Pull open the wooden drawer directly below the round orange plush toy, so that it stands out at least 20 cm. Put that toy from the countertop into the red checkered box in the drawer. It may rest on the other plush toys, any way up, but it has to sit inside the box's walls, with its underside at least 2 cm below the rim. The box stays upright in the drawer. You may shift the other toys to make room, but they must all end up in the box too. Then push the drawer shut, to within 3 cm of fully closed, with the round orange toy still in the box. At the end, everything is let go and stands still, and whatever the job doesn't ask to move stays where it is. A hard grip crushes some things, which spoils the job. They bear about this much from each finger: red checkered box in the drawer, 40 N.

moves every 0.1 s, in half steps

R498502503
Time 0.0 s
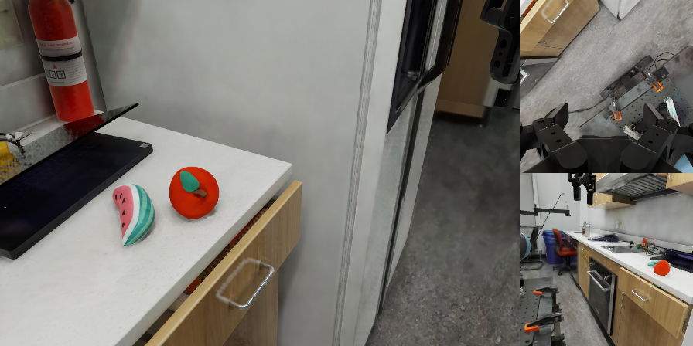C532 R560533336499600499597501526085

R491506511502502501500
R480516523502504504500
R467526538504508505500
R455540554504510508500
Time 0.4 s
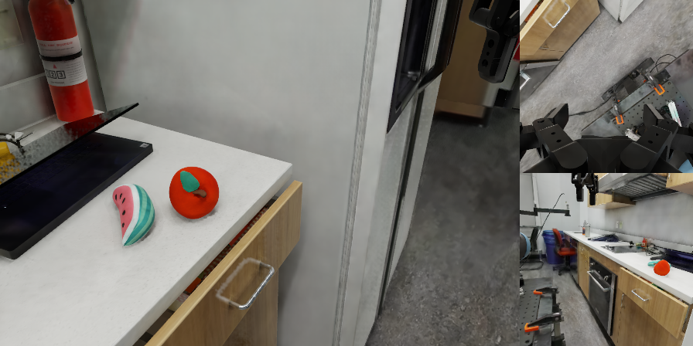C532 R558534339498600500597502525085

R442554570504514508500
R429568582505516511500
R417582593506520513500
R408594602507522514500
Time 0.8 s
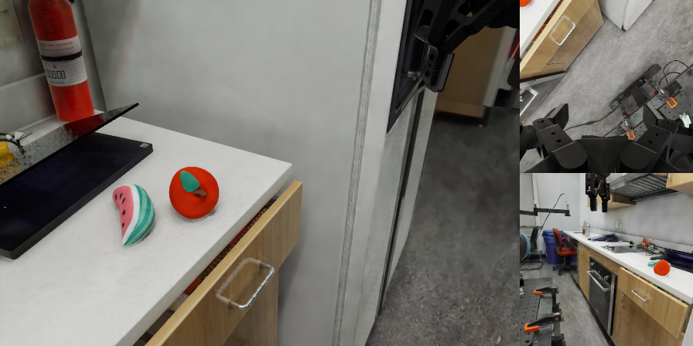C532 R551539347494600503598505519085

R402606605508524517500
R398618607508526520500
R395630608507528522500
R393640604509530523500
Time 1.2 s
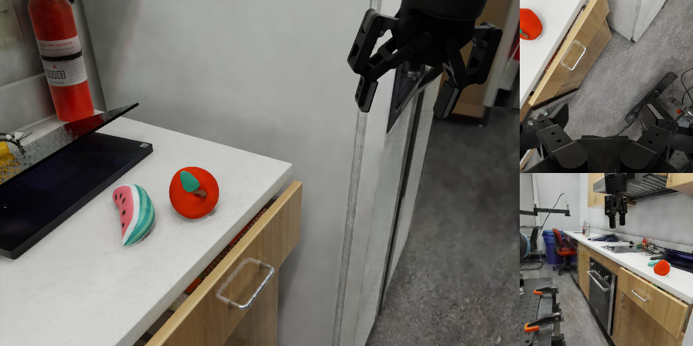C532 R537553362486599509599513508085

R394650598508530524500
R397656590507532526500
R402662579506532528500
R409664569506532528500
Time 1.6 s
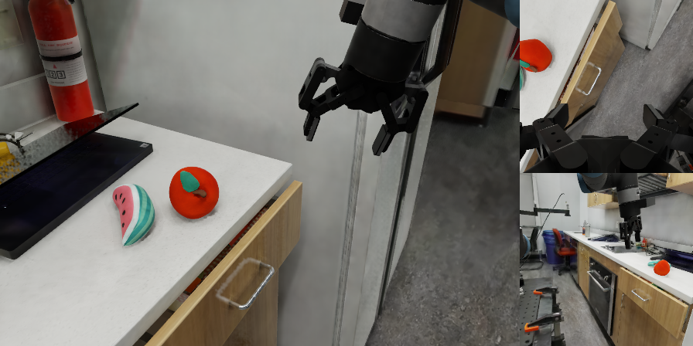C532 R525571374477596515597524496085

R415666556505532529500
R422664545505530529500
R431662531503530531500
R440656518503528531500
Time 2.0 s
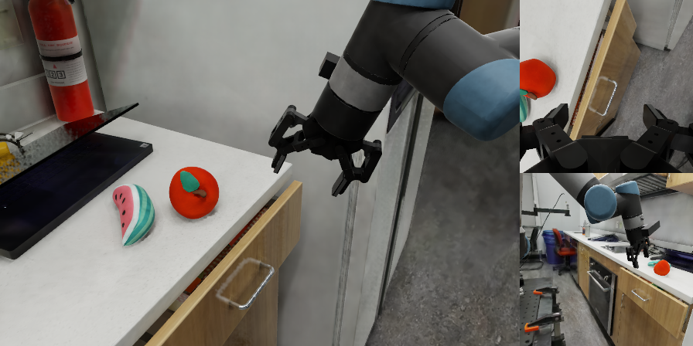C532 R516587381468593520593535486085

R449650505501528532500
R457642493499526531500
R466634482499524531500
R473624475497522529500
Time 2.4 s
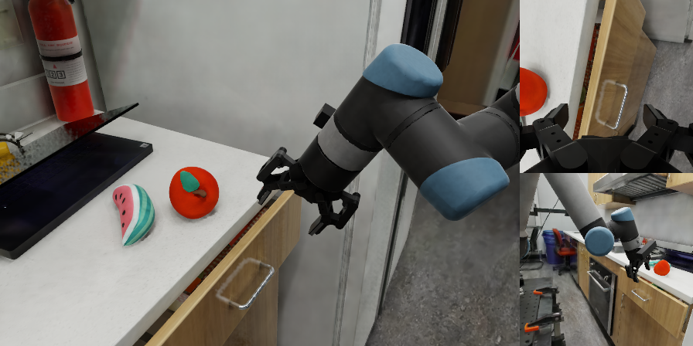C532 R509607382458587526584548475085

R480612468498522528500
R487600462497520527500
R492590458496518524500
R497578457497516522500
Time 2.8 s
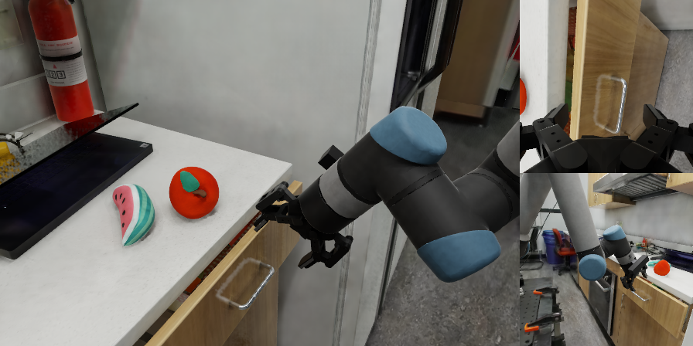C532 R506618379451582529575557468085

R499568458497514519500
R502556461498510518500
R503546463497508515500
R504536469497506512500
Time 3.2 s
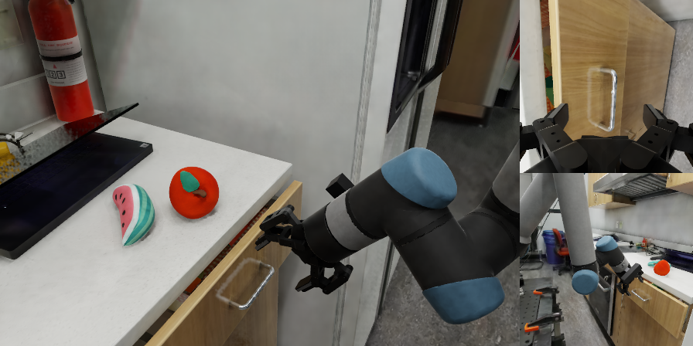C532 R506625375446578532569563464085

R504526476496504509500
R503518481497504505500
R503512488
R504510491
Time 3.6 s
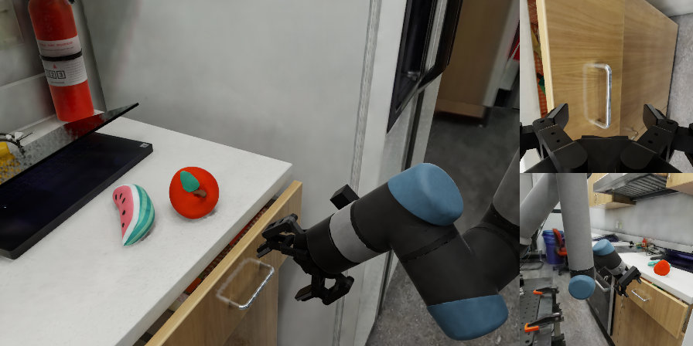C532 R506627373444576532566565462085

R503508492
R503506492
R502506494
R502504497
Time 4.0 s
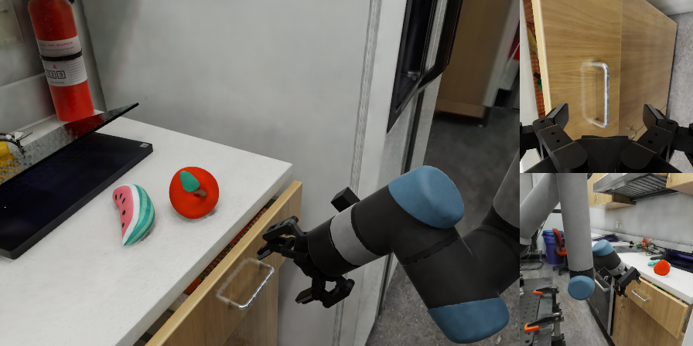C532 R507628372444577532566564462085

hold
hold
hold
hold
R492508504500500500460
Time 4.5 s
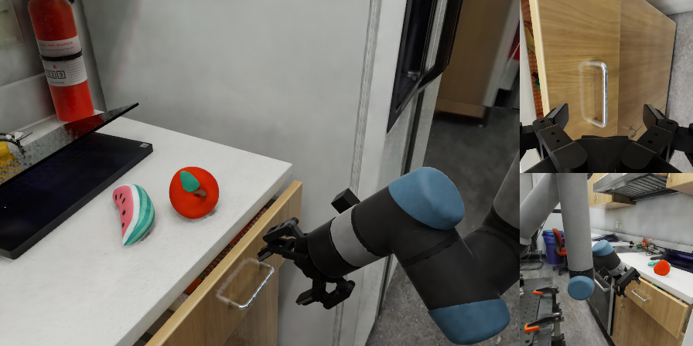C532 R507628372444577532566564462085

R486518507500500500460
R478526512500500500460
R474530514
R470534516502500501460
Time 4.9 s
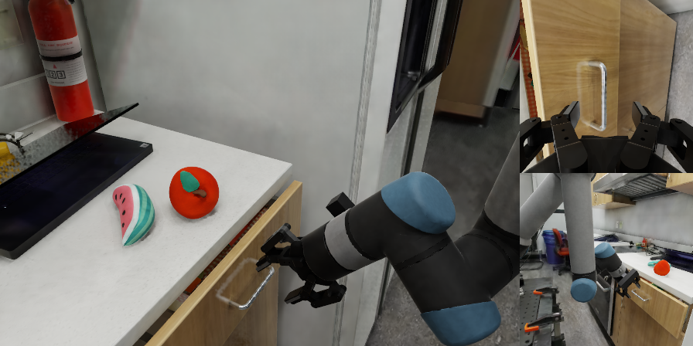C532 R505631373444577531567564461053

R470534516502500501464
R469536518502500501479
R467536517502500501480
R474528514500500500486
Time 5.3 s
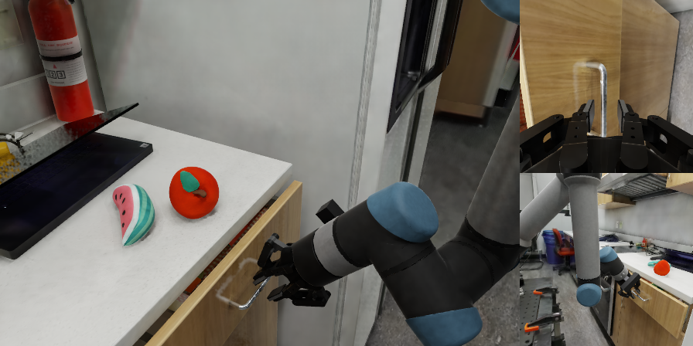C532 R502635374444577532567564462028

R477524513
R479522510
R484516509500500500489
R489510505500500500490
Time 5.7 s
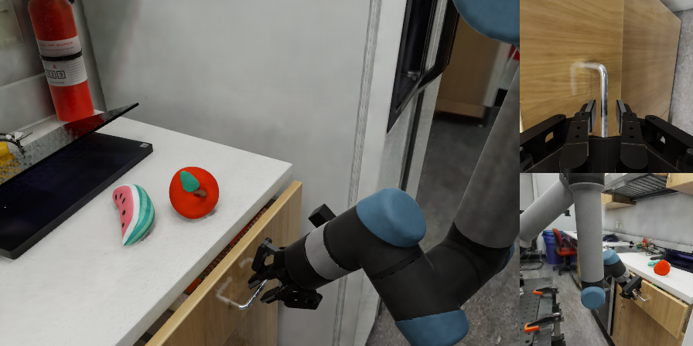C532 R499638376444577532567564462025

R496506502500500500490
R500502500
R504500498
R508500496
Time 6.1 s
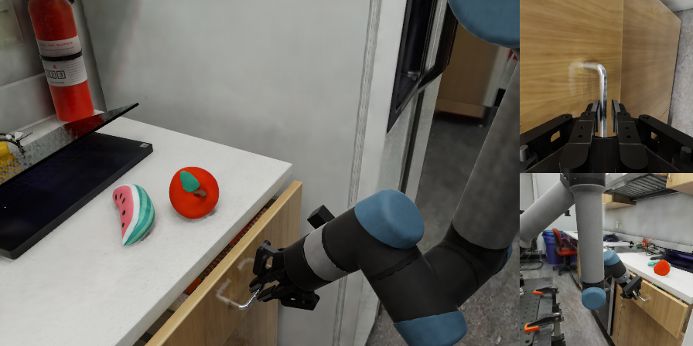C532 R499639376445577532567564462014

R518500491
R527500484499500497500
R535500480498500496500
R540500479496500495500
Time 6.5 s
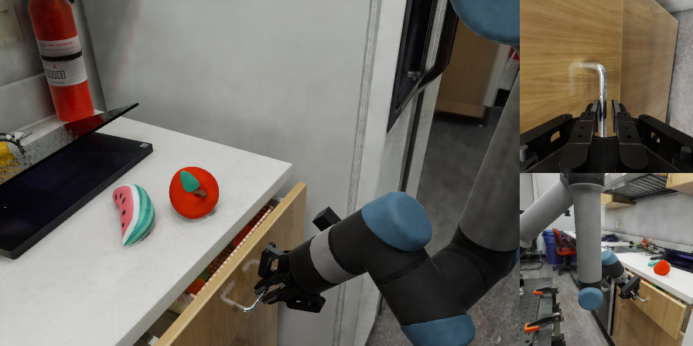C532 R502639374445577532567563462015

R543498475496500492500
R544500477496500492500
R545500475496500492500
R543500475496500492500
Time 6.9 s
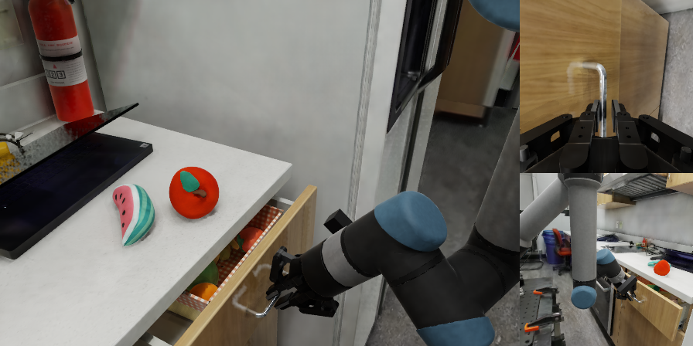C532 R507639371447579530569561461015

R543500475496500492500
R544500477496500492500
R544500477496500492500
R545500475496500492500
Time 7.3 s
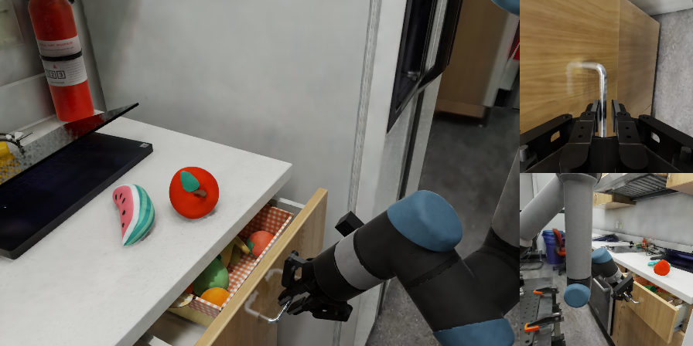C532 R512639368450581529571558460015

R545500475496500492500
R545500475496500492500
R545500475496500492500
R544500477496500492500
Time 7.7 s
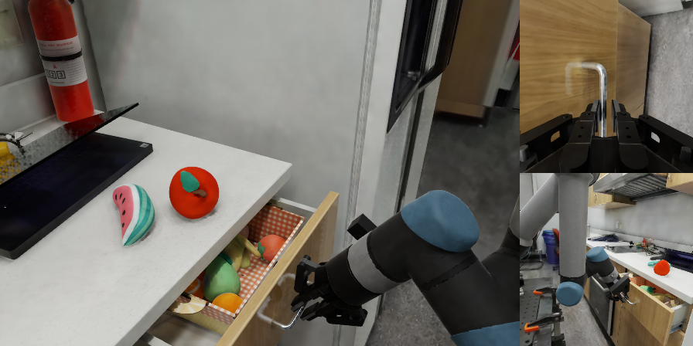C532 R517639365452583527572555459015

R544500477496500495500
R544500477
R544500477
R544498477
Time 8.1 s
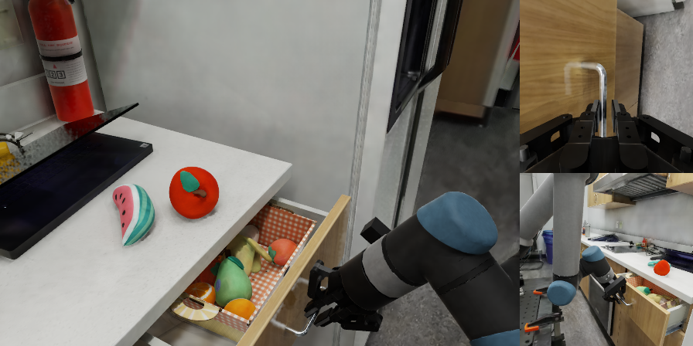C532 R522639362453584526573554458015

R545498475
R545498475
R544498477
R542498477
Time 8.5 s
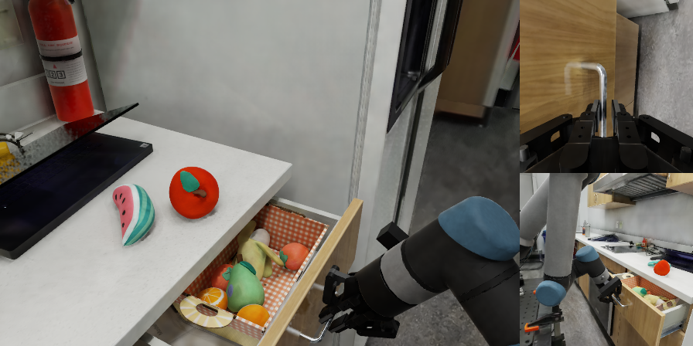C532 R527639359454585526573553458015

R542498477
R542500477
R542500477
R543500475
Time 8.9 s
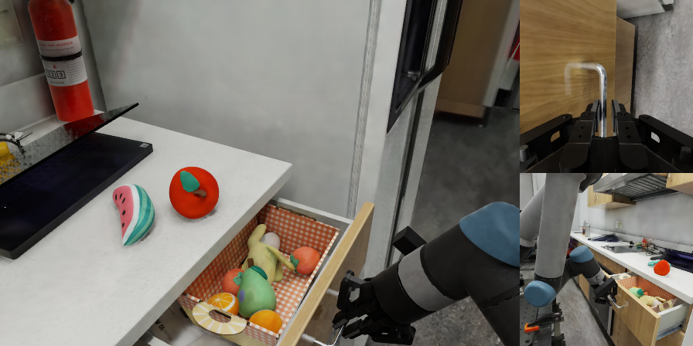C532 R532639357454585526573553458015

R544500477
R544500477
R544500477
R542500477
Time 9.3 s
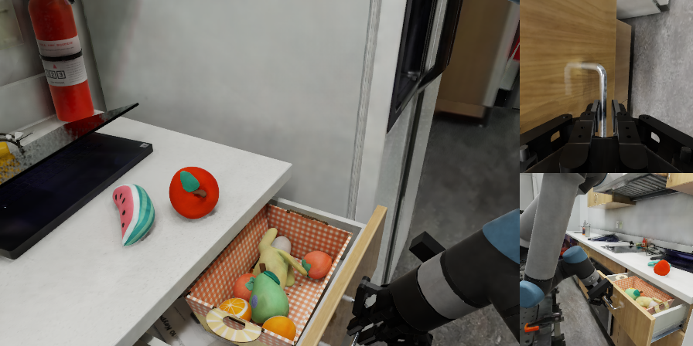C532 R537639354453585526573553458015

R535500480
R529500485
R521500490498500499508
R514500493498500499508
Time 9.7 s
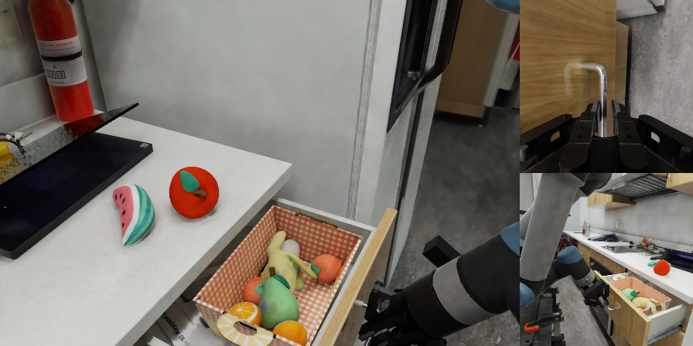C532 R541638352454585526573553458015

R514490493500500500508
R516480491500502500508
R518468491
R521460490
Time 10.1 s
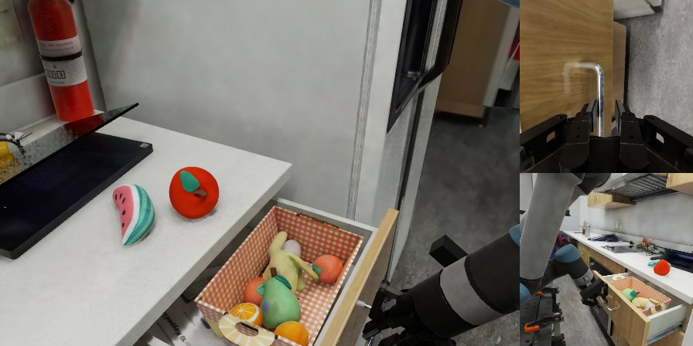C532 R543637351454585526574553457022

R521456490
R522456488
R522456488
R522456488
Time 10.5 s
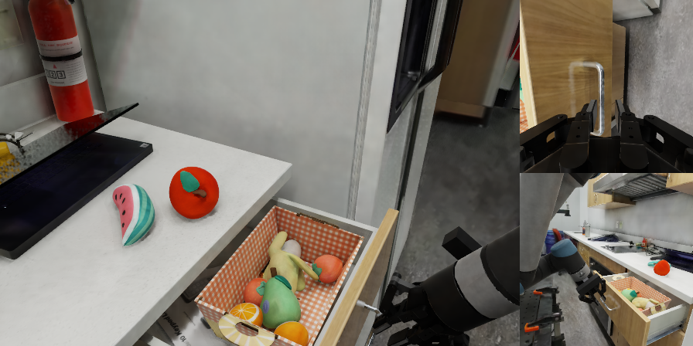C532 R546632349454585526573553457022

R518464491
R512462493498500496500
R507460497497500493500
R503456499494500491500
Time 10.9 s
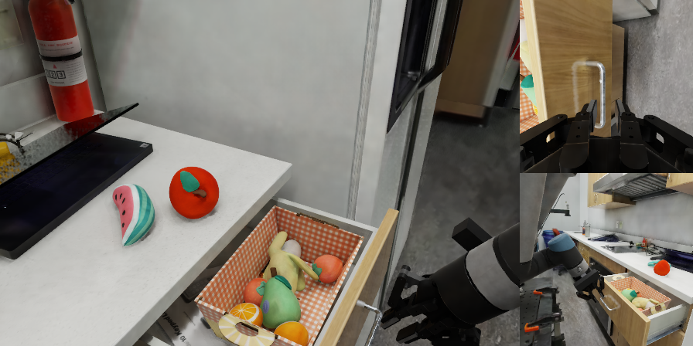C532 R547628348455586526574552457022

R503452499493498488500
R500450500493500488500
R500448500493500486500
R499446502493500486500
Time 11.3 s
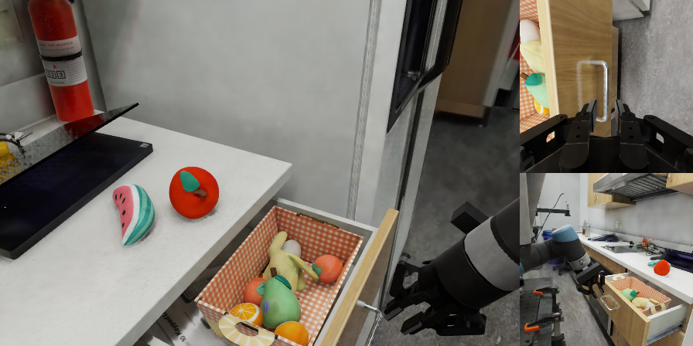C532 R548622348460589523577546455022

R499446502493500486500
R499456502495500489500
R497456505495500489540
R494456506495500489540
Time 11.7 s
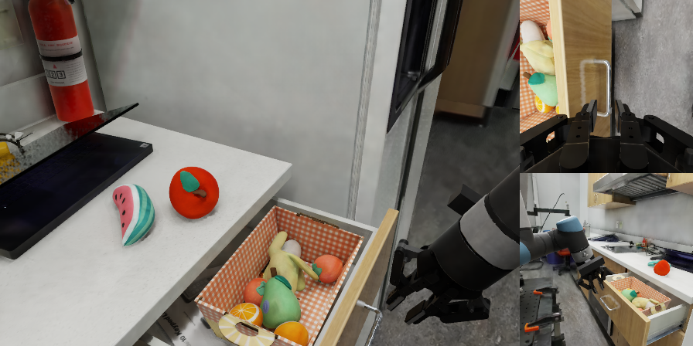C532 R548617348465591520579541454022

R490454508493500488540
R487450508493500488540
R486448510494500487540
R486448510494500487538
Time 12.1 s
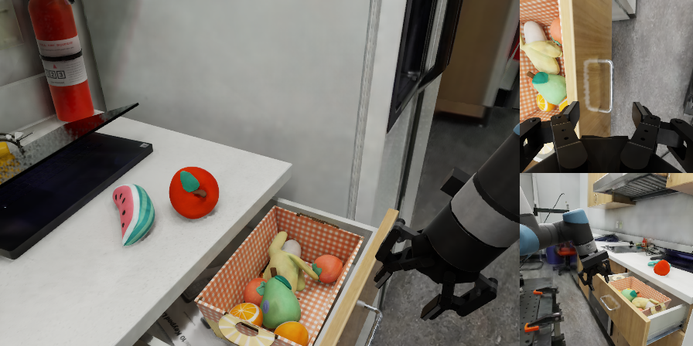C532 R547612348470594517581535453062

R486448510494500487524
R486448510493500486522
R488456507495500489516
R491468506496500492500
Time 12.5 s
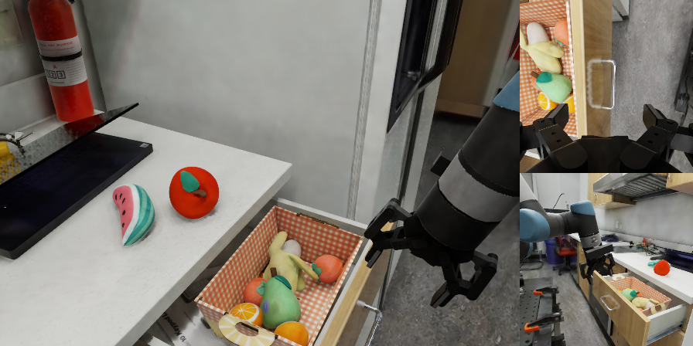C532 R545607349475596514583529452085

R494478506
R495486504
R496490502
R498492503
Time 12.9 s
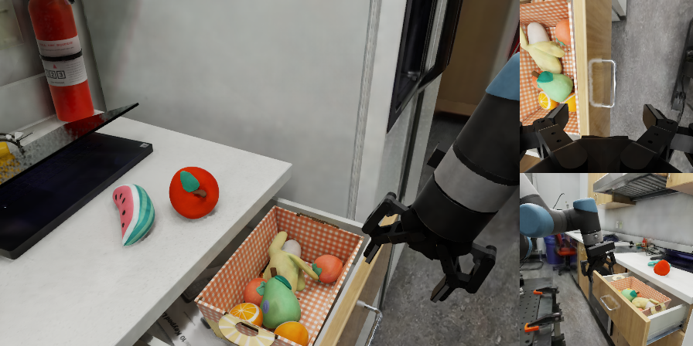C532 R545605349477596513583527452085

R498494503
R499496502
hold
hold
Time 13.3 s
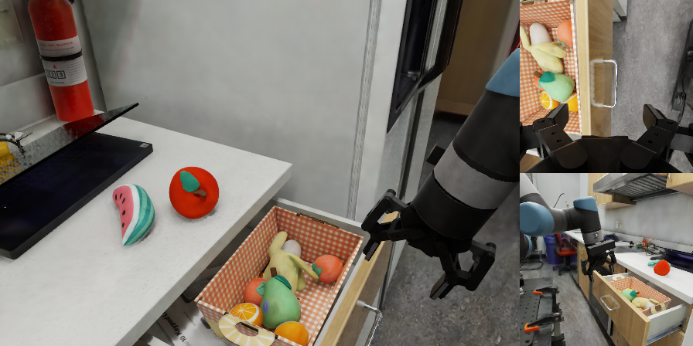C532 R545604350476596513583527452085

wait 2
R497500505
R487496516
R471490533498500499500
R452482555495500497500
R431474575494500494500
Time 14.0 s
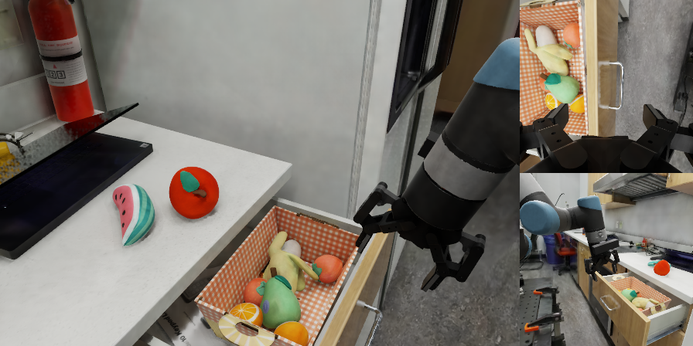C532 R542603353477596513583527452085

R411466595491500492500
R391460607491500489500
R374458618490500486500
R358456624490500486500
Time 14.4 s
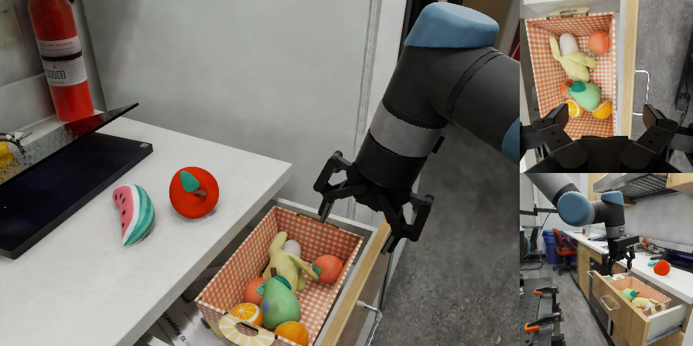C532 R530598366480598510584522451085

R346456624488500485500
R337458620489500483500
R330460613489500483500
R329466603489500483500
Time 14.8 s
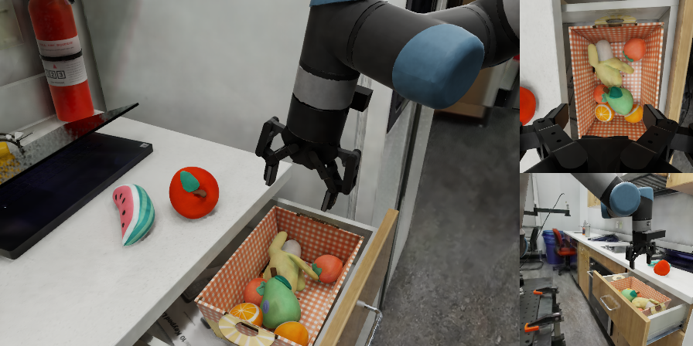C532 R513593379486599506585515450085

R331470589492500483500
R337476577492500483500
R348480563494500484500
R361486550494500484500
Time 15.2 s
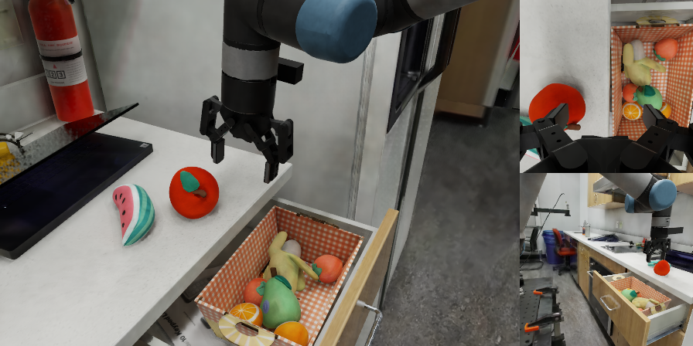C532 R491589391493600503586507450085

R376490538494500487500
R396494527494500487500
R416498519495498489500
R440502511496498492500
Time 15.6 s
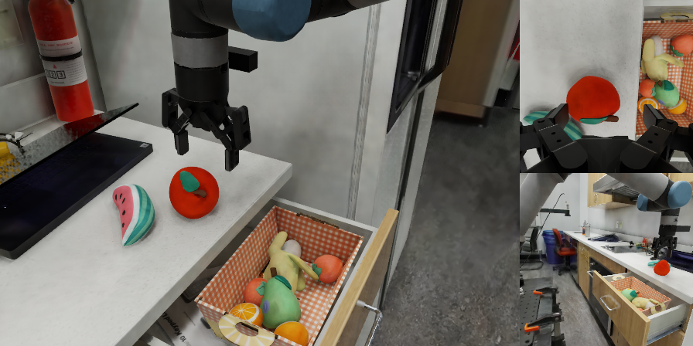C532 R477587395498600501586502450085

R462504506
R479506503
R490506501
R496506499
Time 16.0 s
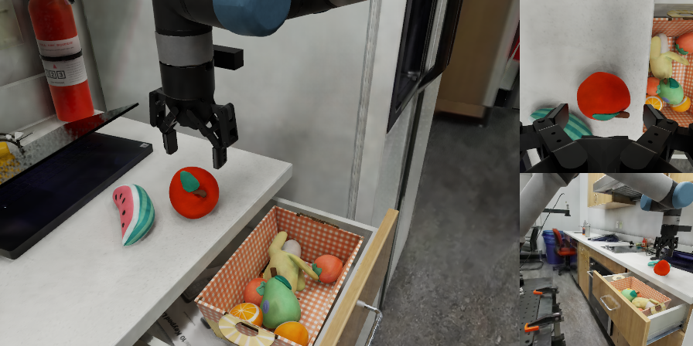C532 R474587395499600500587500450085

R498506499
R501504498
hold
hold
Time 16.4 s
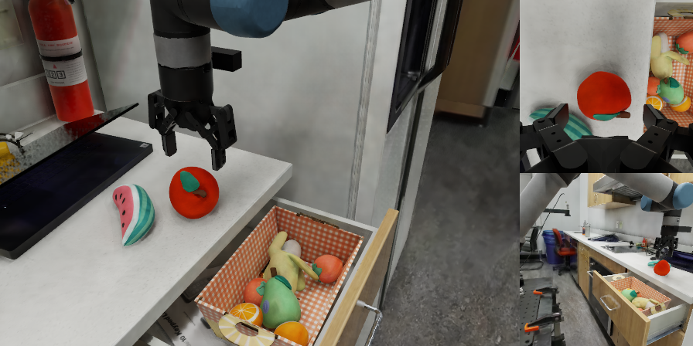C532 R473588395500600499587500450085

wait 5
R501496503
R499496502
R499496502
hold
hold
R499510502
R497522501
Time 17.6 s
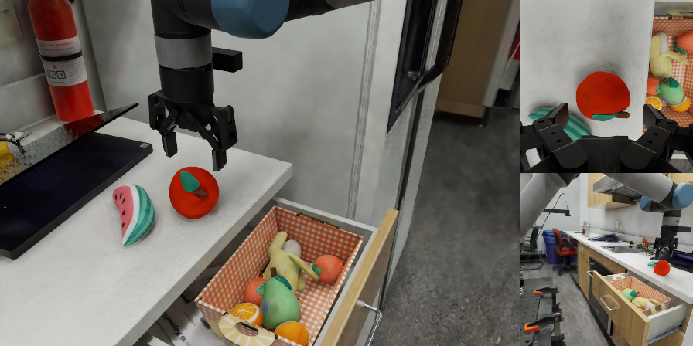C532 R474588395500600499587500450085

R497534501
R496546499
R497554498
R497558498
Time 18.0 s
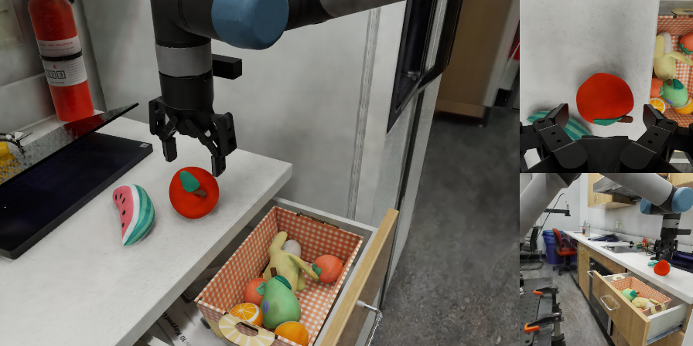C532 R473591395499600500587500450085

R495560497
R496560495
R496552495
R496550495
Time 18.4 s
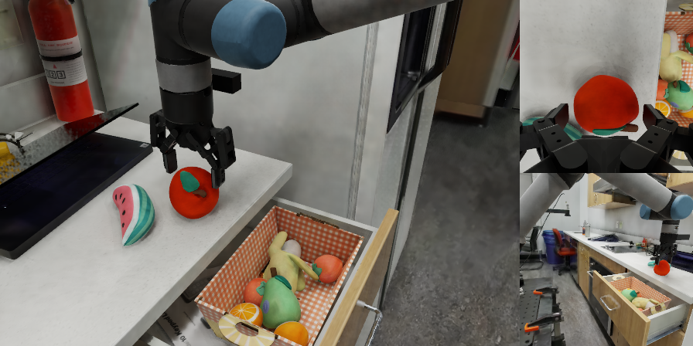C532 R473597396499600500587501450085

R499550494
R499544494
R501540496
R501532496
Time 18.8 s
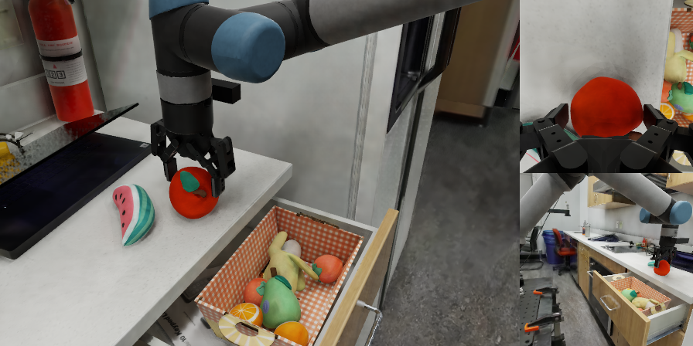C532 R472601396499600500587501450085

R501526496
R501520496501500498460
R501516496499500497460
R501512496501500498460
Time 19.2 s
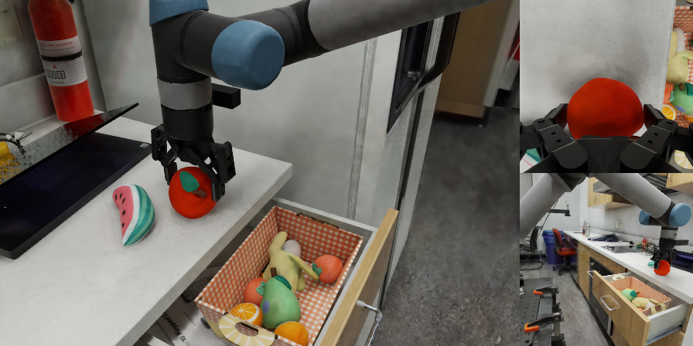C532 R472603395500600500587500450080

R501506496
R501492496500500500460
R503478495498500499460
R504466493498500499460
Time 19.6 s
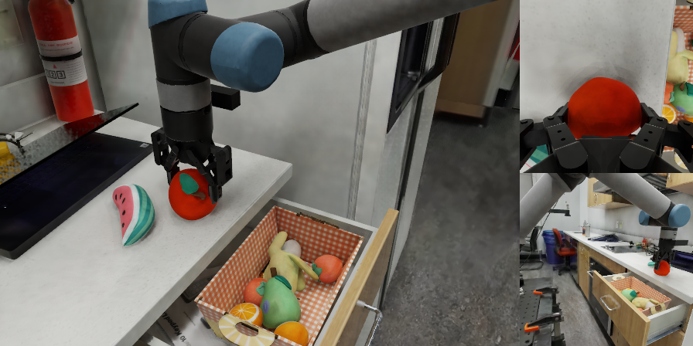C532 R472603395500600501587500450071

R506456494498500499460
R505446496
R504440498
R503436499
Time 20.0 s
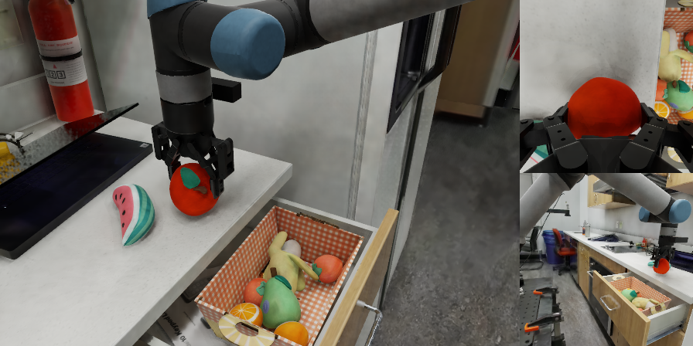C532 R473599394501600499587499450071

R503434499
R502446501
R502456501
R501468503
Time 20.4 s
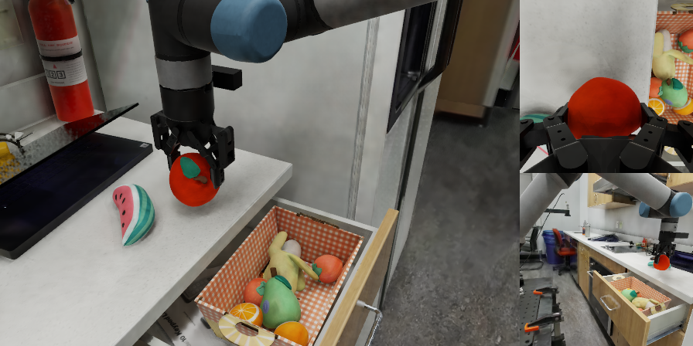C532 R474594394501600499587499450071

R499474502
R498478503
R498480503
R498482503
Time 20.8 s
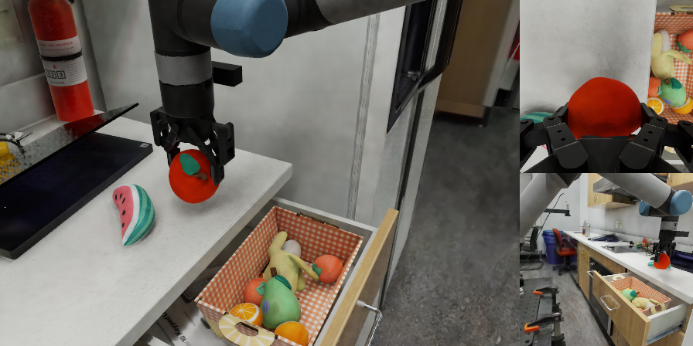C532 R474593394501600500587499450071

R498488503
R499492502
hold
hold
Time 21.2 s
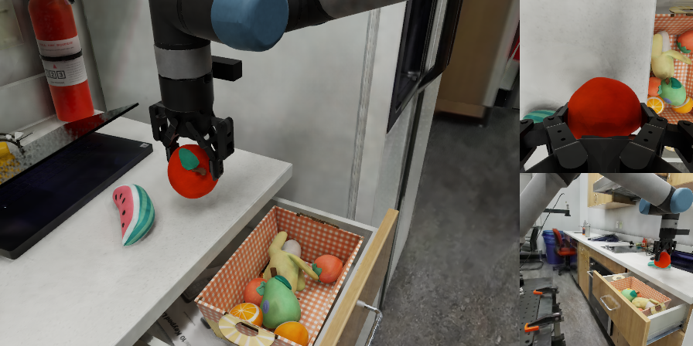C532 R474591394500600500587500450071

R502504501
R502504501
R502504501
R501504498
R501504498
R501504498
R501504498
R500504500
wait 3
R507506497
R523512494
R550524485
R581534475
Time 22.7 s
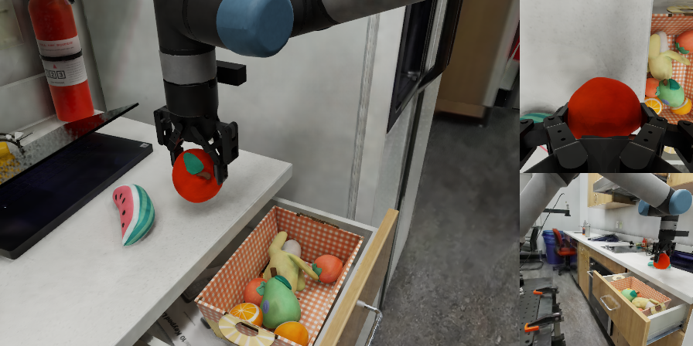C532 R476593393501600500587499450071

R611544463
R637552449502498501490
R656560435
R666562423
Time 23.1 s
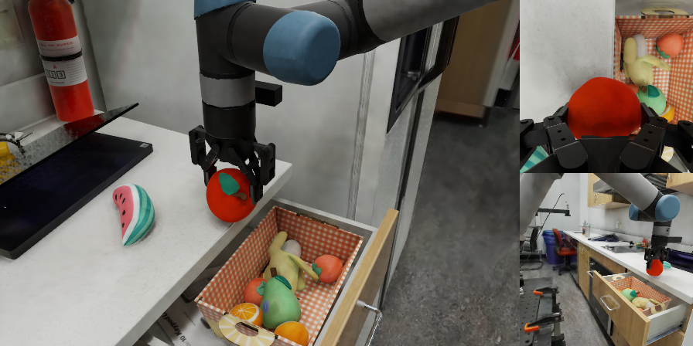C532 R491600388501600500587499451071

R669562415
R657556415500498500490
R636548422
R604534437
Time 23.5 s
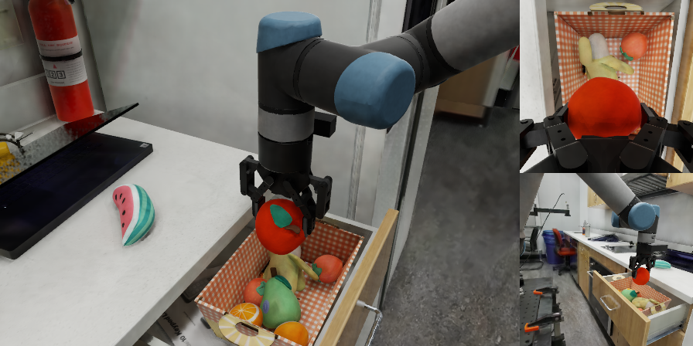C532 R510607378501600500587499451071

R568520459
R540510476
R520502487
R511498495
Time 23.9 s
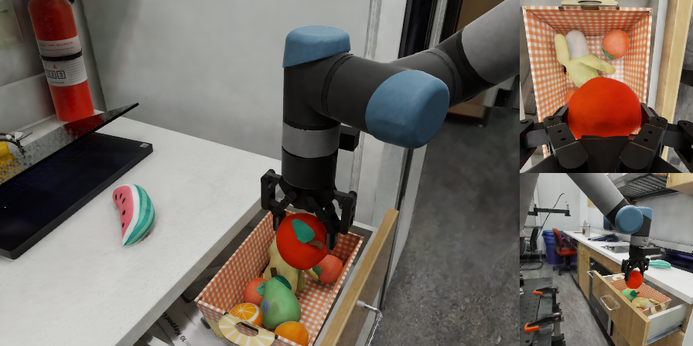C532 R516610374501600499587499451071

R504496498
R502496501
R501496503
R499496502
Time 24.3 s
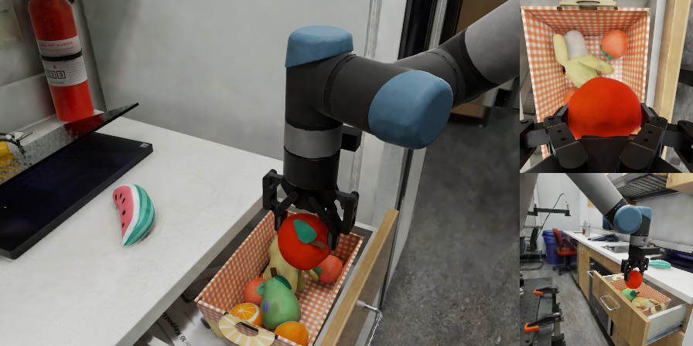C532 R517609374501600500587499452071

hold
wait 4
R500512500
R501524503
R501536503
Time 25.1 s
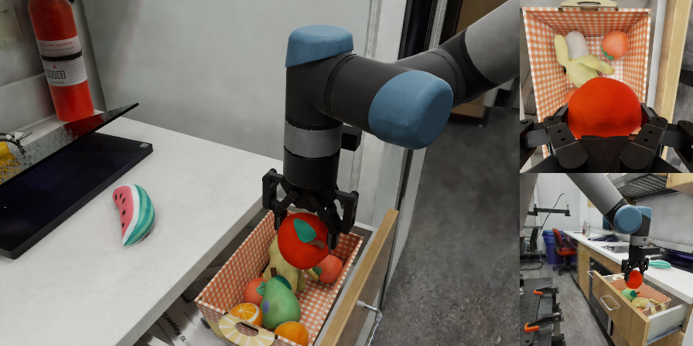C532 R517610374500600500587500452071

R502546501
R502552501
R503554499
R504552501
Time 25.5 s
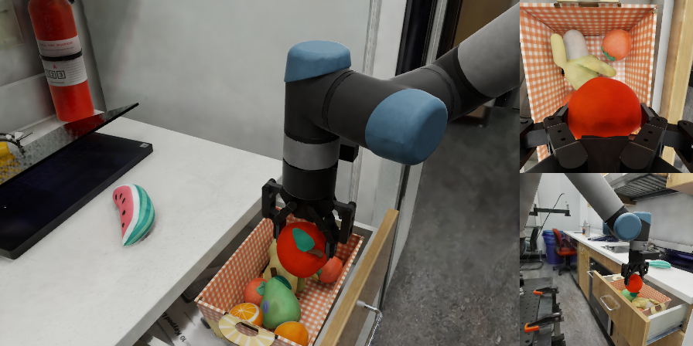C532 R517615374500600500587500451071

R504546501
R504544501
R504542501
R504540501
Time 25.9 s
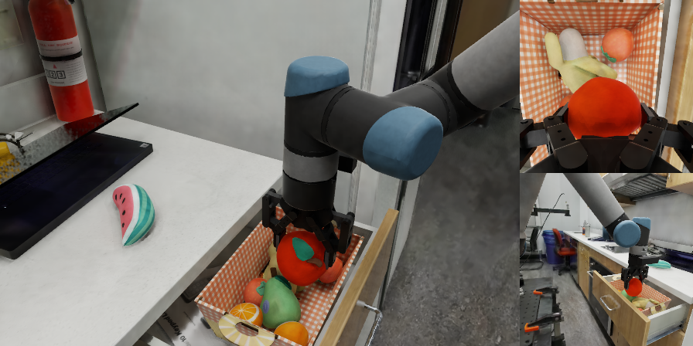C532 R517619375500600500587500451071

R503538499
R503536499
R503532499
R503530499
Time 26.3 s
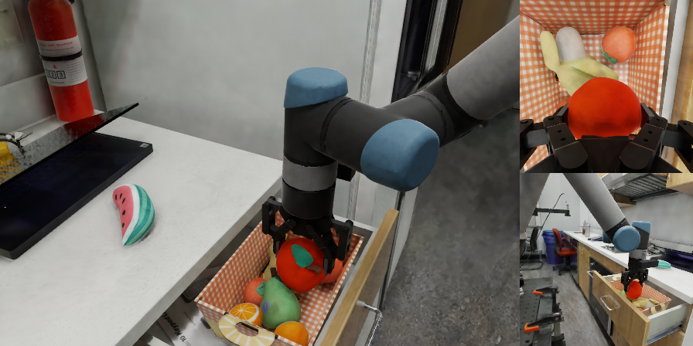C532 R517623375500600500587500451071

R504528498
R504526498
R504524498
R506522499
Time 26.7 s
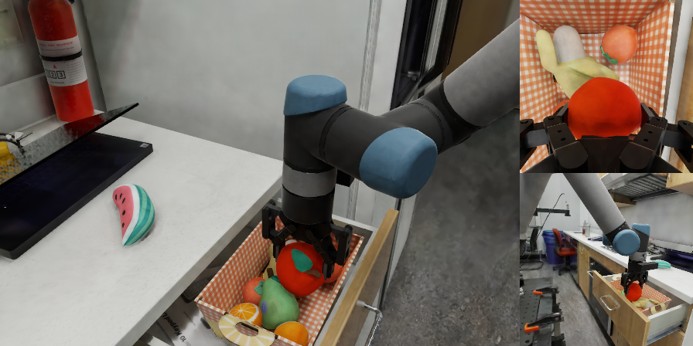C532 R517625375500600500587500451071

R506520499
R504520498
R504518498
R504518498
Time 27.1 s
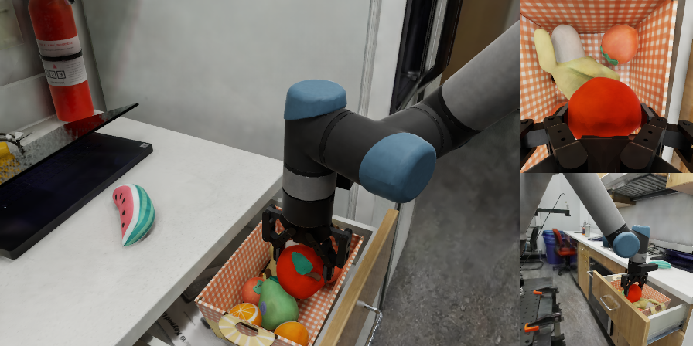C532 R517627375500600500587500451071

R504516498
R504516498
R504516498
R504516498
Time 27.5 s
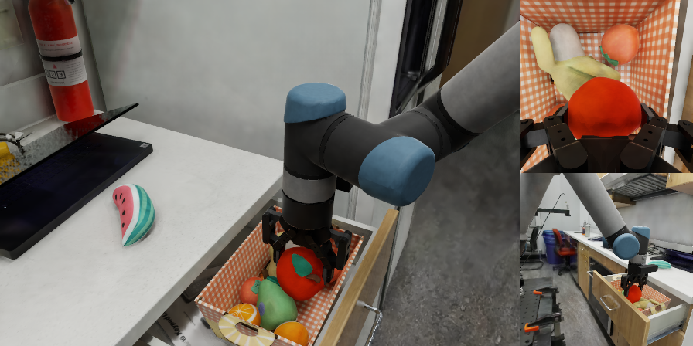C532 R517628375500600500587500451071

R504516498
R504516498
R504516498
R504516498
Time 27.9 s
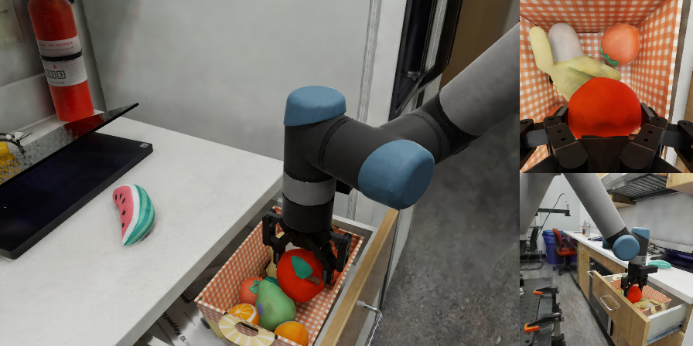C532 R517629375500600500587500451071

R504514498
R504512498
R504510498
R504510498
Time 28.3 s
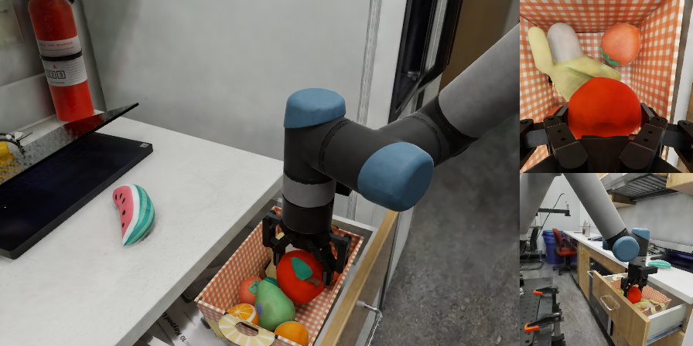C532 R517630375500600500587500452071

R504508498
R502506497
R501504498
hold
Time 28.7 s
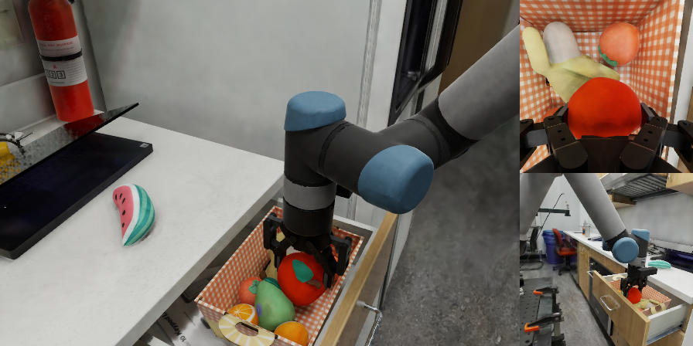C532 R517631375500600500587499452071

hold
hold
hold
R500498500502500501514
R500496500502500501514
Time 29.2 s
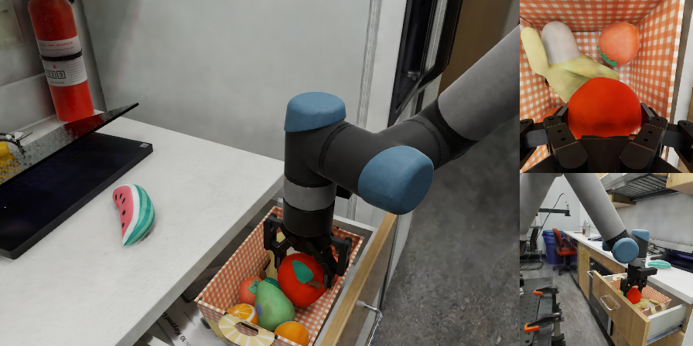C532 R517631375500600500587499452071

R500496500502500501514
R499494502500500500514
R499482502500500500514
R499470502
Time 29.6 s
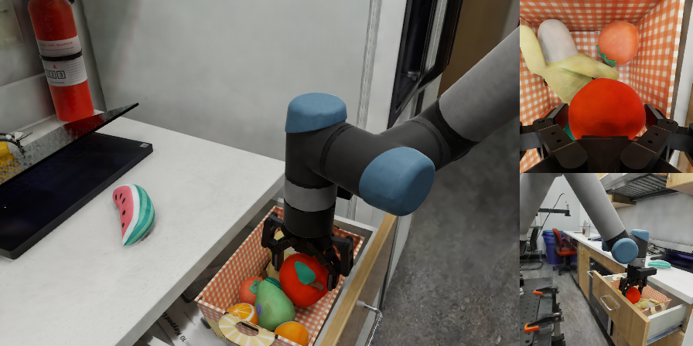C532 R518631375501600500587499452085

R498458503
R496448502
R495444504
R495442504
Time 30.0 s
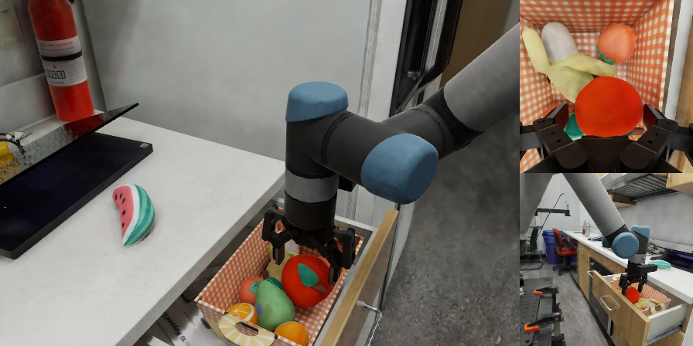C532 R518627374501600499587499451085

R495440504
R495440504
R495448504
R502452501504500505500
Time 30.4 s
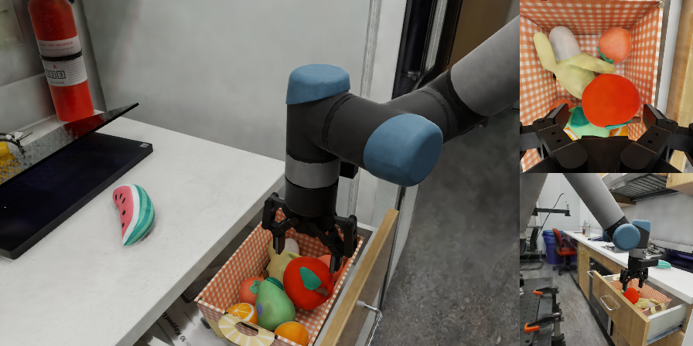C532 R518621374501600499587499451085

R509454497506500509500
R516454494507500512500
R521454490507502514500
R523454487509502516500
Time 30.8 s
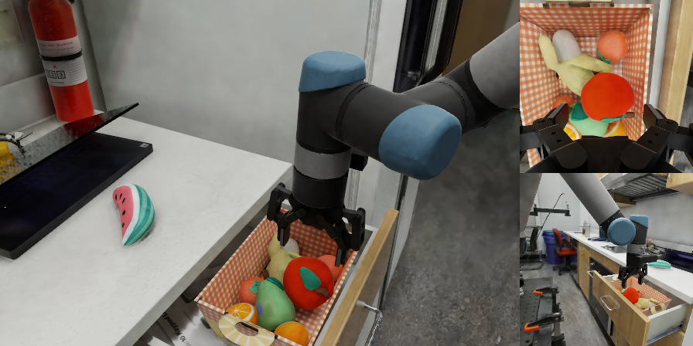C532 R520616374497600502587503451085

R524454485509502516500
R524456485509502516500
R524456485509502516500
R519464489508502513500
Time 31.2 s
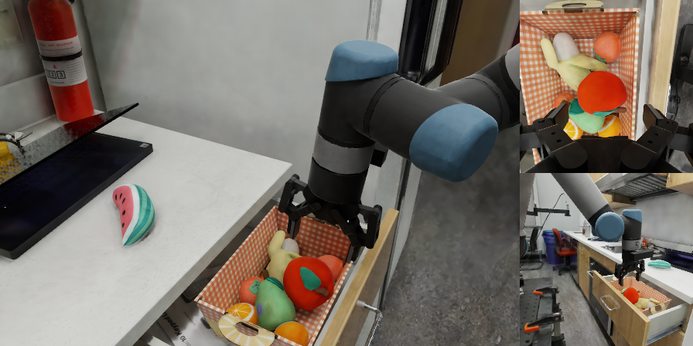C532 R523612372491599505586510451085

R512472493505502511500
R505480496503500507500
R501486498
R500488500
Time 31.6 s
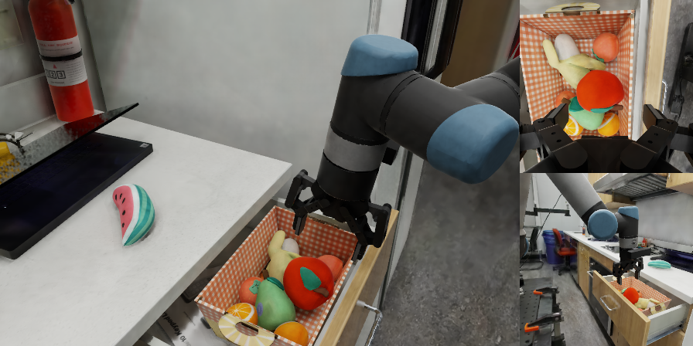C532 R524610371488599506586513450085

R499490502
R499492502
R497494501
hold
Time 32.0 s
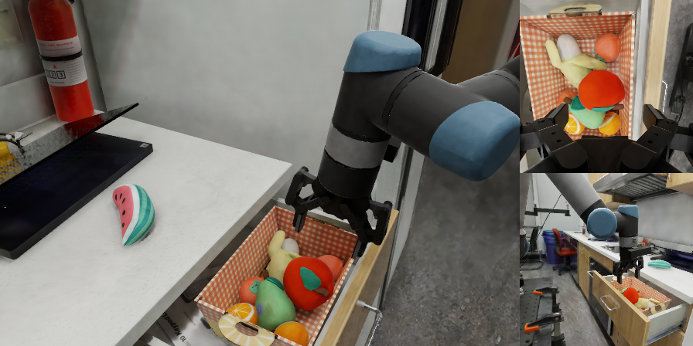C532 R524609371488599507586514451085

hold
hold
hold
R509504494503500502460
R519506489506500506460
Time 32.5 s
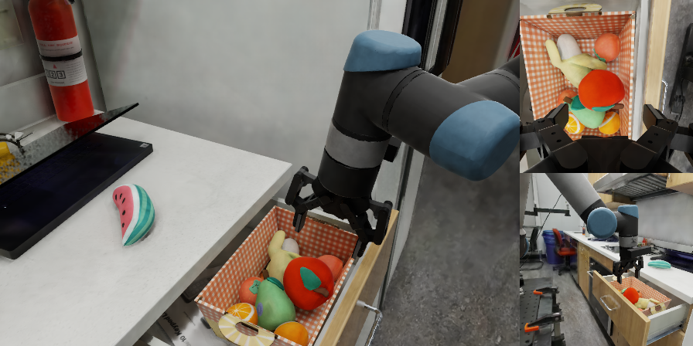C532 R524609371487599507586514451085

R530510484506500509460
R537510481507500512490
R540512479507500514460
R538510479508500513460
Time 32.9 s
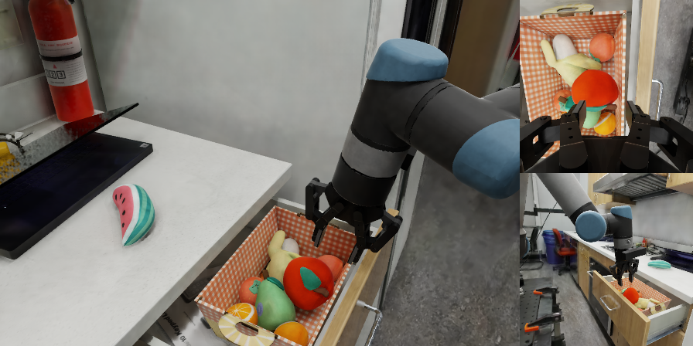C532 R528610369483598509585519451045

R539510478508500513460
R539510478508500513460
R542510477507500514462
R542512477507500514474
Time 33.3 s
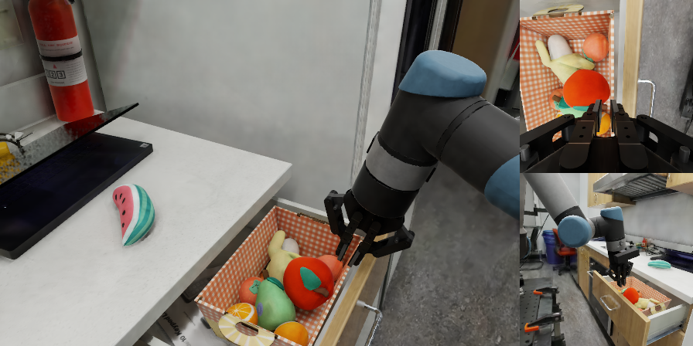C532 R533611366478597513584526452008

R542512477507500514488
R539510478508500513495
R539510478508500513500
R539510478508500513500
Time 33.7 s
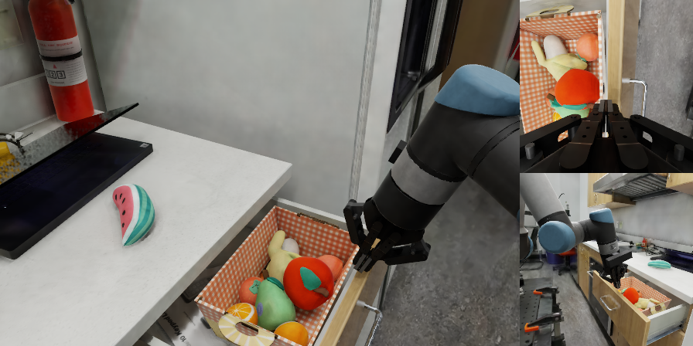C532 R537612364472595516582532453001

R542510477508500513500
R542510477507500514499
R543510475507500514499
R539510478507500514499
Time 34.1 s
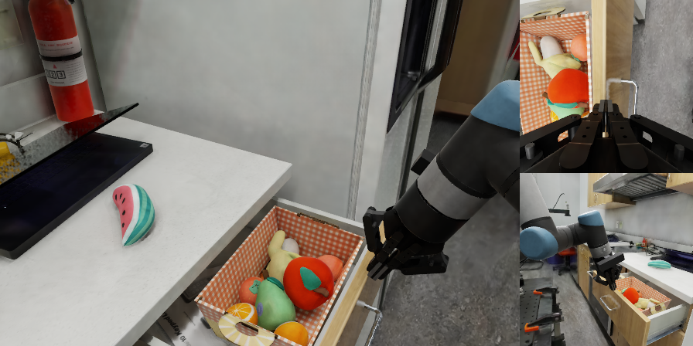C532 R542613361467593518580538454001

R527520484508500513499
R516528491508500513499
R505538496508500513499
R500544500507502514499
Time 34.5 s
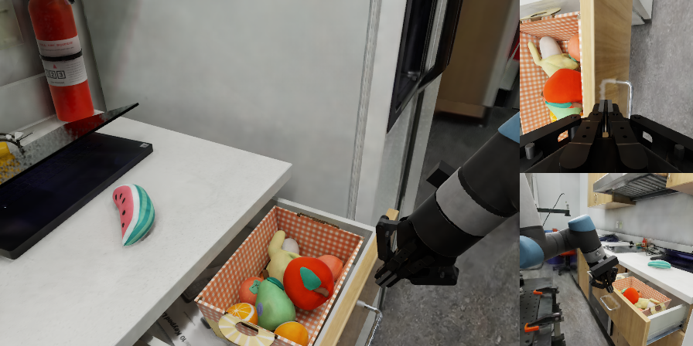C532 R544616360462590522578544456001

R496548502507502514499
R493550503507500514499
R493550503507500514499
R493550503507500514499
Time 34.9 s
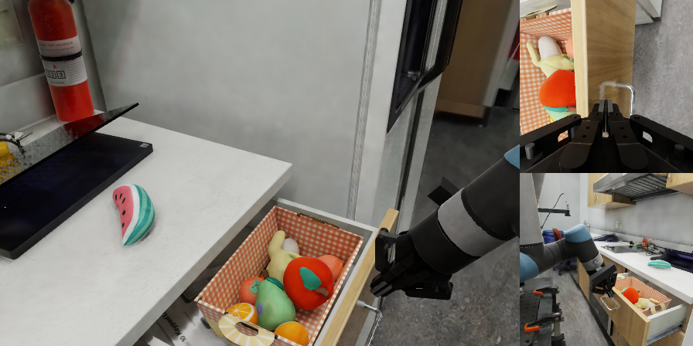C532 R543622361456587525575550457001

R494540501505500511499
R487528506504500508499
R479518510503500507499
R471510515504500505499
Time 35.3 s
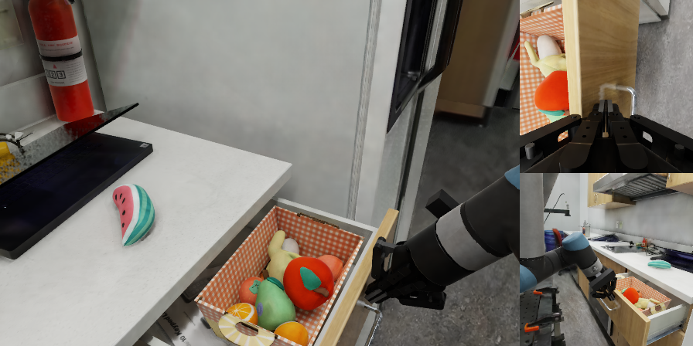C532 R542625361453584527573554458001

R463506519504500505499
R460504521503500507499
R457502525503500507499
R457502525503500507499
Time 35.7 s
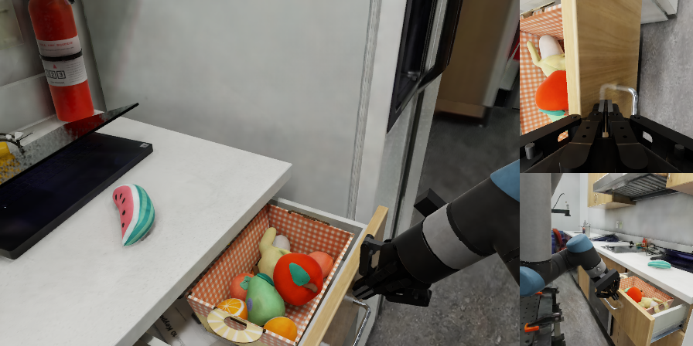C532 R537626364451583528572556459001

R460502521504500505499
R458502523504500505499
R458500523504500505499
R458500523504500505499
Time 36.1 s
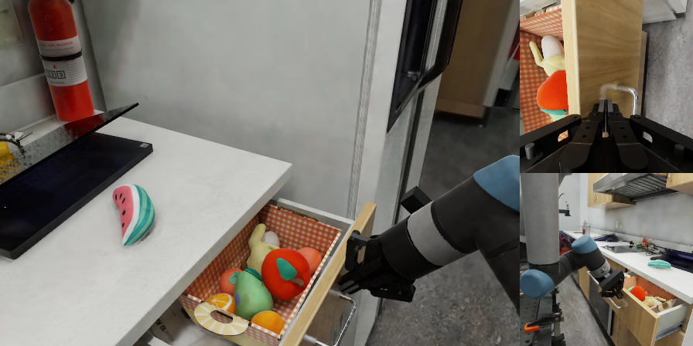C532 R532626367449581529570558459001

R457500525503500507499
R457500525503500507499
R455500525503500507499
R455500525504500508499
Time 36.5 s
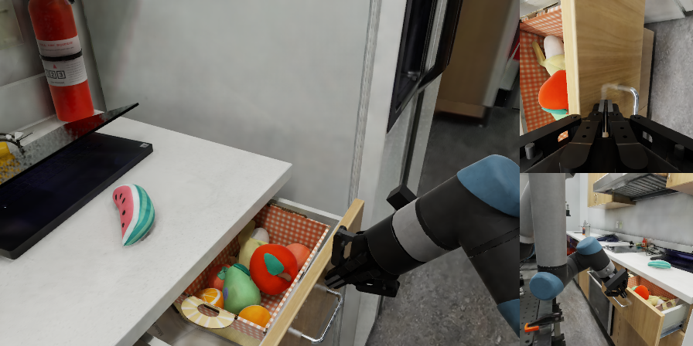C532 R527626369447580530569560460001

R458500523504500505499
R458500523506500509499
R458500523508500510499
R457500525508500513499
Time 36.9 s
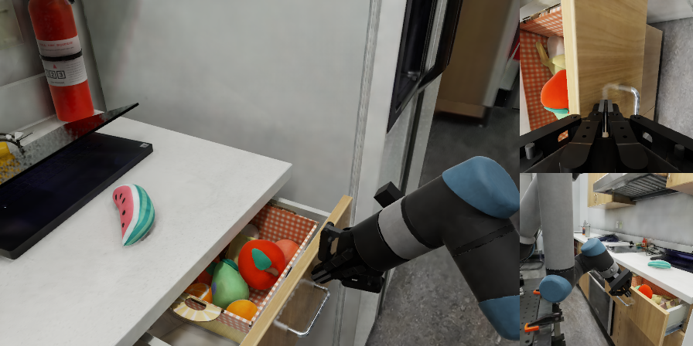C532 R522626372445577531567563461001

R456500526509500516499
R455500525509500516499
R455500525509500516499
R455500525511500517499
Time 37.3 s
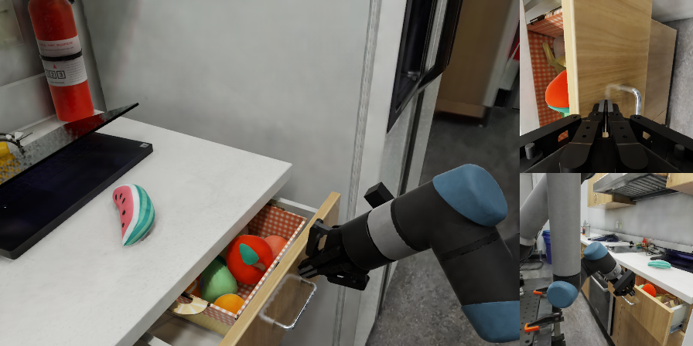C532 R517626375440573534563569463001

R458498523509500516499
R458498523509500516499
R457498525509500516499
R457498525509500516499
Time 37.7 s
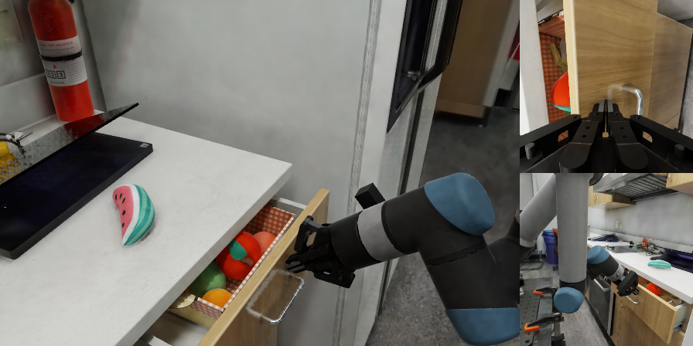C532 R512626378436568536558574466001

R455500525509500516499
R455500525511500517499
R455500525511500517499
R456500523511500517499
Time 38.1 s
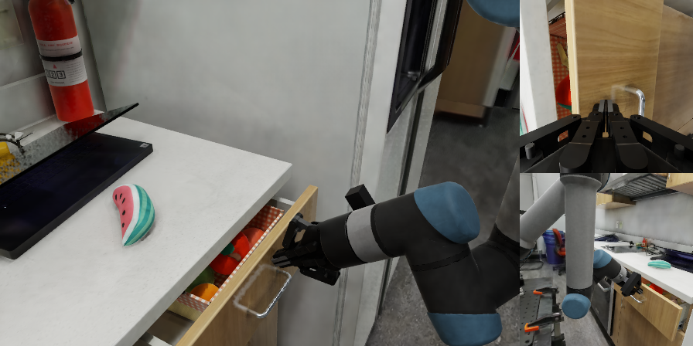C532 R507626381432562539553579469001

R458498523509500516499
R462498521507500514499
R463498519507500514499
R467500517507500512499
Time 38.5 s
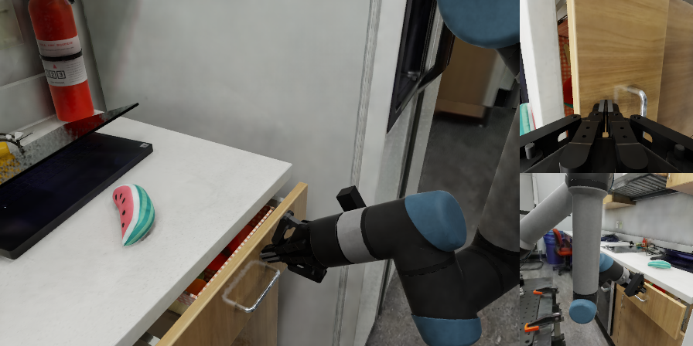C532 R502625384428556541549583471001

R470500516507500512499
R471500515506500509499
R475500512506498509499
R476500511504498508499
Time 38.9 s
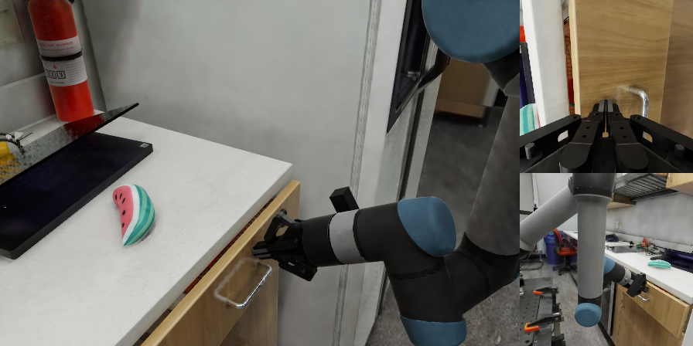C532 R499625386426552542545585473001

R479500510504498508499
R482500509504500508499
R483500508503500507499
R486500507503500507499
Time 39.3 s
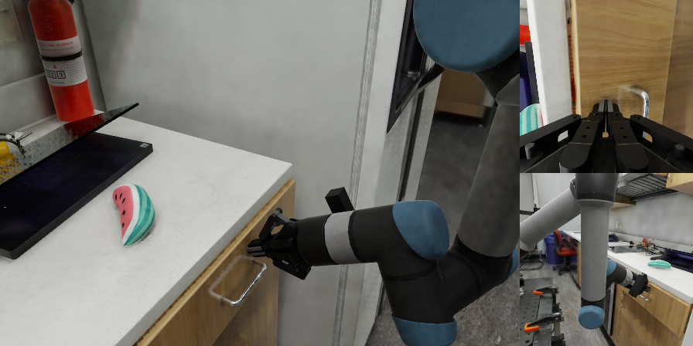C532 R496625387425550543543587475001

R487502506504500505499
R487502506
R489502505502500504499
R491502503
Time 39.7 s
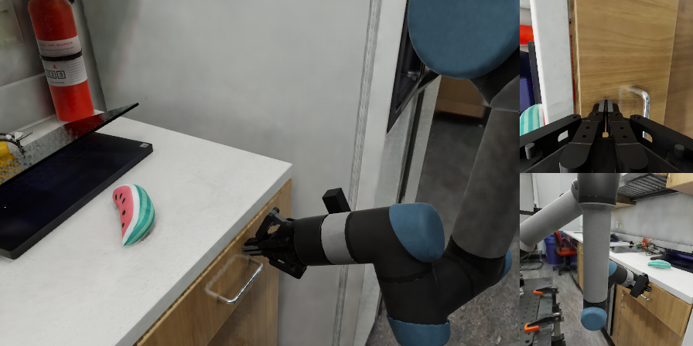C532 R495625388424548543541588476001

R491502503502500504499
R491502503
R492500502
R492500502502500504499
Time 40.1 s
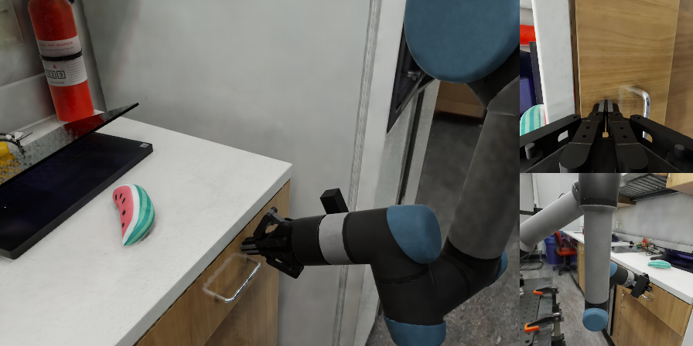C532 R494625389423547544540588476001

R493500503
R493502503
R493502503502500504499
R493502503
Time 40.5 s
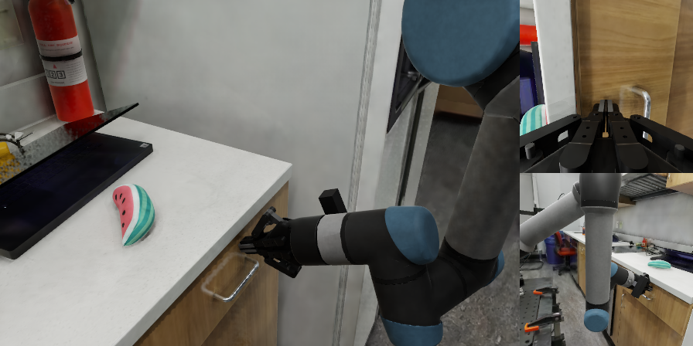C532 R493625389423545544539589477001

R492502504
R493502503
R494502501
hold
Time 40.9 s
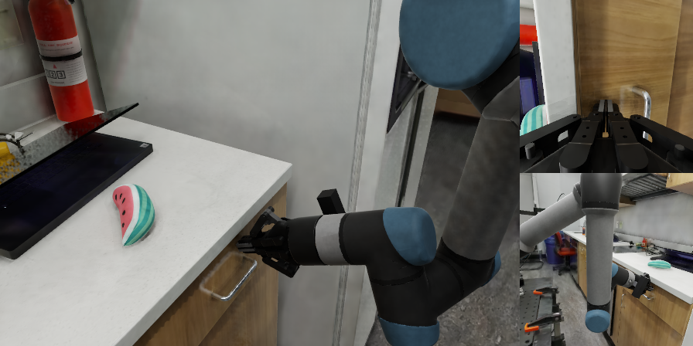C532 R492625389422545544538589477001

hold
hold
hold
hold
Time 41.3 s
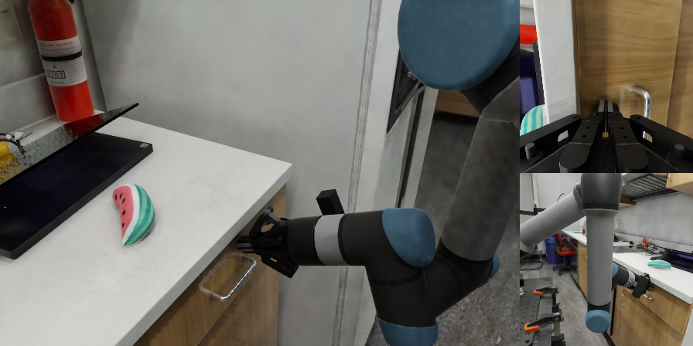C532 R492625389422544544538590478001

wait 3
R511494495
R521488490498500496499
R529482485
R535478483497500493499
R535476483496500492499
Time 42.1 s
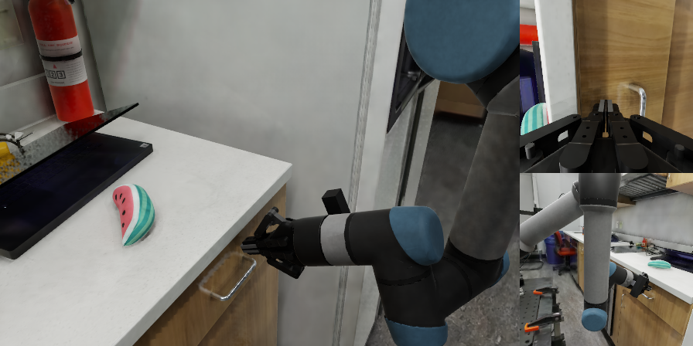C532 R495624388423546544540589477001

R529480485497500493499
R528476487496500492540
R526472486495500489540
R528468487493500488540
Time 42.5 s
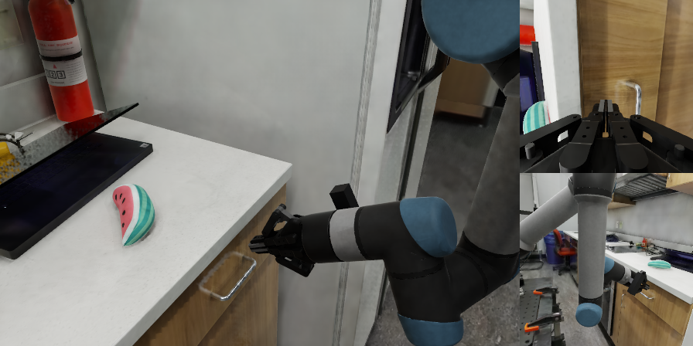C532 R498622386424549543543587475006

R529464485493500488540
R530462487492500487540
R532462485493500486540
R532460485493500486540
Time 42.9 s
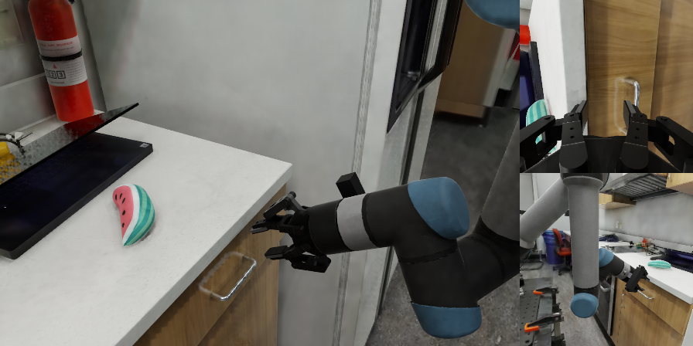C532 R501618384427555541547584472044

R532460485493500486540
R527468489493500488538
R520476492496500492526
R512486496498500496512
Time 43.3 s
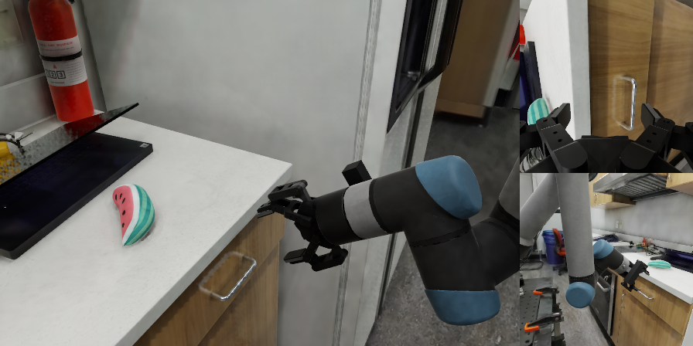C532 R504614382430559539551580470082

R508492498
R504494501
R504496501
R502496501
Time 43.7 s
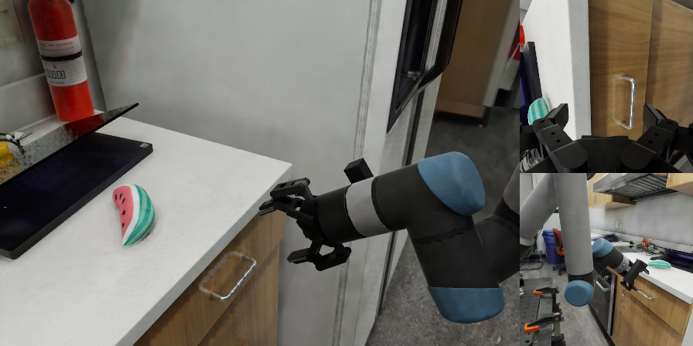C532 R505613382430560539552580470085

hold
hold
hold
hold
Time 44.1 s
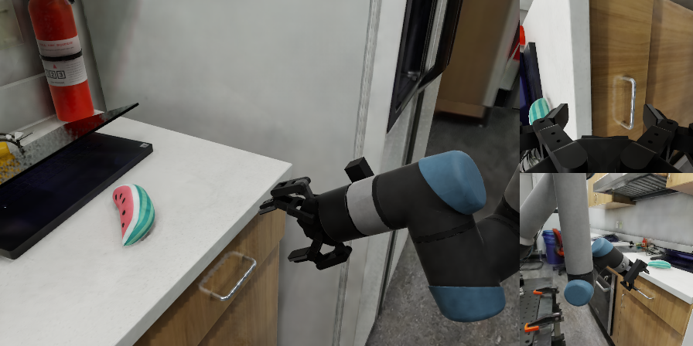C532 R505613382430560539552580470085

hold
hold
hold
hold
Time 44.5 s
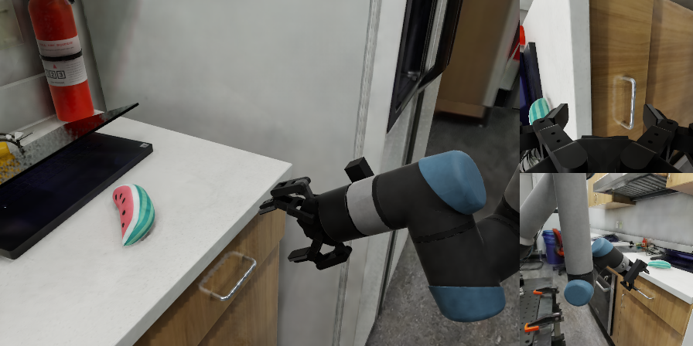C532 R505613382430560539552580470085

hold
hold
hold
hold
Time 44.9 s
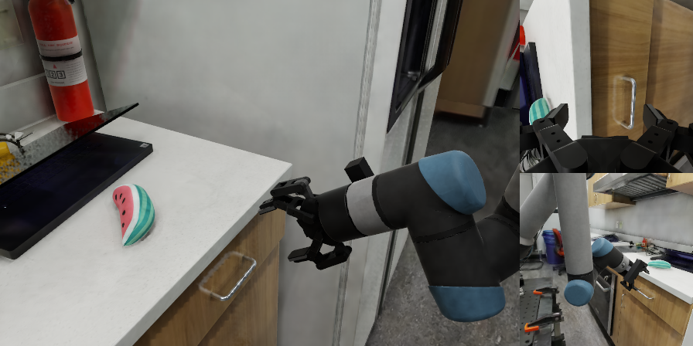C532 R505613382430560539552580470085

done
